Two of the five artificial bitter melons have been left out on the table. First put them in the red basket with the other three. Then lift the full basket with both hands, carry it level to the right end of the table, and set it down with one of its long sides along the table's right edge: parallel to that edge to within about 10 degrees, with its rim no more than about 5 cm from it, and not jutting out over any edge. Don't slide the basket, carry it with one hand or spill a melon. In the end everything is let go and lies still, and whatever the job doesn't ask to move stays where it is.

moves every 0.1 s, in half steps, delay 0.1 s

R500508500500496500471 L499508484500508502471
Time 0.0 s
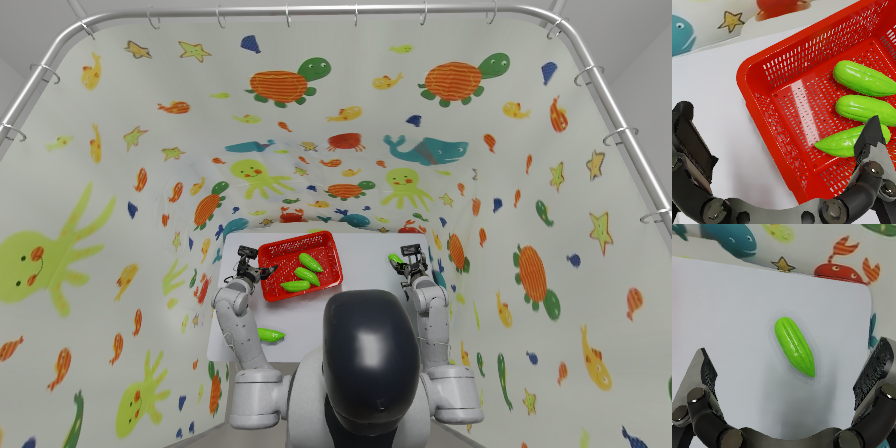C564 R570785355485558580598500518121e585781232 L424784351520561577597501474121e439777234

R502514500498492500471 L500516468502514506471
R506526500496488498482 L493526450503520510482
R508528502498486496500 L496530440501526510500e448480429
R508530502498488496500 L492532436501526510500e433470424
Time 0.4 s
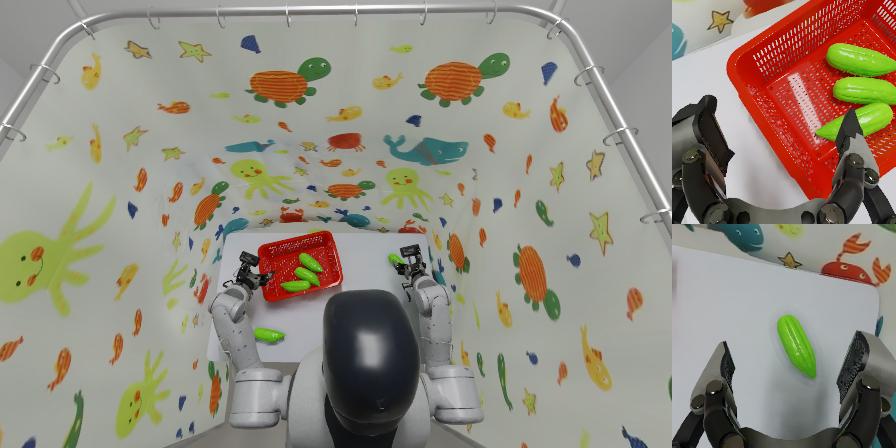C564 R570788355478559578596500527093e587781232 L424787343529560575591507460092e435775226

R508532502496488496500 L494536434499528512500
R506532502496488496500 L494536434499528510500
R508530504498488494500 L492534436500528508500e452462443
R506528502498488494500 L492534436500528508500e434448440
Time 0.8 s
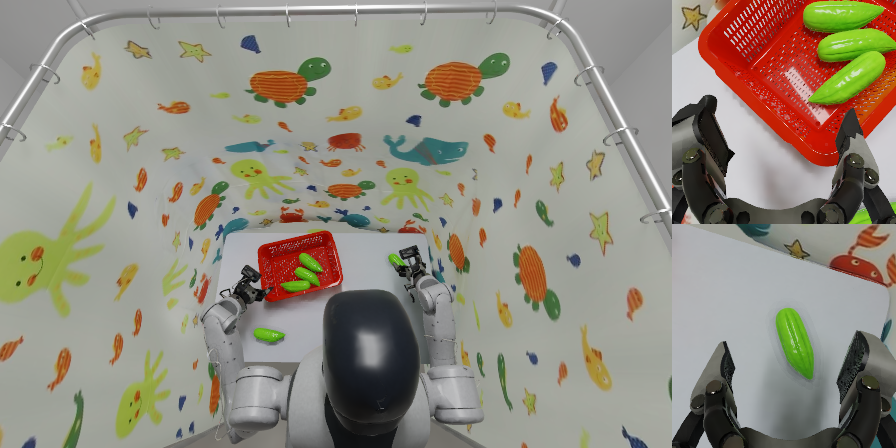C564 R570794355474562574594498535093e591780232 L425792332538560570581513444092e426769215

R506528502496488494500 L494538432497530510500
R506528504496488494500 L496538434497530510500
R506528504498490492500 L496538432497530510500e411406459
R504528502498490492500 L498540430495532510500e422408471
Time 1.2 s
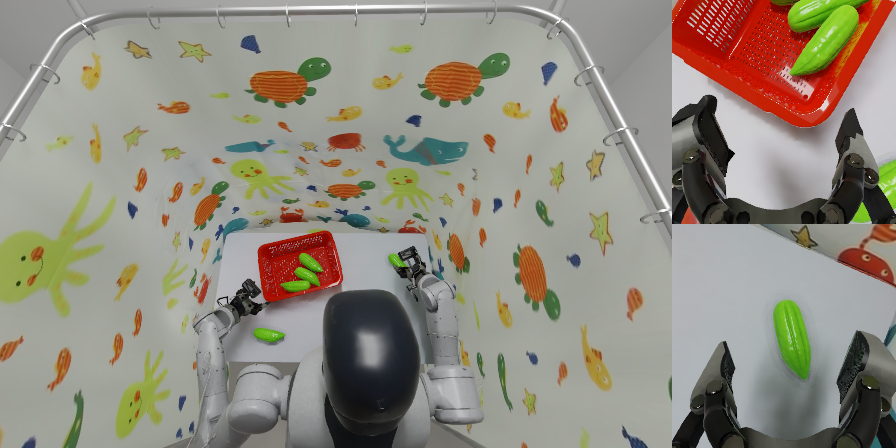C564 R571801355470565570590495544093e594779234 L424798319550562561565520426092e410755204

R502530502498488492500 L498542428495534510500
R504530502497490490500 L496538430496534508500
R504530502495490490500 L496536434496532508500e452432499
R502528502495490490500 L496534434496532508500e446422509
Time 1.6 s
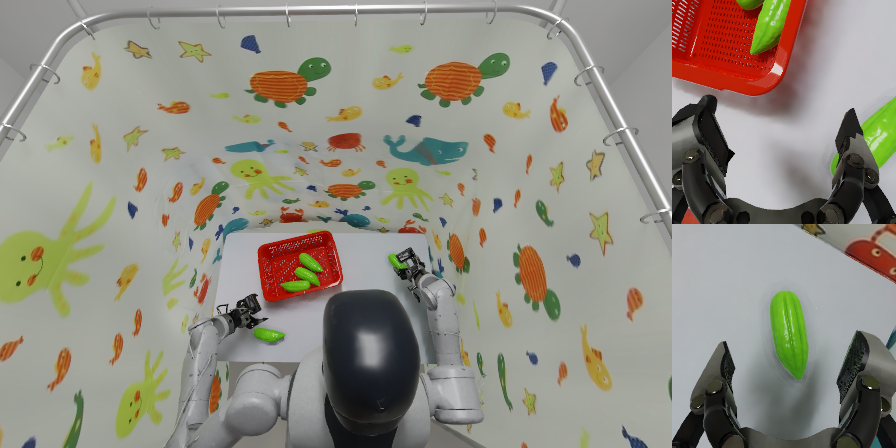C564 R572806355469568567586491550093e597778235 L424804308558566549546523414092e400742201

R504528504497492488500 L496536430494534508500
R502528504497492488500 L496536430494534508500
R502526502497492490500 L496532438494530508500
R502516502500494492500 L497522456496520506500e466440530
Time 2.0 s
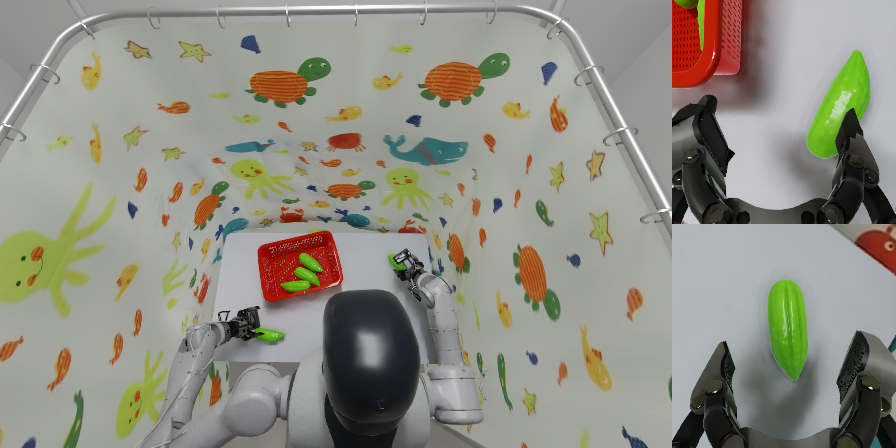C564 R572812356470572563582486555093e599777237 L424810295563570533523524406092e392729204

R502514502500496494500 L498518466496516504500e468442534
R500514502498496494500 L498520460494518504500
R502514502498496494500 L496516466496516504500
R502510502500496494500 L498512474498512502500
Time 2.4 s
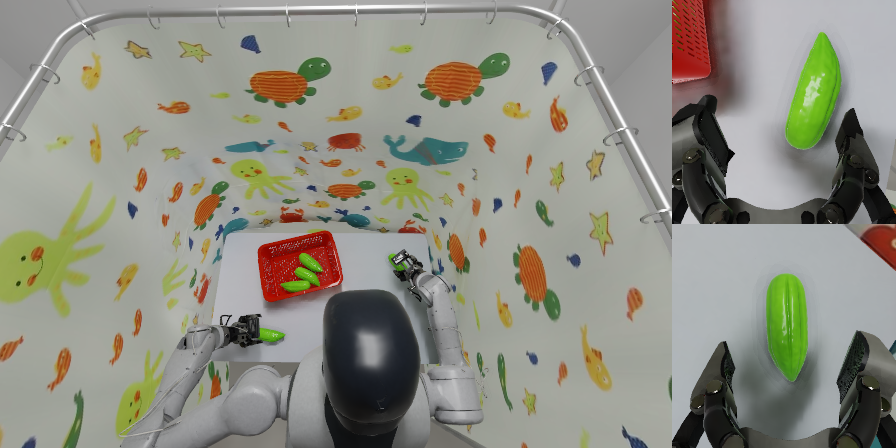C564 R573815356472574561579482558093e600777238 L423814288565573523509523403092e386720210

R500506500 L499508484498508502500e489478517
R500504500 L499508484498506502500e489478519
R500506502500498498500 L499508484498508502500
R502508500498498496500 L499508484498508502500
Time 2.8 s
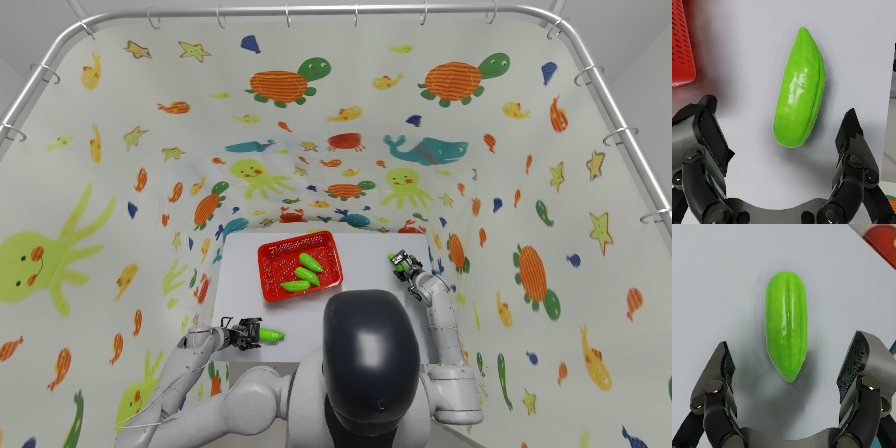C564 R573816356472574561579481559093e600777238 L423815285565573520504523403092e385717212

R500506500 L497508486498506502500
R500506502500498496500 L499508484498506500500
R500506502 L499506488
L500504494
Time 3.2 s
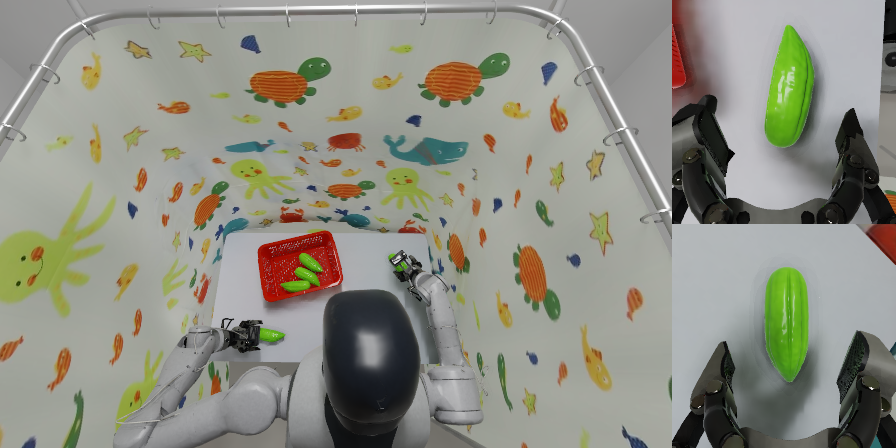C564 R573817356473575560578480560093e600777239 L423816283565574516499522403092e384716213

hold
hold
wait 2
R500516506500500500485 L508516502500502502494
R499532514500500500485 L516532505500502502494
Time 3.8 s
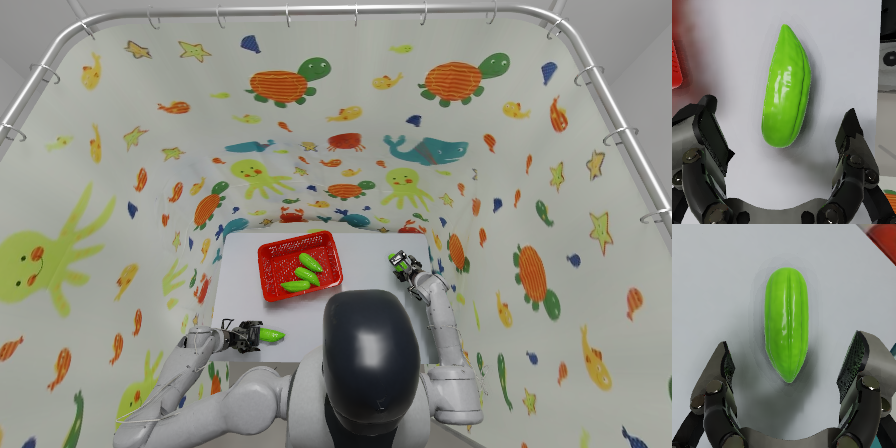C564 R573818357473575560577479560090e600777239 L424817283565574516498522402091e384716214

R497550520498500500491 L523546509
R493558524 L525556511
R493548518 L519546509
R495536512 L515532511
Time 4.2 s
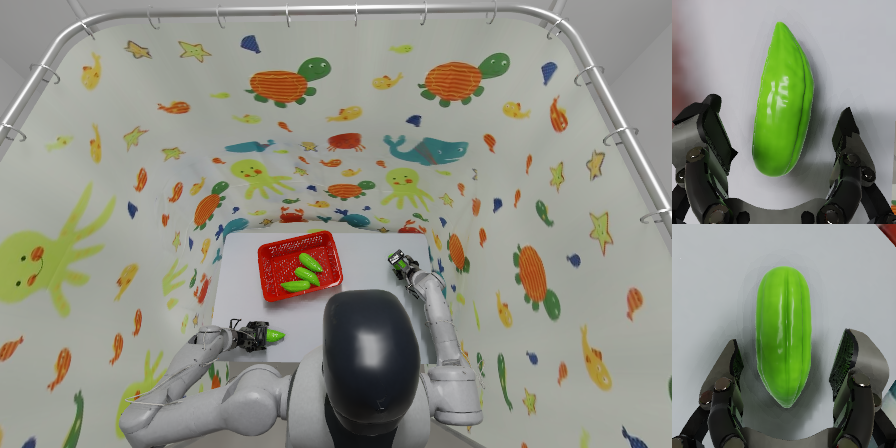C564 R573829361474576560577479560079e599777243 L428828284565575515497521402087e383720221

R496518508500500500460 L509518509502500498460
R496510504500500500460 L506510506502498498460
R496502504500500500468 L502504504500498500460
R498502500500502500483 L502502502500500500479
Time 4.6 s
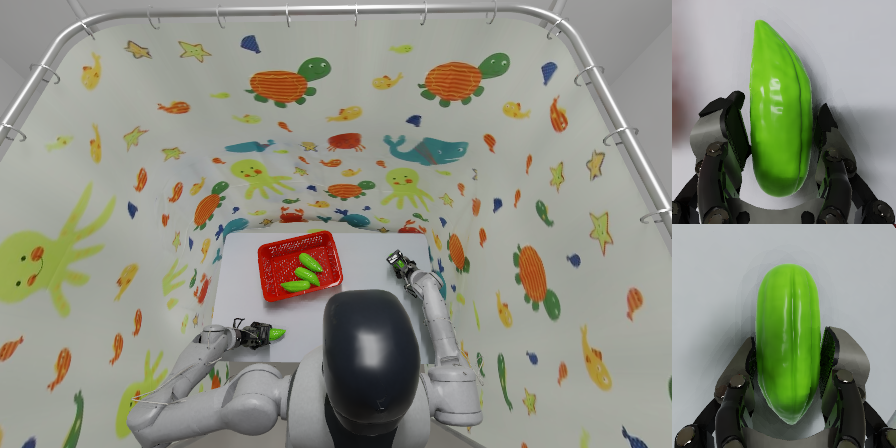C564 R572831362474576560577479561052e598777244 L429830285565574515498522402053e384724221

R484488499500502502483 L505486510500492498482
R468474496500500502483 L507470520498482496482
R448452497 L514450529498472494482
R436440496 L516440537498466492490
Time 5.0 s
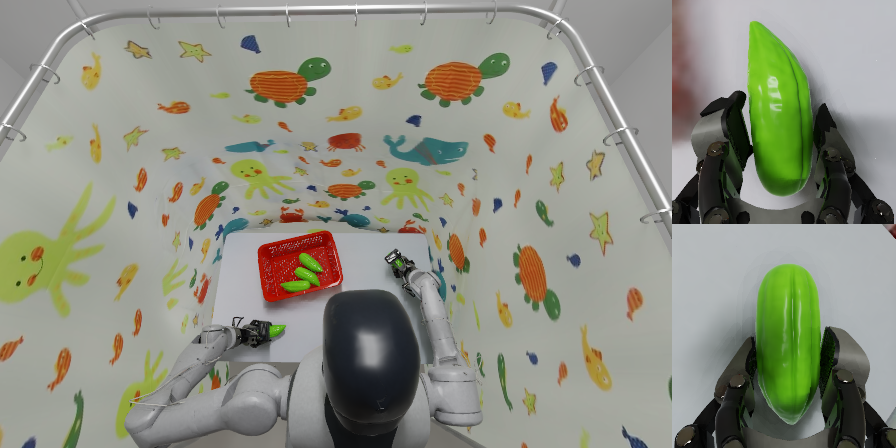C564 R569828362474576560577479560052e597778245 L430826288564573521508521403053e384723220

R438442498 L516446529498472492490
R448450499 L512456525500476492490
R470472500 L507476514500486496490
R486488501 L502492504
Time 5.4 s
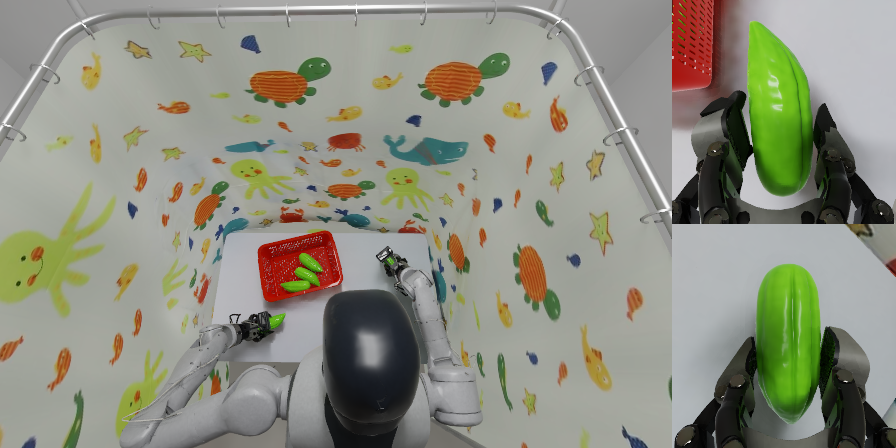C564 R559819361474576560577479560052e593779245 L432817294563571533528519406053e385721213

R496496500
hold
R498496500
R498498500
R498498500
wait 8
R482492499 L503486510500492498490
R464484498500502498490 L505472522498482496490
R442476498 L508460534498474492490
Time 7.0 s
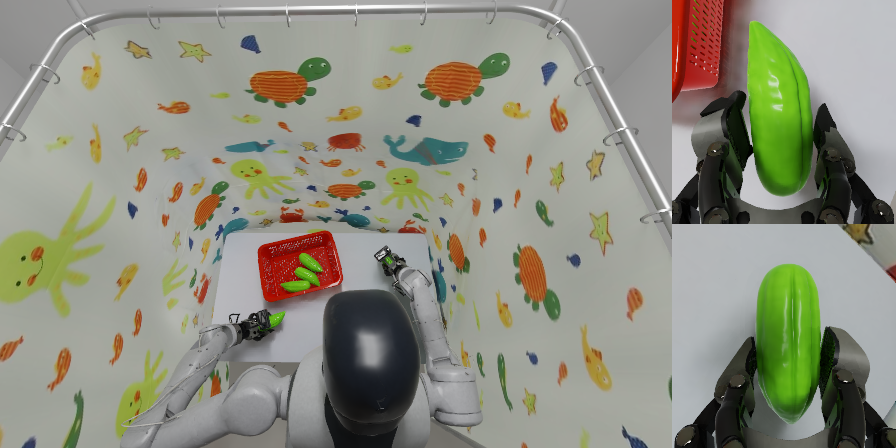C564 R556817361475576560578479559052e590779246 L432814297561570536535517408053e387722210

R430472498500500498490 L508452540497470490490
R426470499500502498490 L509452544495468490490
R426468499500502500490 L509454548496470492490
R426468497500502502490 L509456552498470492490e502506502
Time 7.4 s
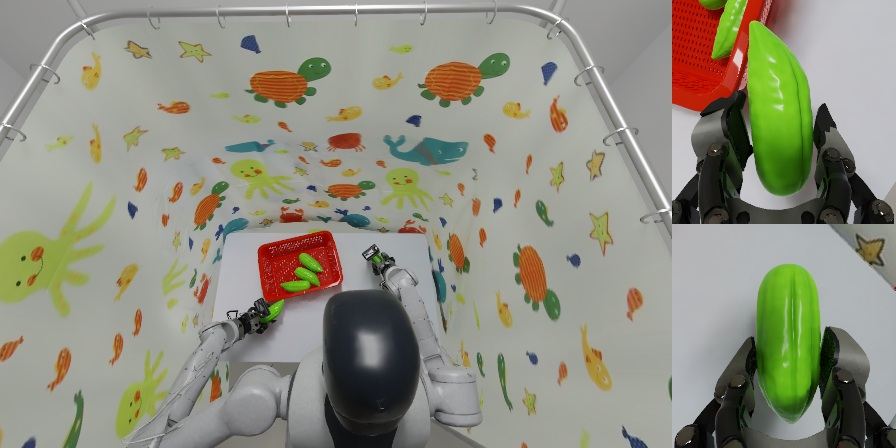C564 R543811360477577560579479558052e583780249 L434805305556568547556510418053e389724206

R426470499500504500490 L509460556497470490490
R424470497500504500490 L511468555493472488490
R424472497500504502490 L514472557493472488490
R426476497498506502490 L516480559495472490490
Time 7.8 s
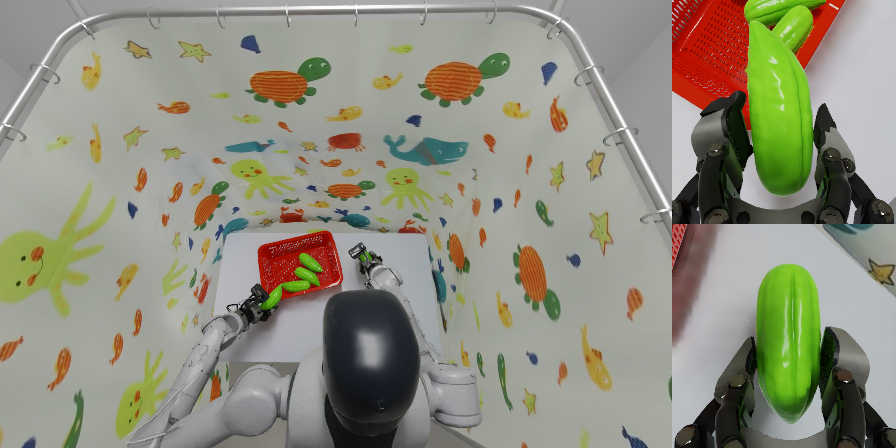C564 R530806360479577561581479555052e575781251 L435799315551566556572503431053e388725208

R426476497498506502490 L518486559495472488490
R422476497498504504490 L520494559493474488490e497530542
R424480497498506504490 L518502561493474488490e501538544
R424484499498508504490 L516510563493472486490
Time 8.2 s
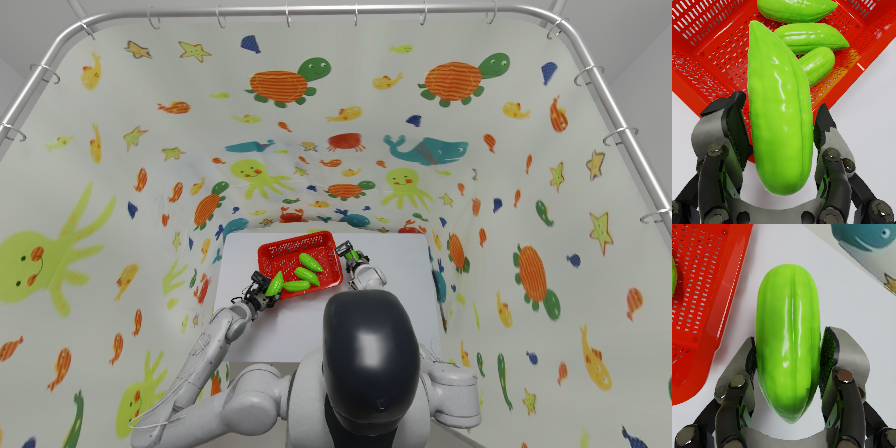C564 R517802359481577561584481550052e565779255 L437797326543565563585493448053e387730215

R422484499498508504490 L516516559493472484490
R422490499498508504490 L518522557493474484490
R420494501498508506490 L518528557493472484490
R422502505498508506490 L515532555491472485490
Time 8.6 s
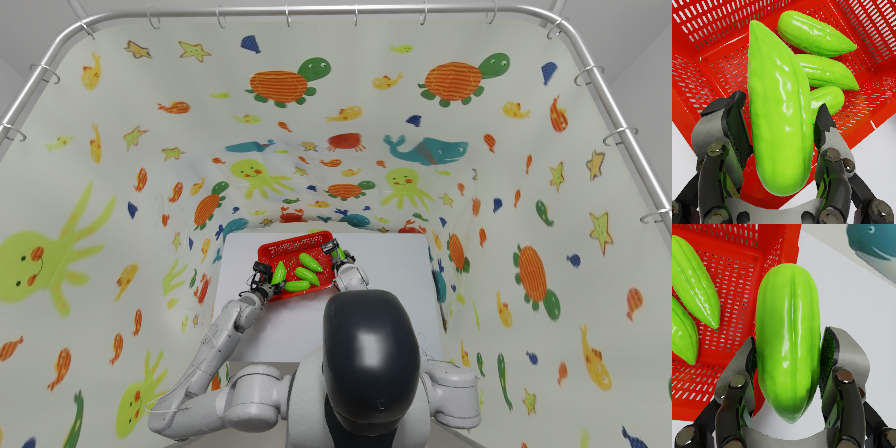C564 R502799359483577561589485544052e554776258 L440801338536564567593481468053e391741223

R424508507498508506490 L515536551491474483490
R430524510498510506490e476478532 L511540547493472482490
R435536512498510506490e484478537 L511546543491472483490
R457550519498510504490 L510546539491474483490
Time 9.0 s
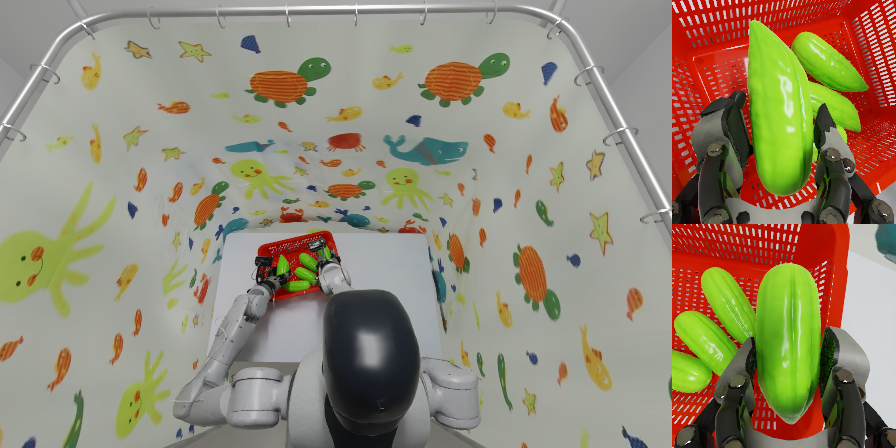C564 R488803361483577562593491536052e546772261 L442809347530565570594468489053e399754229

R469552518498510506490 L506542536493476484490
R483540511496508504490 L503530524495484488490e537534512
R491534509496506502490e508490528 L503526518495486490490e533526510
R495530512498506504490e516492531 L499524518496486492490
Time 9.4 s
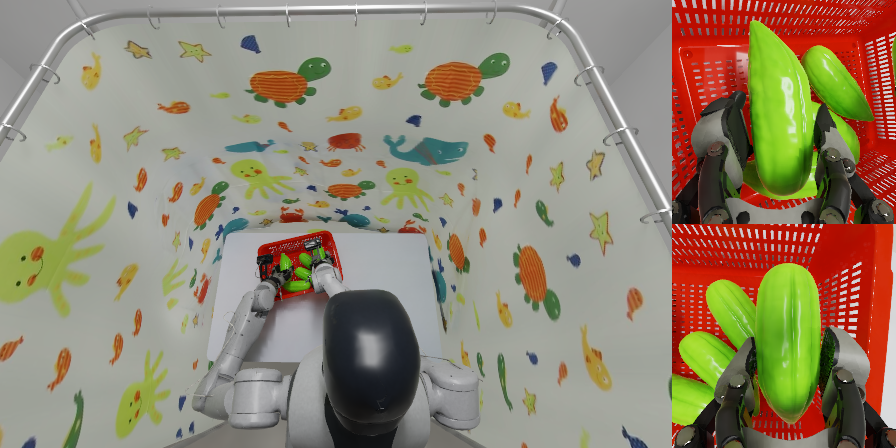C564 R481812363483578561596498529052e543769265 L443818353526565571591458505053e407762233

R505530516502504500490 L501522516496488492490
R505524512500504500490 L503518512498492494490
R502522506500504500490 L500514508498494496490
R500514506500504502490e509494517 L500514506498494496490
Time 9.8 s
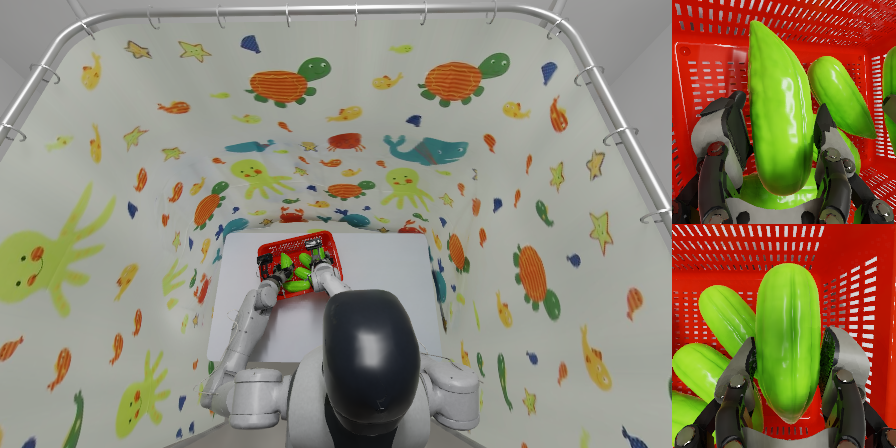C564 R481817366485577562596498526052e545768268 L443821355524565572588454512053e411765234

R500516504e513494521 L500512508498494496490
R507512510502502498490 L500512506498494496490
R506512508 L498510506
R502512504500502500514 L498510504498496498514
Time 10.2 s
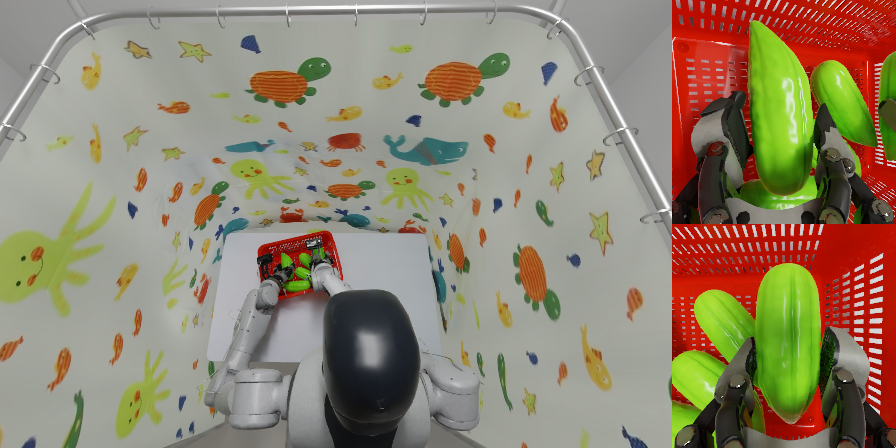C564 R481819366485577562597500524052e546768270 L444823356523565572586452516053e413766235

R500510504500502500513e509494515 L500508506498496498512
R500506502500502500510e511496515 L500504504498498498509
R506502506
R506502504
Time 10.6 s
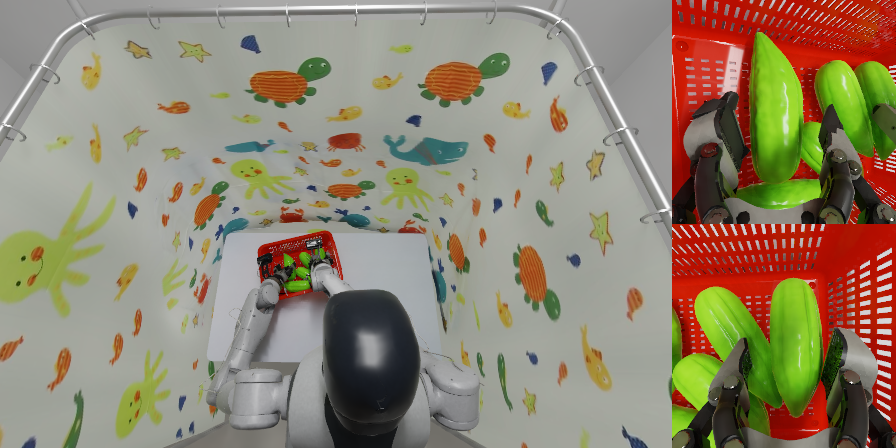C564 R481821366485577562597501523064e546767272 L444824357523566572585451518064e414767236

R504504502
R504502502
R504502502
R504502502
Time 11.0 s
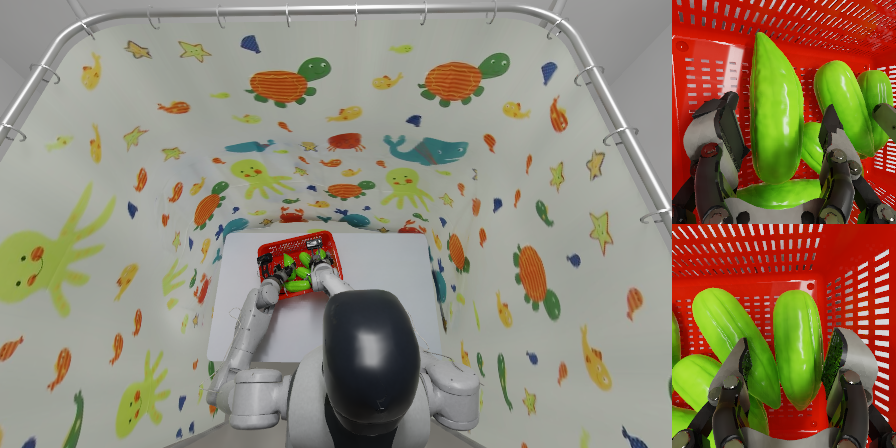C564 R481821367485577562597501523064e546767272 L444824357523566572585451518064e414767236

hold
hold
hold
R502486502494500504500 L495482488504492496500
R502470502489500511500 L489464477508482494500
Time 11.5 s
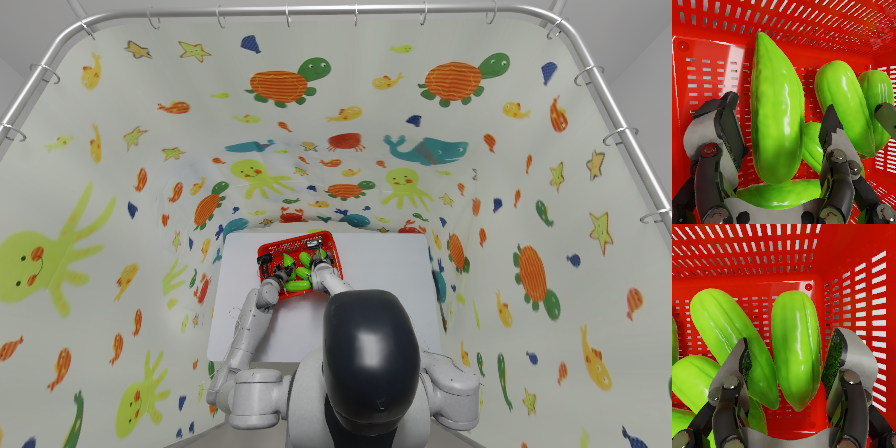C564 R481821366484578560597501523064e547767273 L443823356522565573584450519064e414767233

R505448512485502517500 L490448465511474489500
R505440512483502521500 L493440456511472485500
R507438516485502523500e530492530 L495440452511470483500
R509442515485500525500e532490530 L495442454509468483500
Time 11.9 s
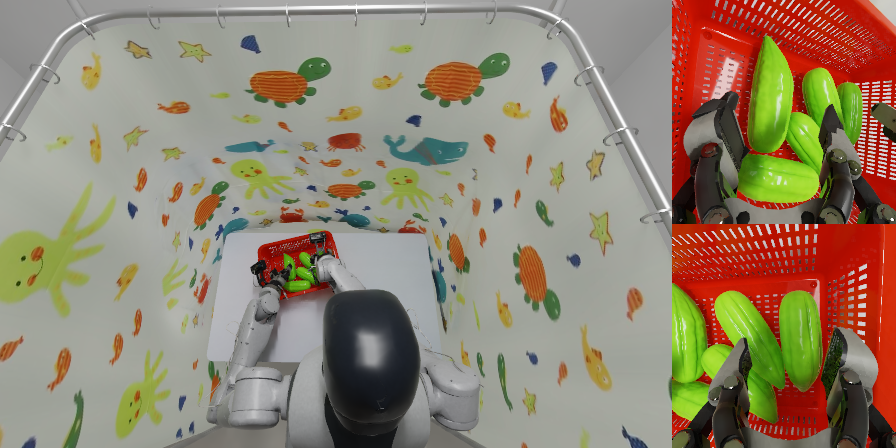C564 R481812367475582551596516522064e549766275 L441813350513559580576443530064e417767223

R519446521487500523500 L499446452507468482500
R519448521487500523500 L497446454507468482500
R525456522487498525500 L497454452507468484500
R534462524490498527500 L499458452507468484500e578500439
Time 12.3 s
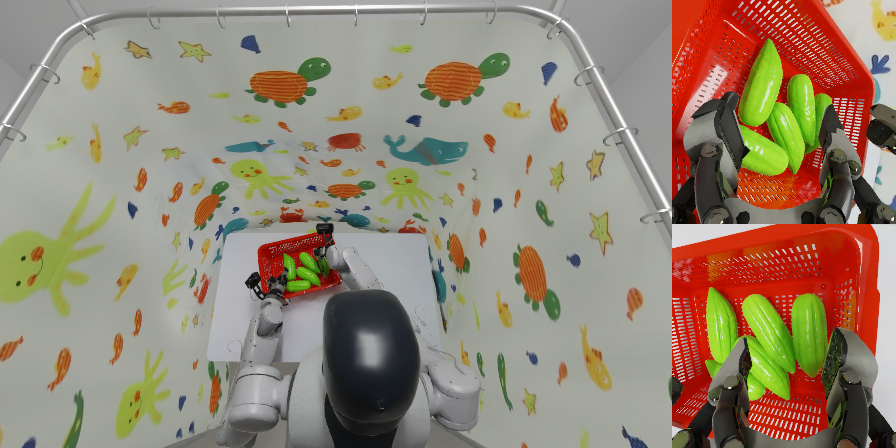C564 R483802369460581542591535521064e555765280 L440802341500554584560432543064e427768210

R542476526489500525500 L501466448503468482500e587496441
R544486523487500525500e539498514 L499470446503468482500
R544496523487498525500e539498514 L499480446503468482500
R550504527491498525500 L500490442503468480500
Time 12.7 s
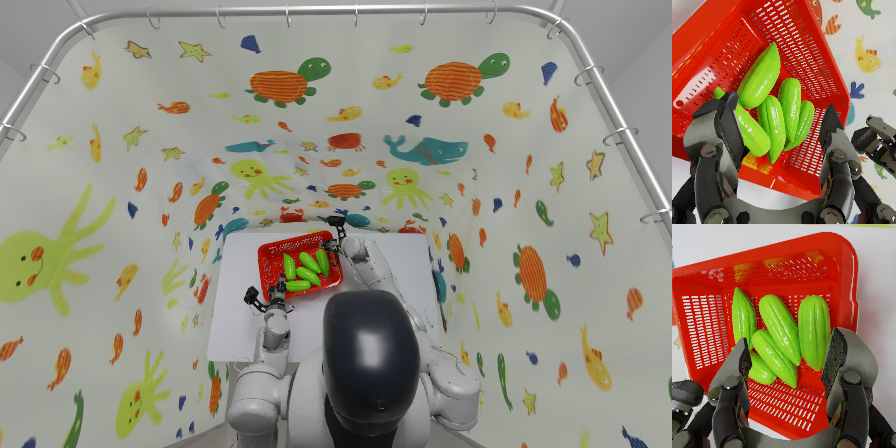C564 R489797373443575533582554519064e560764282 L440796330487552585541425552064e443767198

R545510521490500527500 L505502444501468480500
R543516519489500525500 L503512446501468480500e594464460
R537522516489498525500 L505520452501468480500e584464469
R533520514491498523500 L501526458499470484500
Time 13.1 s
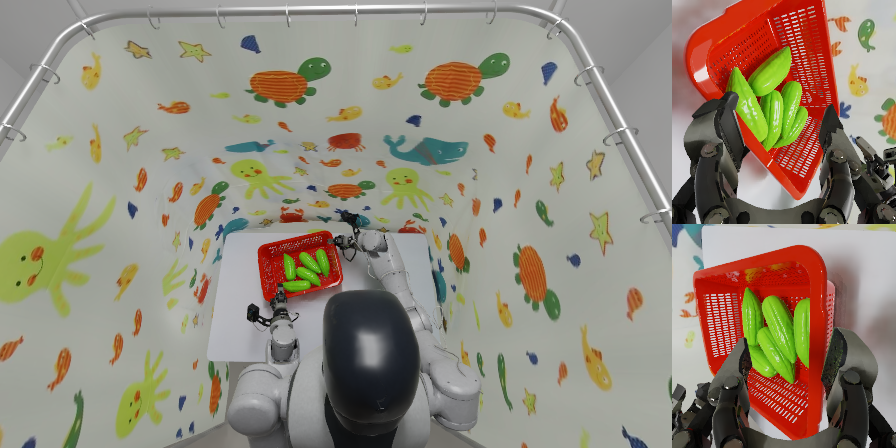C564 R497799376429565527570569517064e565764284 L441797320475553581517420557064e459761190

R525516511493500514500 L504520472499482488500
R519514509495500512500 L503520478497484490500
R512510505497498514500 L499518480499484490500e504494494
R514512505495500512500 L503516484499486490500e490496493
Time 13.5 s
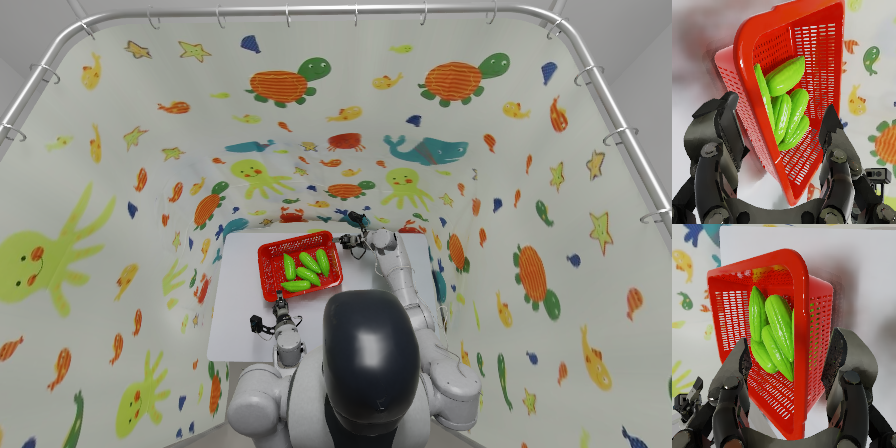C564 R500802378421557523561578516064e567763285 L441800314468556577501419559064e468757187

R512510505496500508500 L501514486500490494500
R508506506498500506500 L504510492500494496500
R508506504498500506500 L501510490498492496500e488500497
R508506504496500508500 L499510490500490496500e484502497
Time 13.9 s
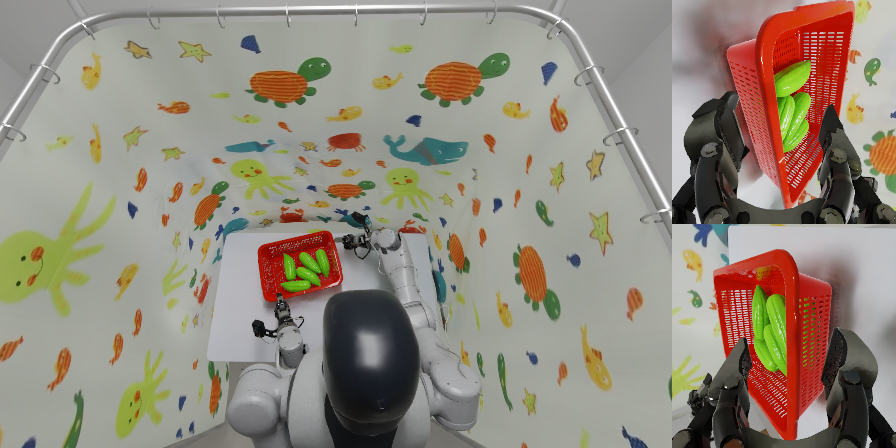C564 R502804379417552522555582515064e568761287 L442803311465558574492420559064e468756187

R508508504496500508500 L502510494500494496500
R508508504498498506500 L502510492500492494500
R506504504 L500506494500494496500
R504502504 L500504496e488502499
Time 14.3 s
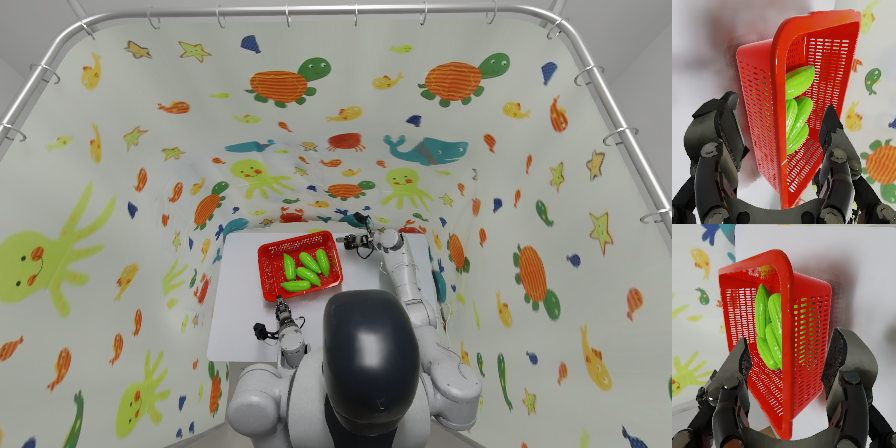C564 R503805379415549520552584514064e568760288 L442805310463559572487420559064e467756186

Le484502497
hold
hold
hold
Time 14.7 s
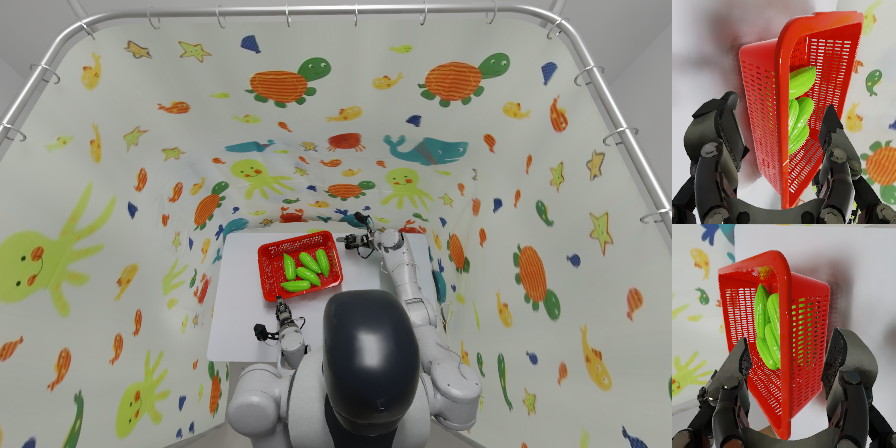C564 R503805379415549520552584514064e568760289 L442805310463559572487420559064e466757187

R488506497500502502490 L497508512500500500490
R476514493500500502490 L495516522500500500490
R461524488498498500494 L490524533500500502494
R455530487 L486530539e476536538
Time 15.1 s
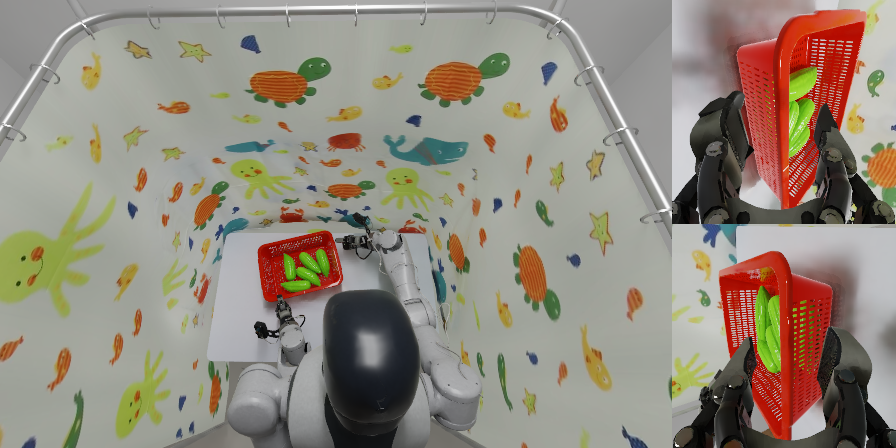C564 R501807379415548521551585514055e567760289 L442807313463559572488420559055e465759189

R459522488 L488524533e474530532
R469516490 L489514525
R484508495500500500460 L495508514500500500460
R490506495500500500460 L494504508500498500460
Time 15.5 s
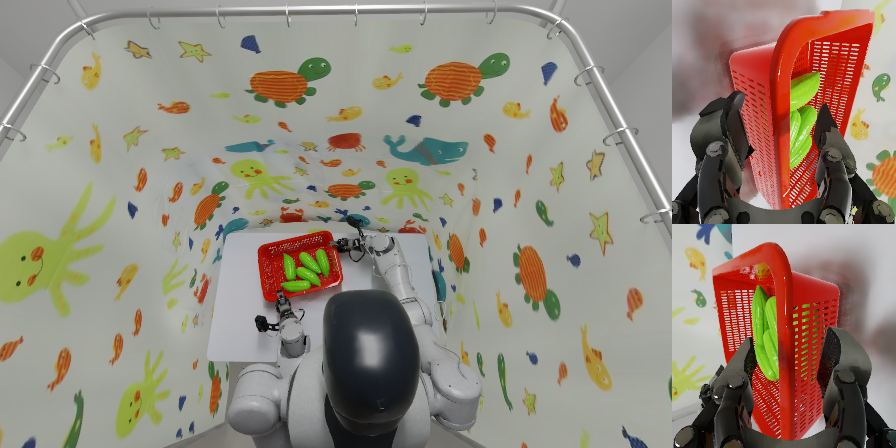C564 R495811377415548520551585514048e564759289 L440812319463559572488420559048e462764195

R494504496500500500460 L496502502500498500460
R496502496500500500477 L498502500500500500478e488502499
R498504498500500498487 L498500498500500500486e486502499
R498504498500500498487 L498500500500500502486
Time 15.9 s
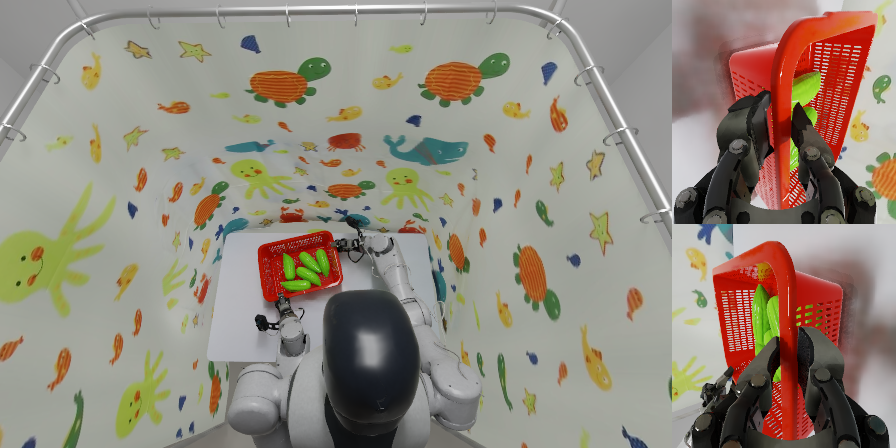C564 R494811377414548520551585513013e563759289 L440812319463559572487420559014e461765196

R498500498500500498487 L498494500500500502486
R498496498 L498492500
R498478498 L498474500
R498460498 L498458500
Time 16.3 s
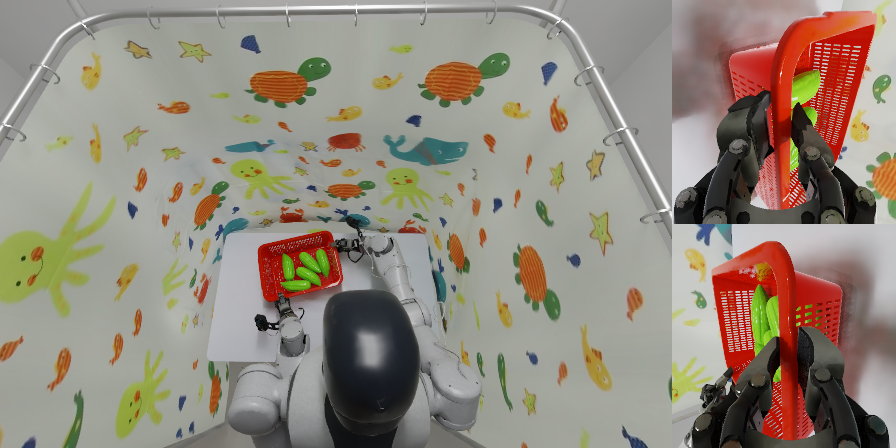C564 R494810377415548520551585512014e563759288 L440811319463559572487420559014e461765196

R496452500 L498450500
R498454500 L498452498
R498472500 L500470500
R498488500 L500488500e492500498
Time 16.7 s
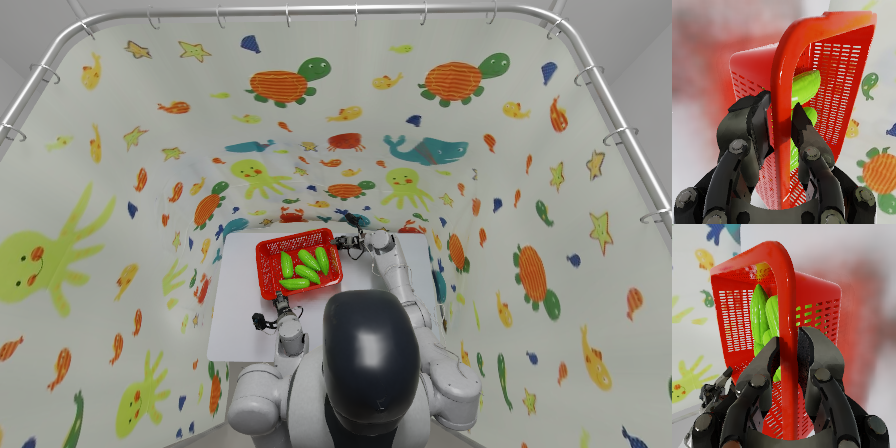C564 R494801377415548520551585513014e564761287 L440802320463559572488420559014e461765195

Le492500498
hold
hold
hold
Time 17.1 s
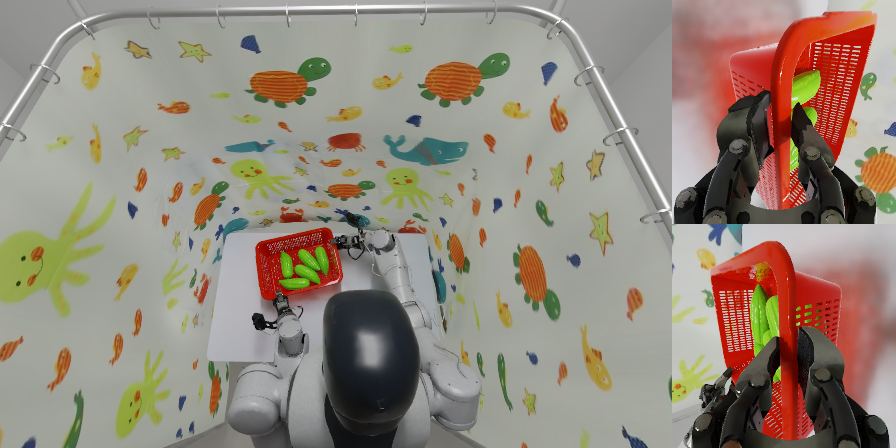C564 R494802377415548520551585513014e564761287 L440803319463559572487420559014e460765195

hold
hold
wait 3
R513500491500504500490 L502500504500506500490
R525500484500510500490 L504500506500510500490
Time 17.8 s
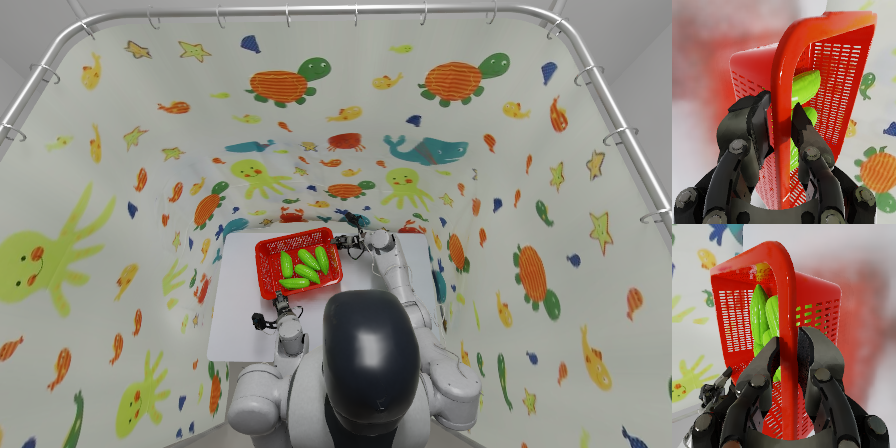C564 R494801377415548521552585513014e564762285 L440802320463558572488420559014e459765195

R540504473500516500490 L508502507500516498490
R548504469500520500490 L511502511500520498490
R554504463500522502490 L513500515500524500490
R558504458500526502490 L515500517500524500490
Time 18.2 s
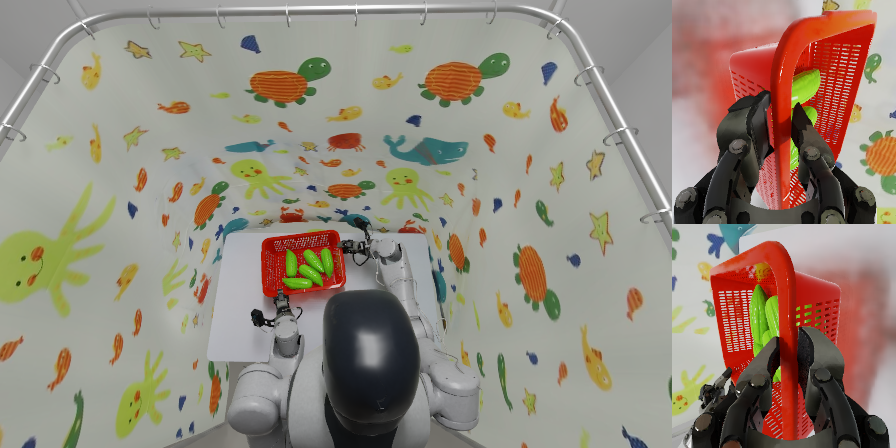C564 R504801371419549532553585506014e568772272 L442802322474559577497420560014e451765195

R559502456500526500490 L517500519500526500490
R559502454500526500490 L517500521500526500490
R557502452500526500490 L519500523500526500490
R557504450500526502490 L521500523500526500490
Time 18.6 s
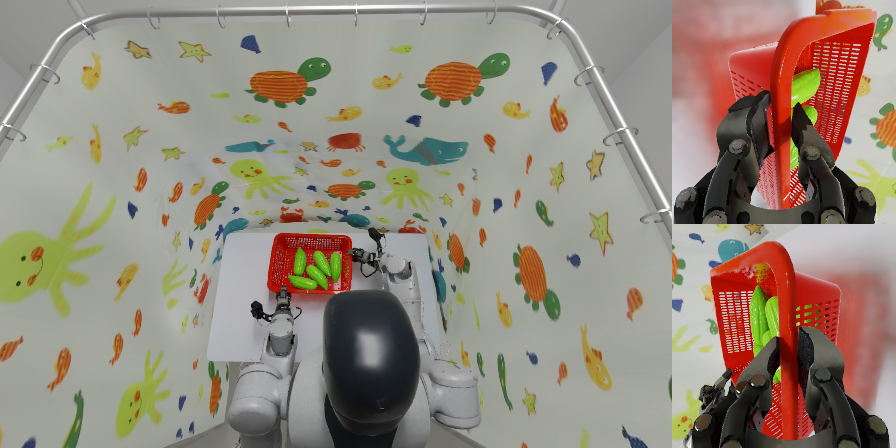C564 R516801363427549548553584495014e570779255 L446802326490559580508420560014e441766197

R555504451500526502490 L524500525500526500490
R555504449500528500490 L526502526500526500490
R553502449500528500490 L528500528502528500490
R551502447500528502490 L528498530502528500490
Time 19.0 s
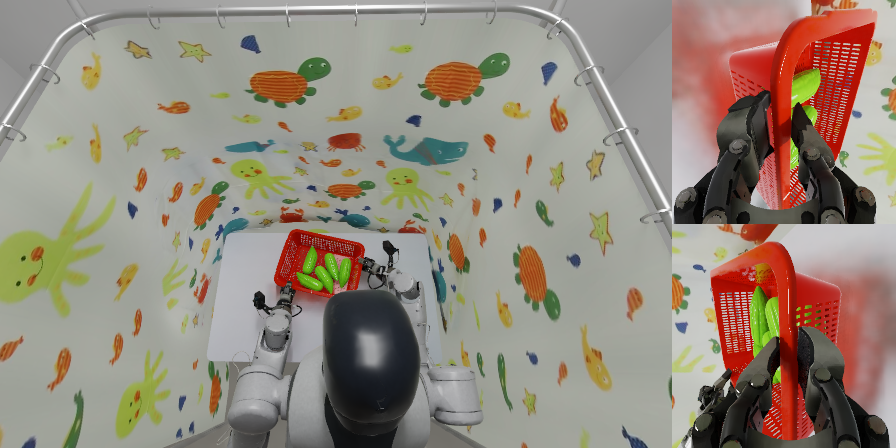C564 R526801355436548560552584487014e569782239 L451802330504559581518420557014e433767202

R551502447498528502490 L532498530500528500490
R551504445498528500490 L538500532500528500490
R551502445500528500490 L542500533500528500490
R549504443498530502490 L544500533500528500490
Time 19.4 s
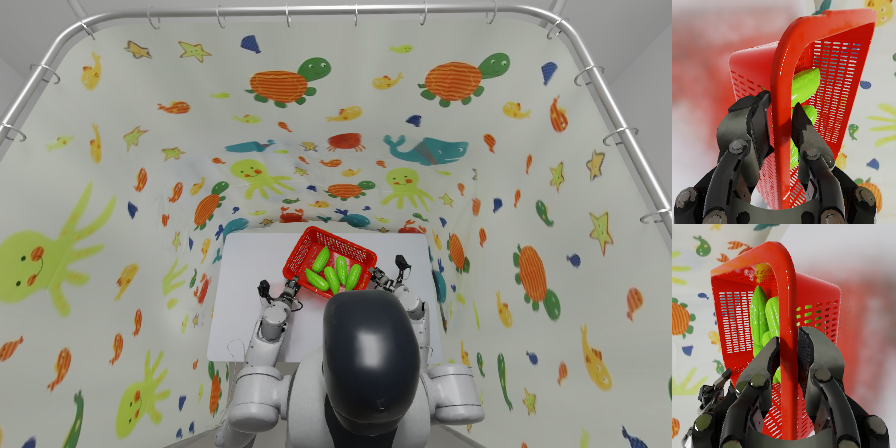C564 R537801345450548572548584477014e565780221 L458802336520559578529420552014e424767211

R547502443498530502490 L548498535502530500490
R547502443498530502490 L552498535502530500490
R547502443500530502490 L558498535500530500490
R547502443500530502490e489452423 L562498534500530500490
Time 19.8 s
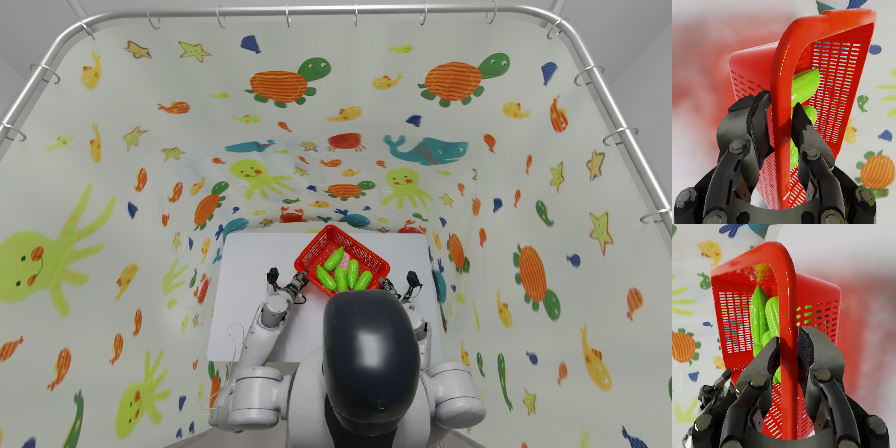C564 R548801333469548582541585466014e559771203 L470802343539559571541420544014e417768225

R543502445498530502490e500452428 L564498534502530500490
R539504446498528500490 L564498534502530500490
R537504450498526500490 L564498532500528502490
R535502452498526502490e499454450 L566498530500526502490
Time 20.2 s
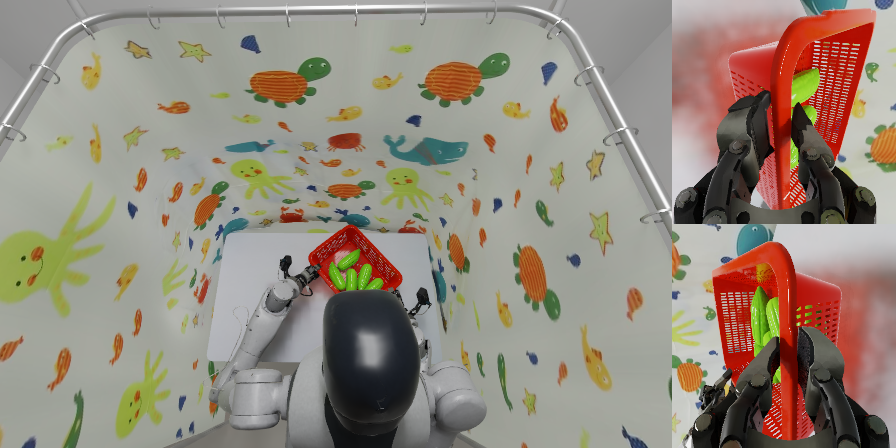C564 R557801324485548586534585459014e556763191 L482803349551559562548420535014e416768238

R535500456498526502490e513458455 L568496530502524500490e524504565
R531500458500522498490 L568498528502524500490e530504562
R530500462500522500490 L568498526502524500490
R530502462500522502490e506464472 L568498526500522500490
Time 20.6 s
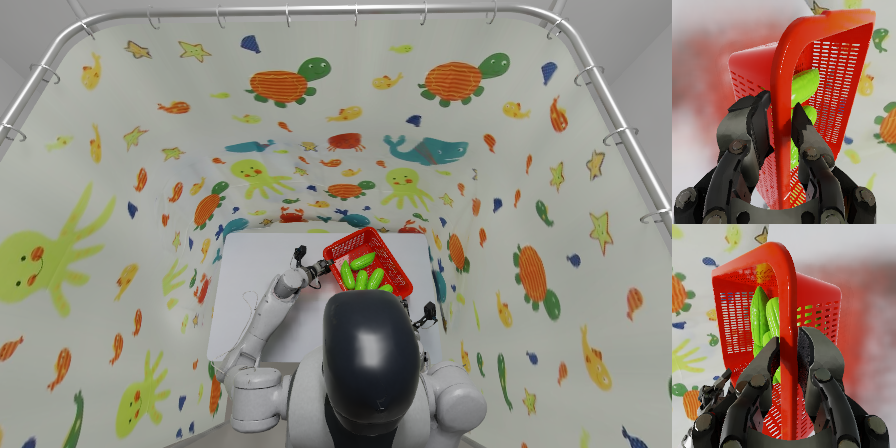C564 R564801315501548588526585453014e556754183 L496802354562559552554420526014e420768251

R530500464500522502490e520472473 L570498524500522500490
R530500466500520498490 L569496522502522500490
R528500468498520500490 L569496522502520500490
R530500470498520502490e513478483 L571496520500520500490
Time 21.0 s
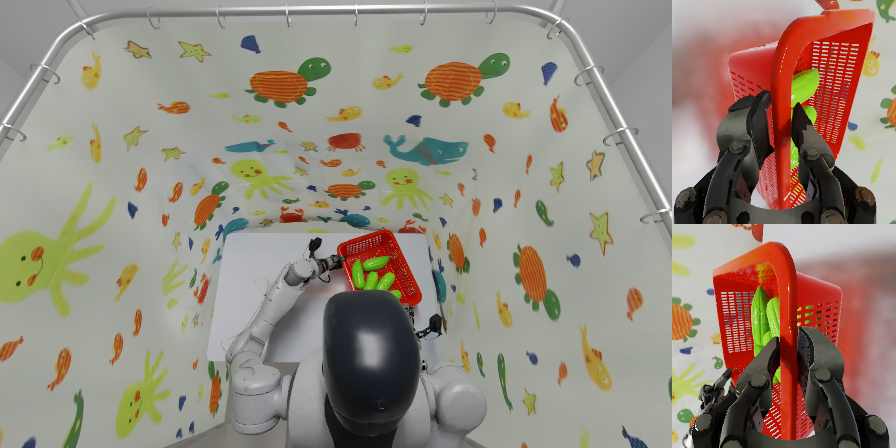C564 R572801308517548586517585449014e556747177 L511803358570559540558420516014e427766265

R530500472500520500490e525484484 L573496520502520500490
R528500474500518498490 L571496518502520498490
R528502474500518500490 L571498514500518500490
R530502474500518500490e513488491 L573498514500518500490e561484544
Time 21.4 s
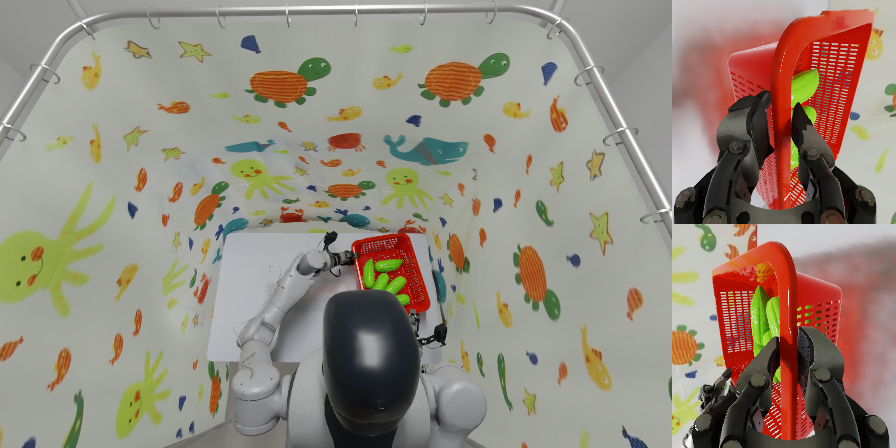C564 R577801303527548583510585448014e557744175 L524803360575559531559420508014e435764274

R533506476500518500490e523496491 L575500511502518500490e567484540
R527508480500514498490 L565506510500514500490
R517508487500508500490 L543504507500510500490
R513518491500506500490e520508499 L530514504500506500490
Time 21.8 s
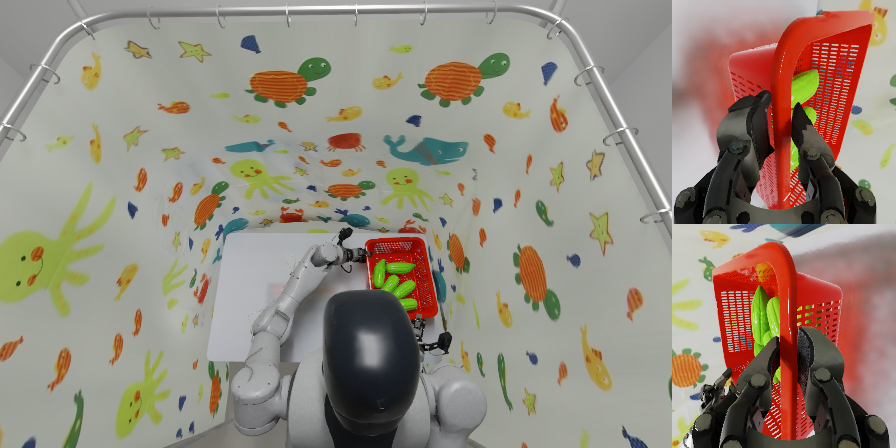C564 R583802298537548579503585447013e559743174 L538804362578559521560420501014e446760282

R511526491500506500490e526514502 L526520504500506500490
R510526493 L522522503
R508516498 L514512505
R506516498 L508510504
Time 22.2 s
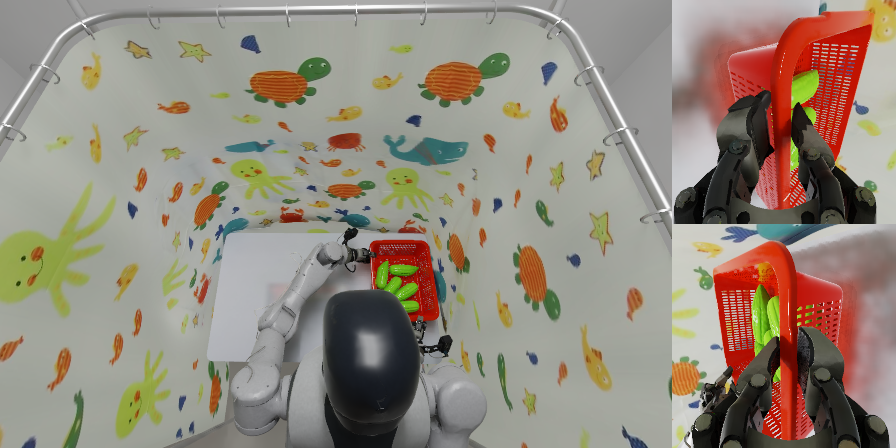C564 R585806297539548578501585447013e561744174 L541808362578559519560420499014e451759284

R502516500 L504510504
R502518500e520514505 L502512504
R502516500e524514505 L502512504
R502512500 L502506504
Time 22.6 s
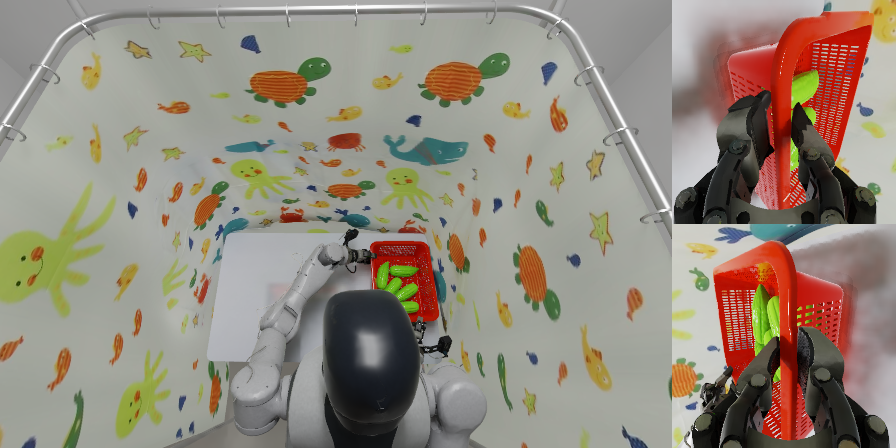C564 R585809297539548578501585447013e563746175 L542811362578559519560420499014e452759284

R500510500 L502506504
R502512500 L504506504
R502508498500502498536 L500502502502500498534
R502504494498502498535 L498498502500502498534
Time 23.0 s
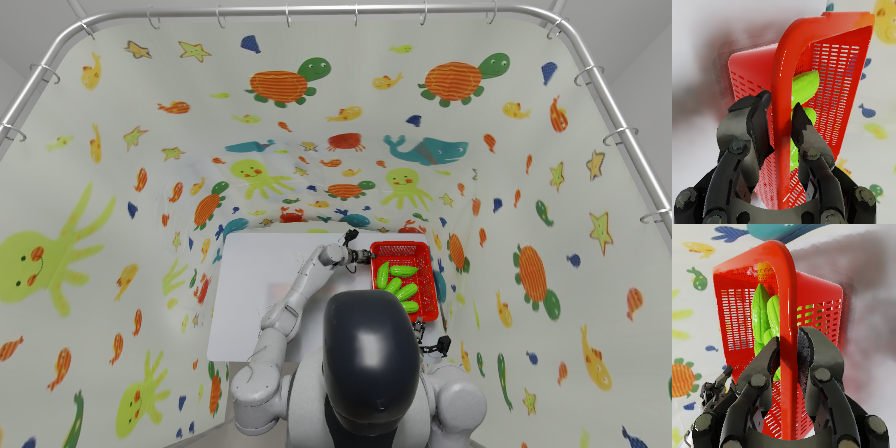C564 R585811297540548578502585447020e564747175 L542812363579559519560420498020e453758284

R500502496498500500528e510500499 L498498500500500500527
R502502496500500500509e512500499 L500498502500498500508
hold
R500504498
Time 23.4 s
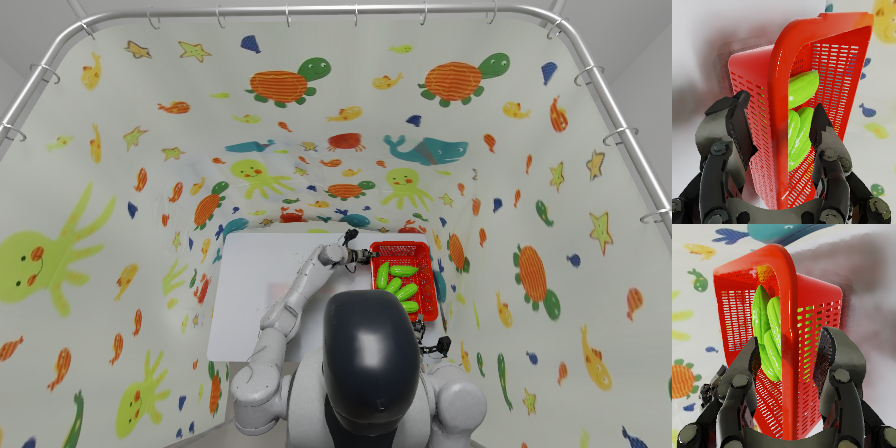C564 R585810297540547578502585448047e565747175 L542812363579559519560420498047e452758284

R500506498
R500506498
R500504498
R500504498
R500504498
R500504498
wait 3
R501494488 L486490501
R501486480 L472480500
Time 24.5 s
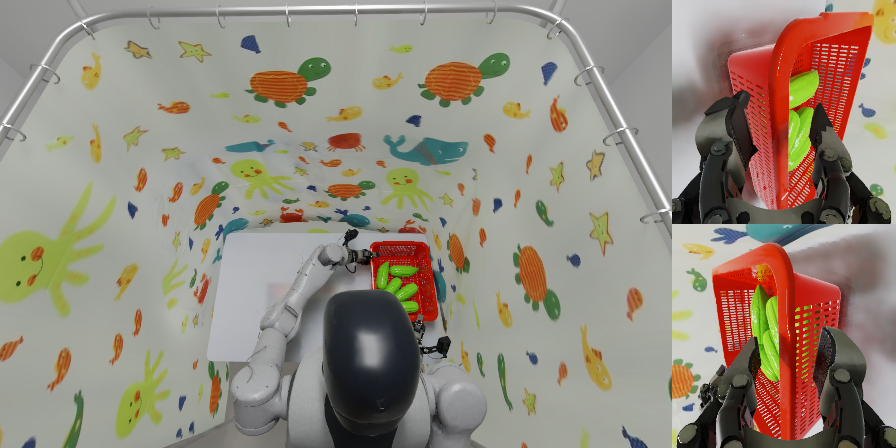C564 R585811296540548578502585447047e565745174 L541811362579559519560420499047e451759284

R500480472 L460472502
R500480472 L462474502
R500482474 L468476502
R501486480 L474480500
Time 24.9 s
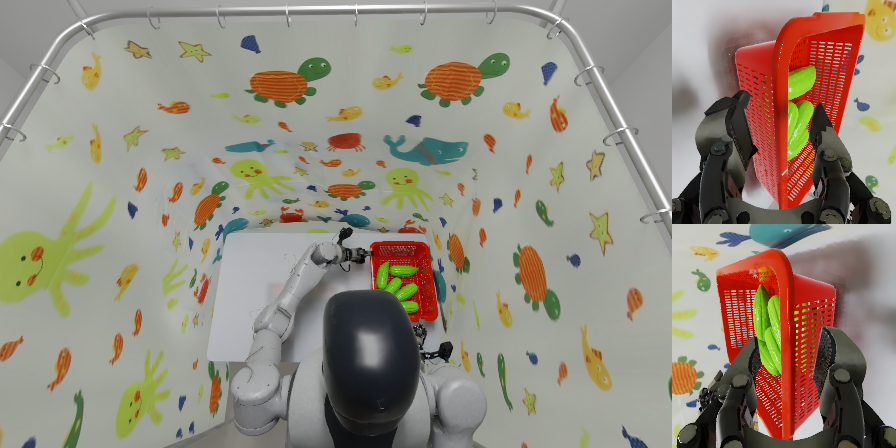C564 R585807291540548578502585447047e566740172 L535807363579559519560420499047e446759283

R501490486 L482486499
R501492490 L484490501
R499490490 L486492501
R499490490 L486490501
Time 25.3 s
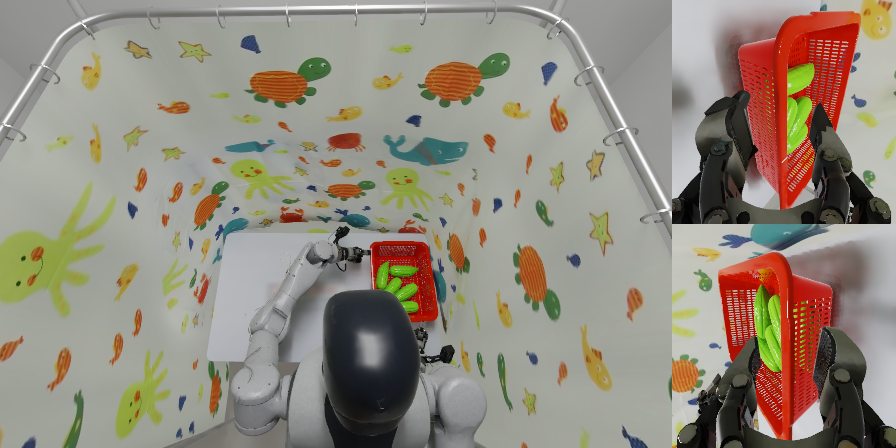C564 R585806289540548578502585447047e567736170 L531804363579559519560420499047e443759282

R500492492 L486490499
R502492492 L486492501
R502492492 L486492501
R502494494 L490492501
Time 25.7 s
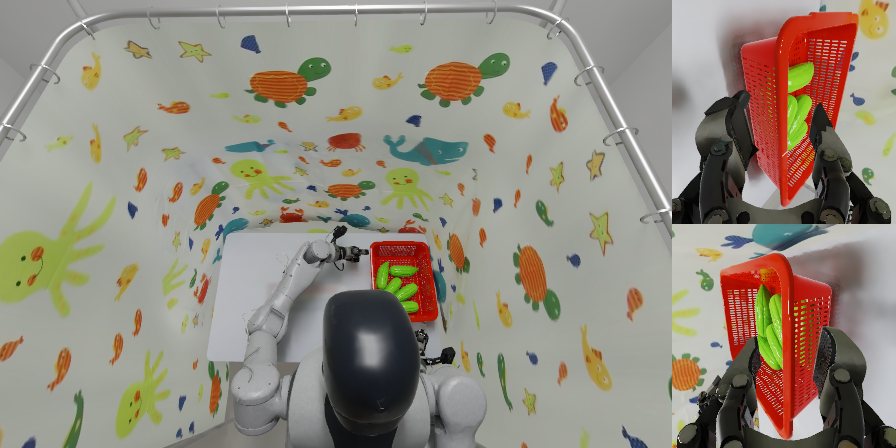C564 R585804287540548578502585447047e567734169 L529803363579559519560420499047e441759282

R500496496 L494496500
hold
hold
hold
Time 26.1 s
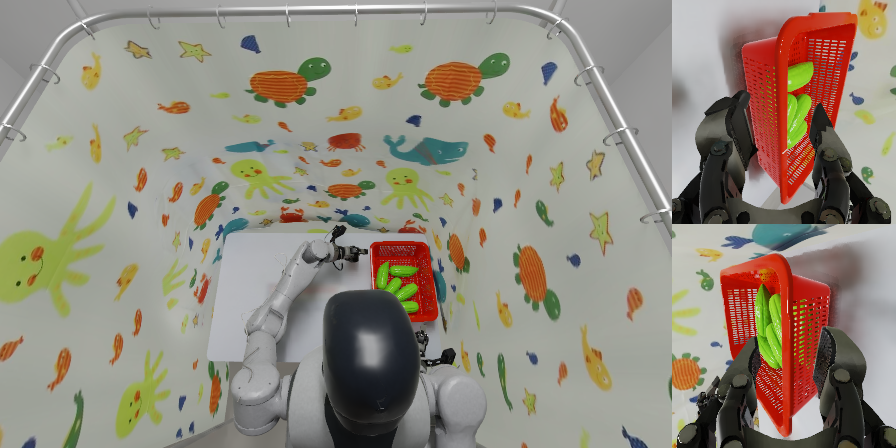C564 R585804286540548578502585447047e567733169 L528802363579559519560420499047e440759282

hold
hold
hold
hold
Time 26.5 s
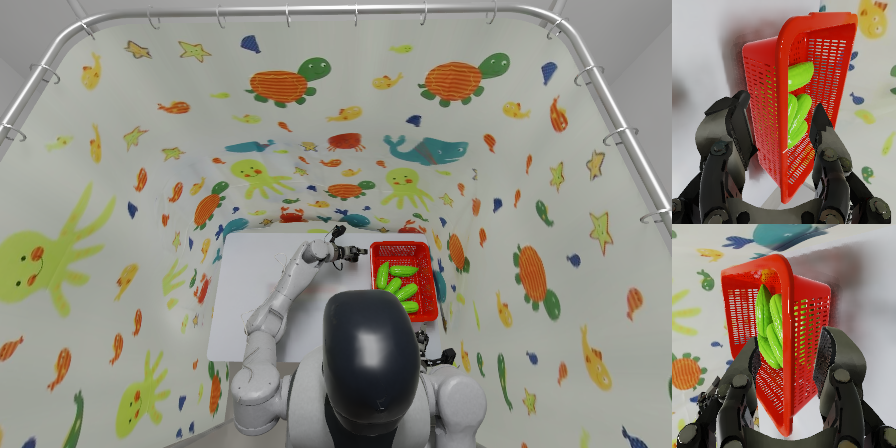C564 R585804286540548578502585447047e567733169 L528802363579559519560420499047e440759282

hold
hold
hold
hold
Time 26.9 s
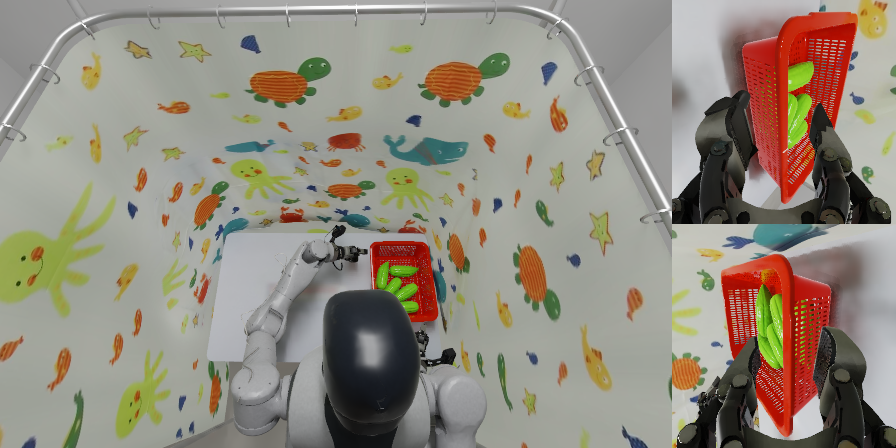C564 R585804286540548578502585447047e567733169 L528802363579559519560420499047e440759282

hold
hold
hold
hold
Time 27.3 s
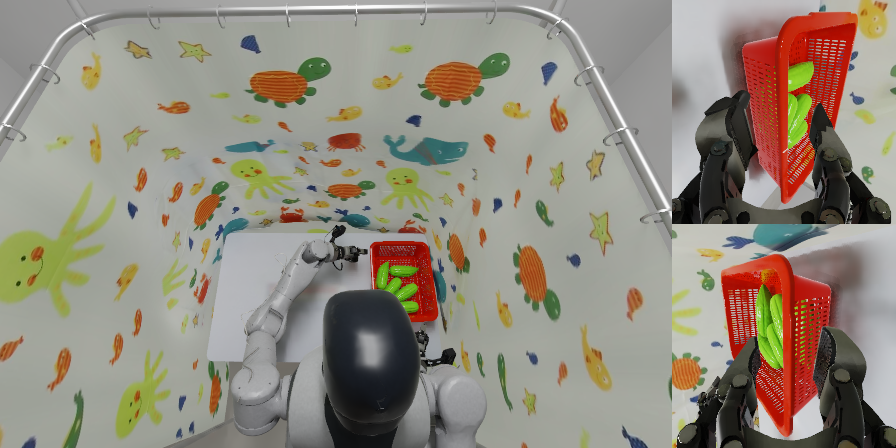C564 R585804286540548578502585447047e567733169 L528802363579559519560420499047e440759282

done
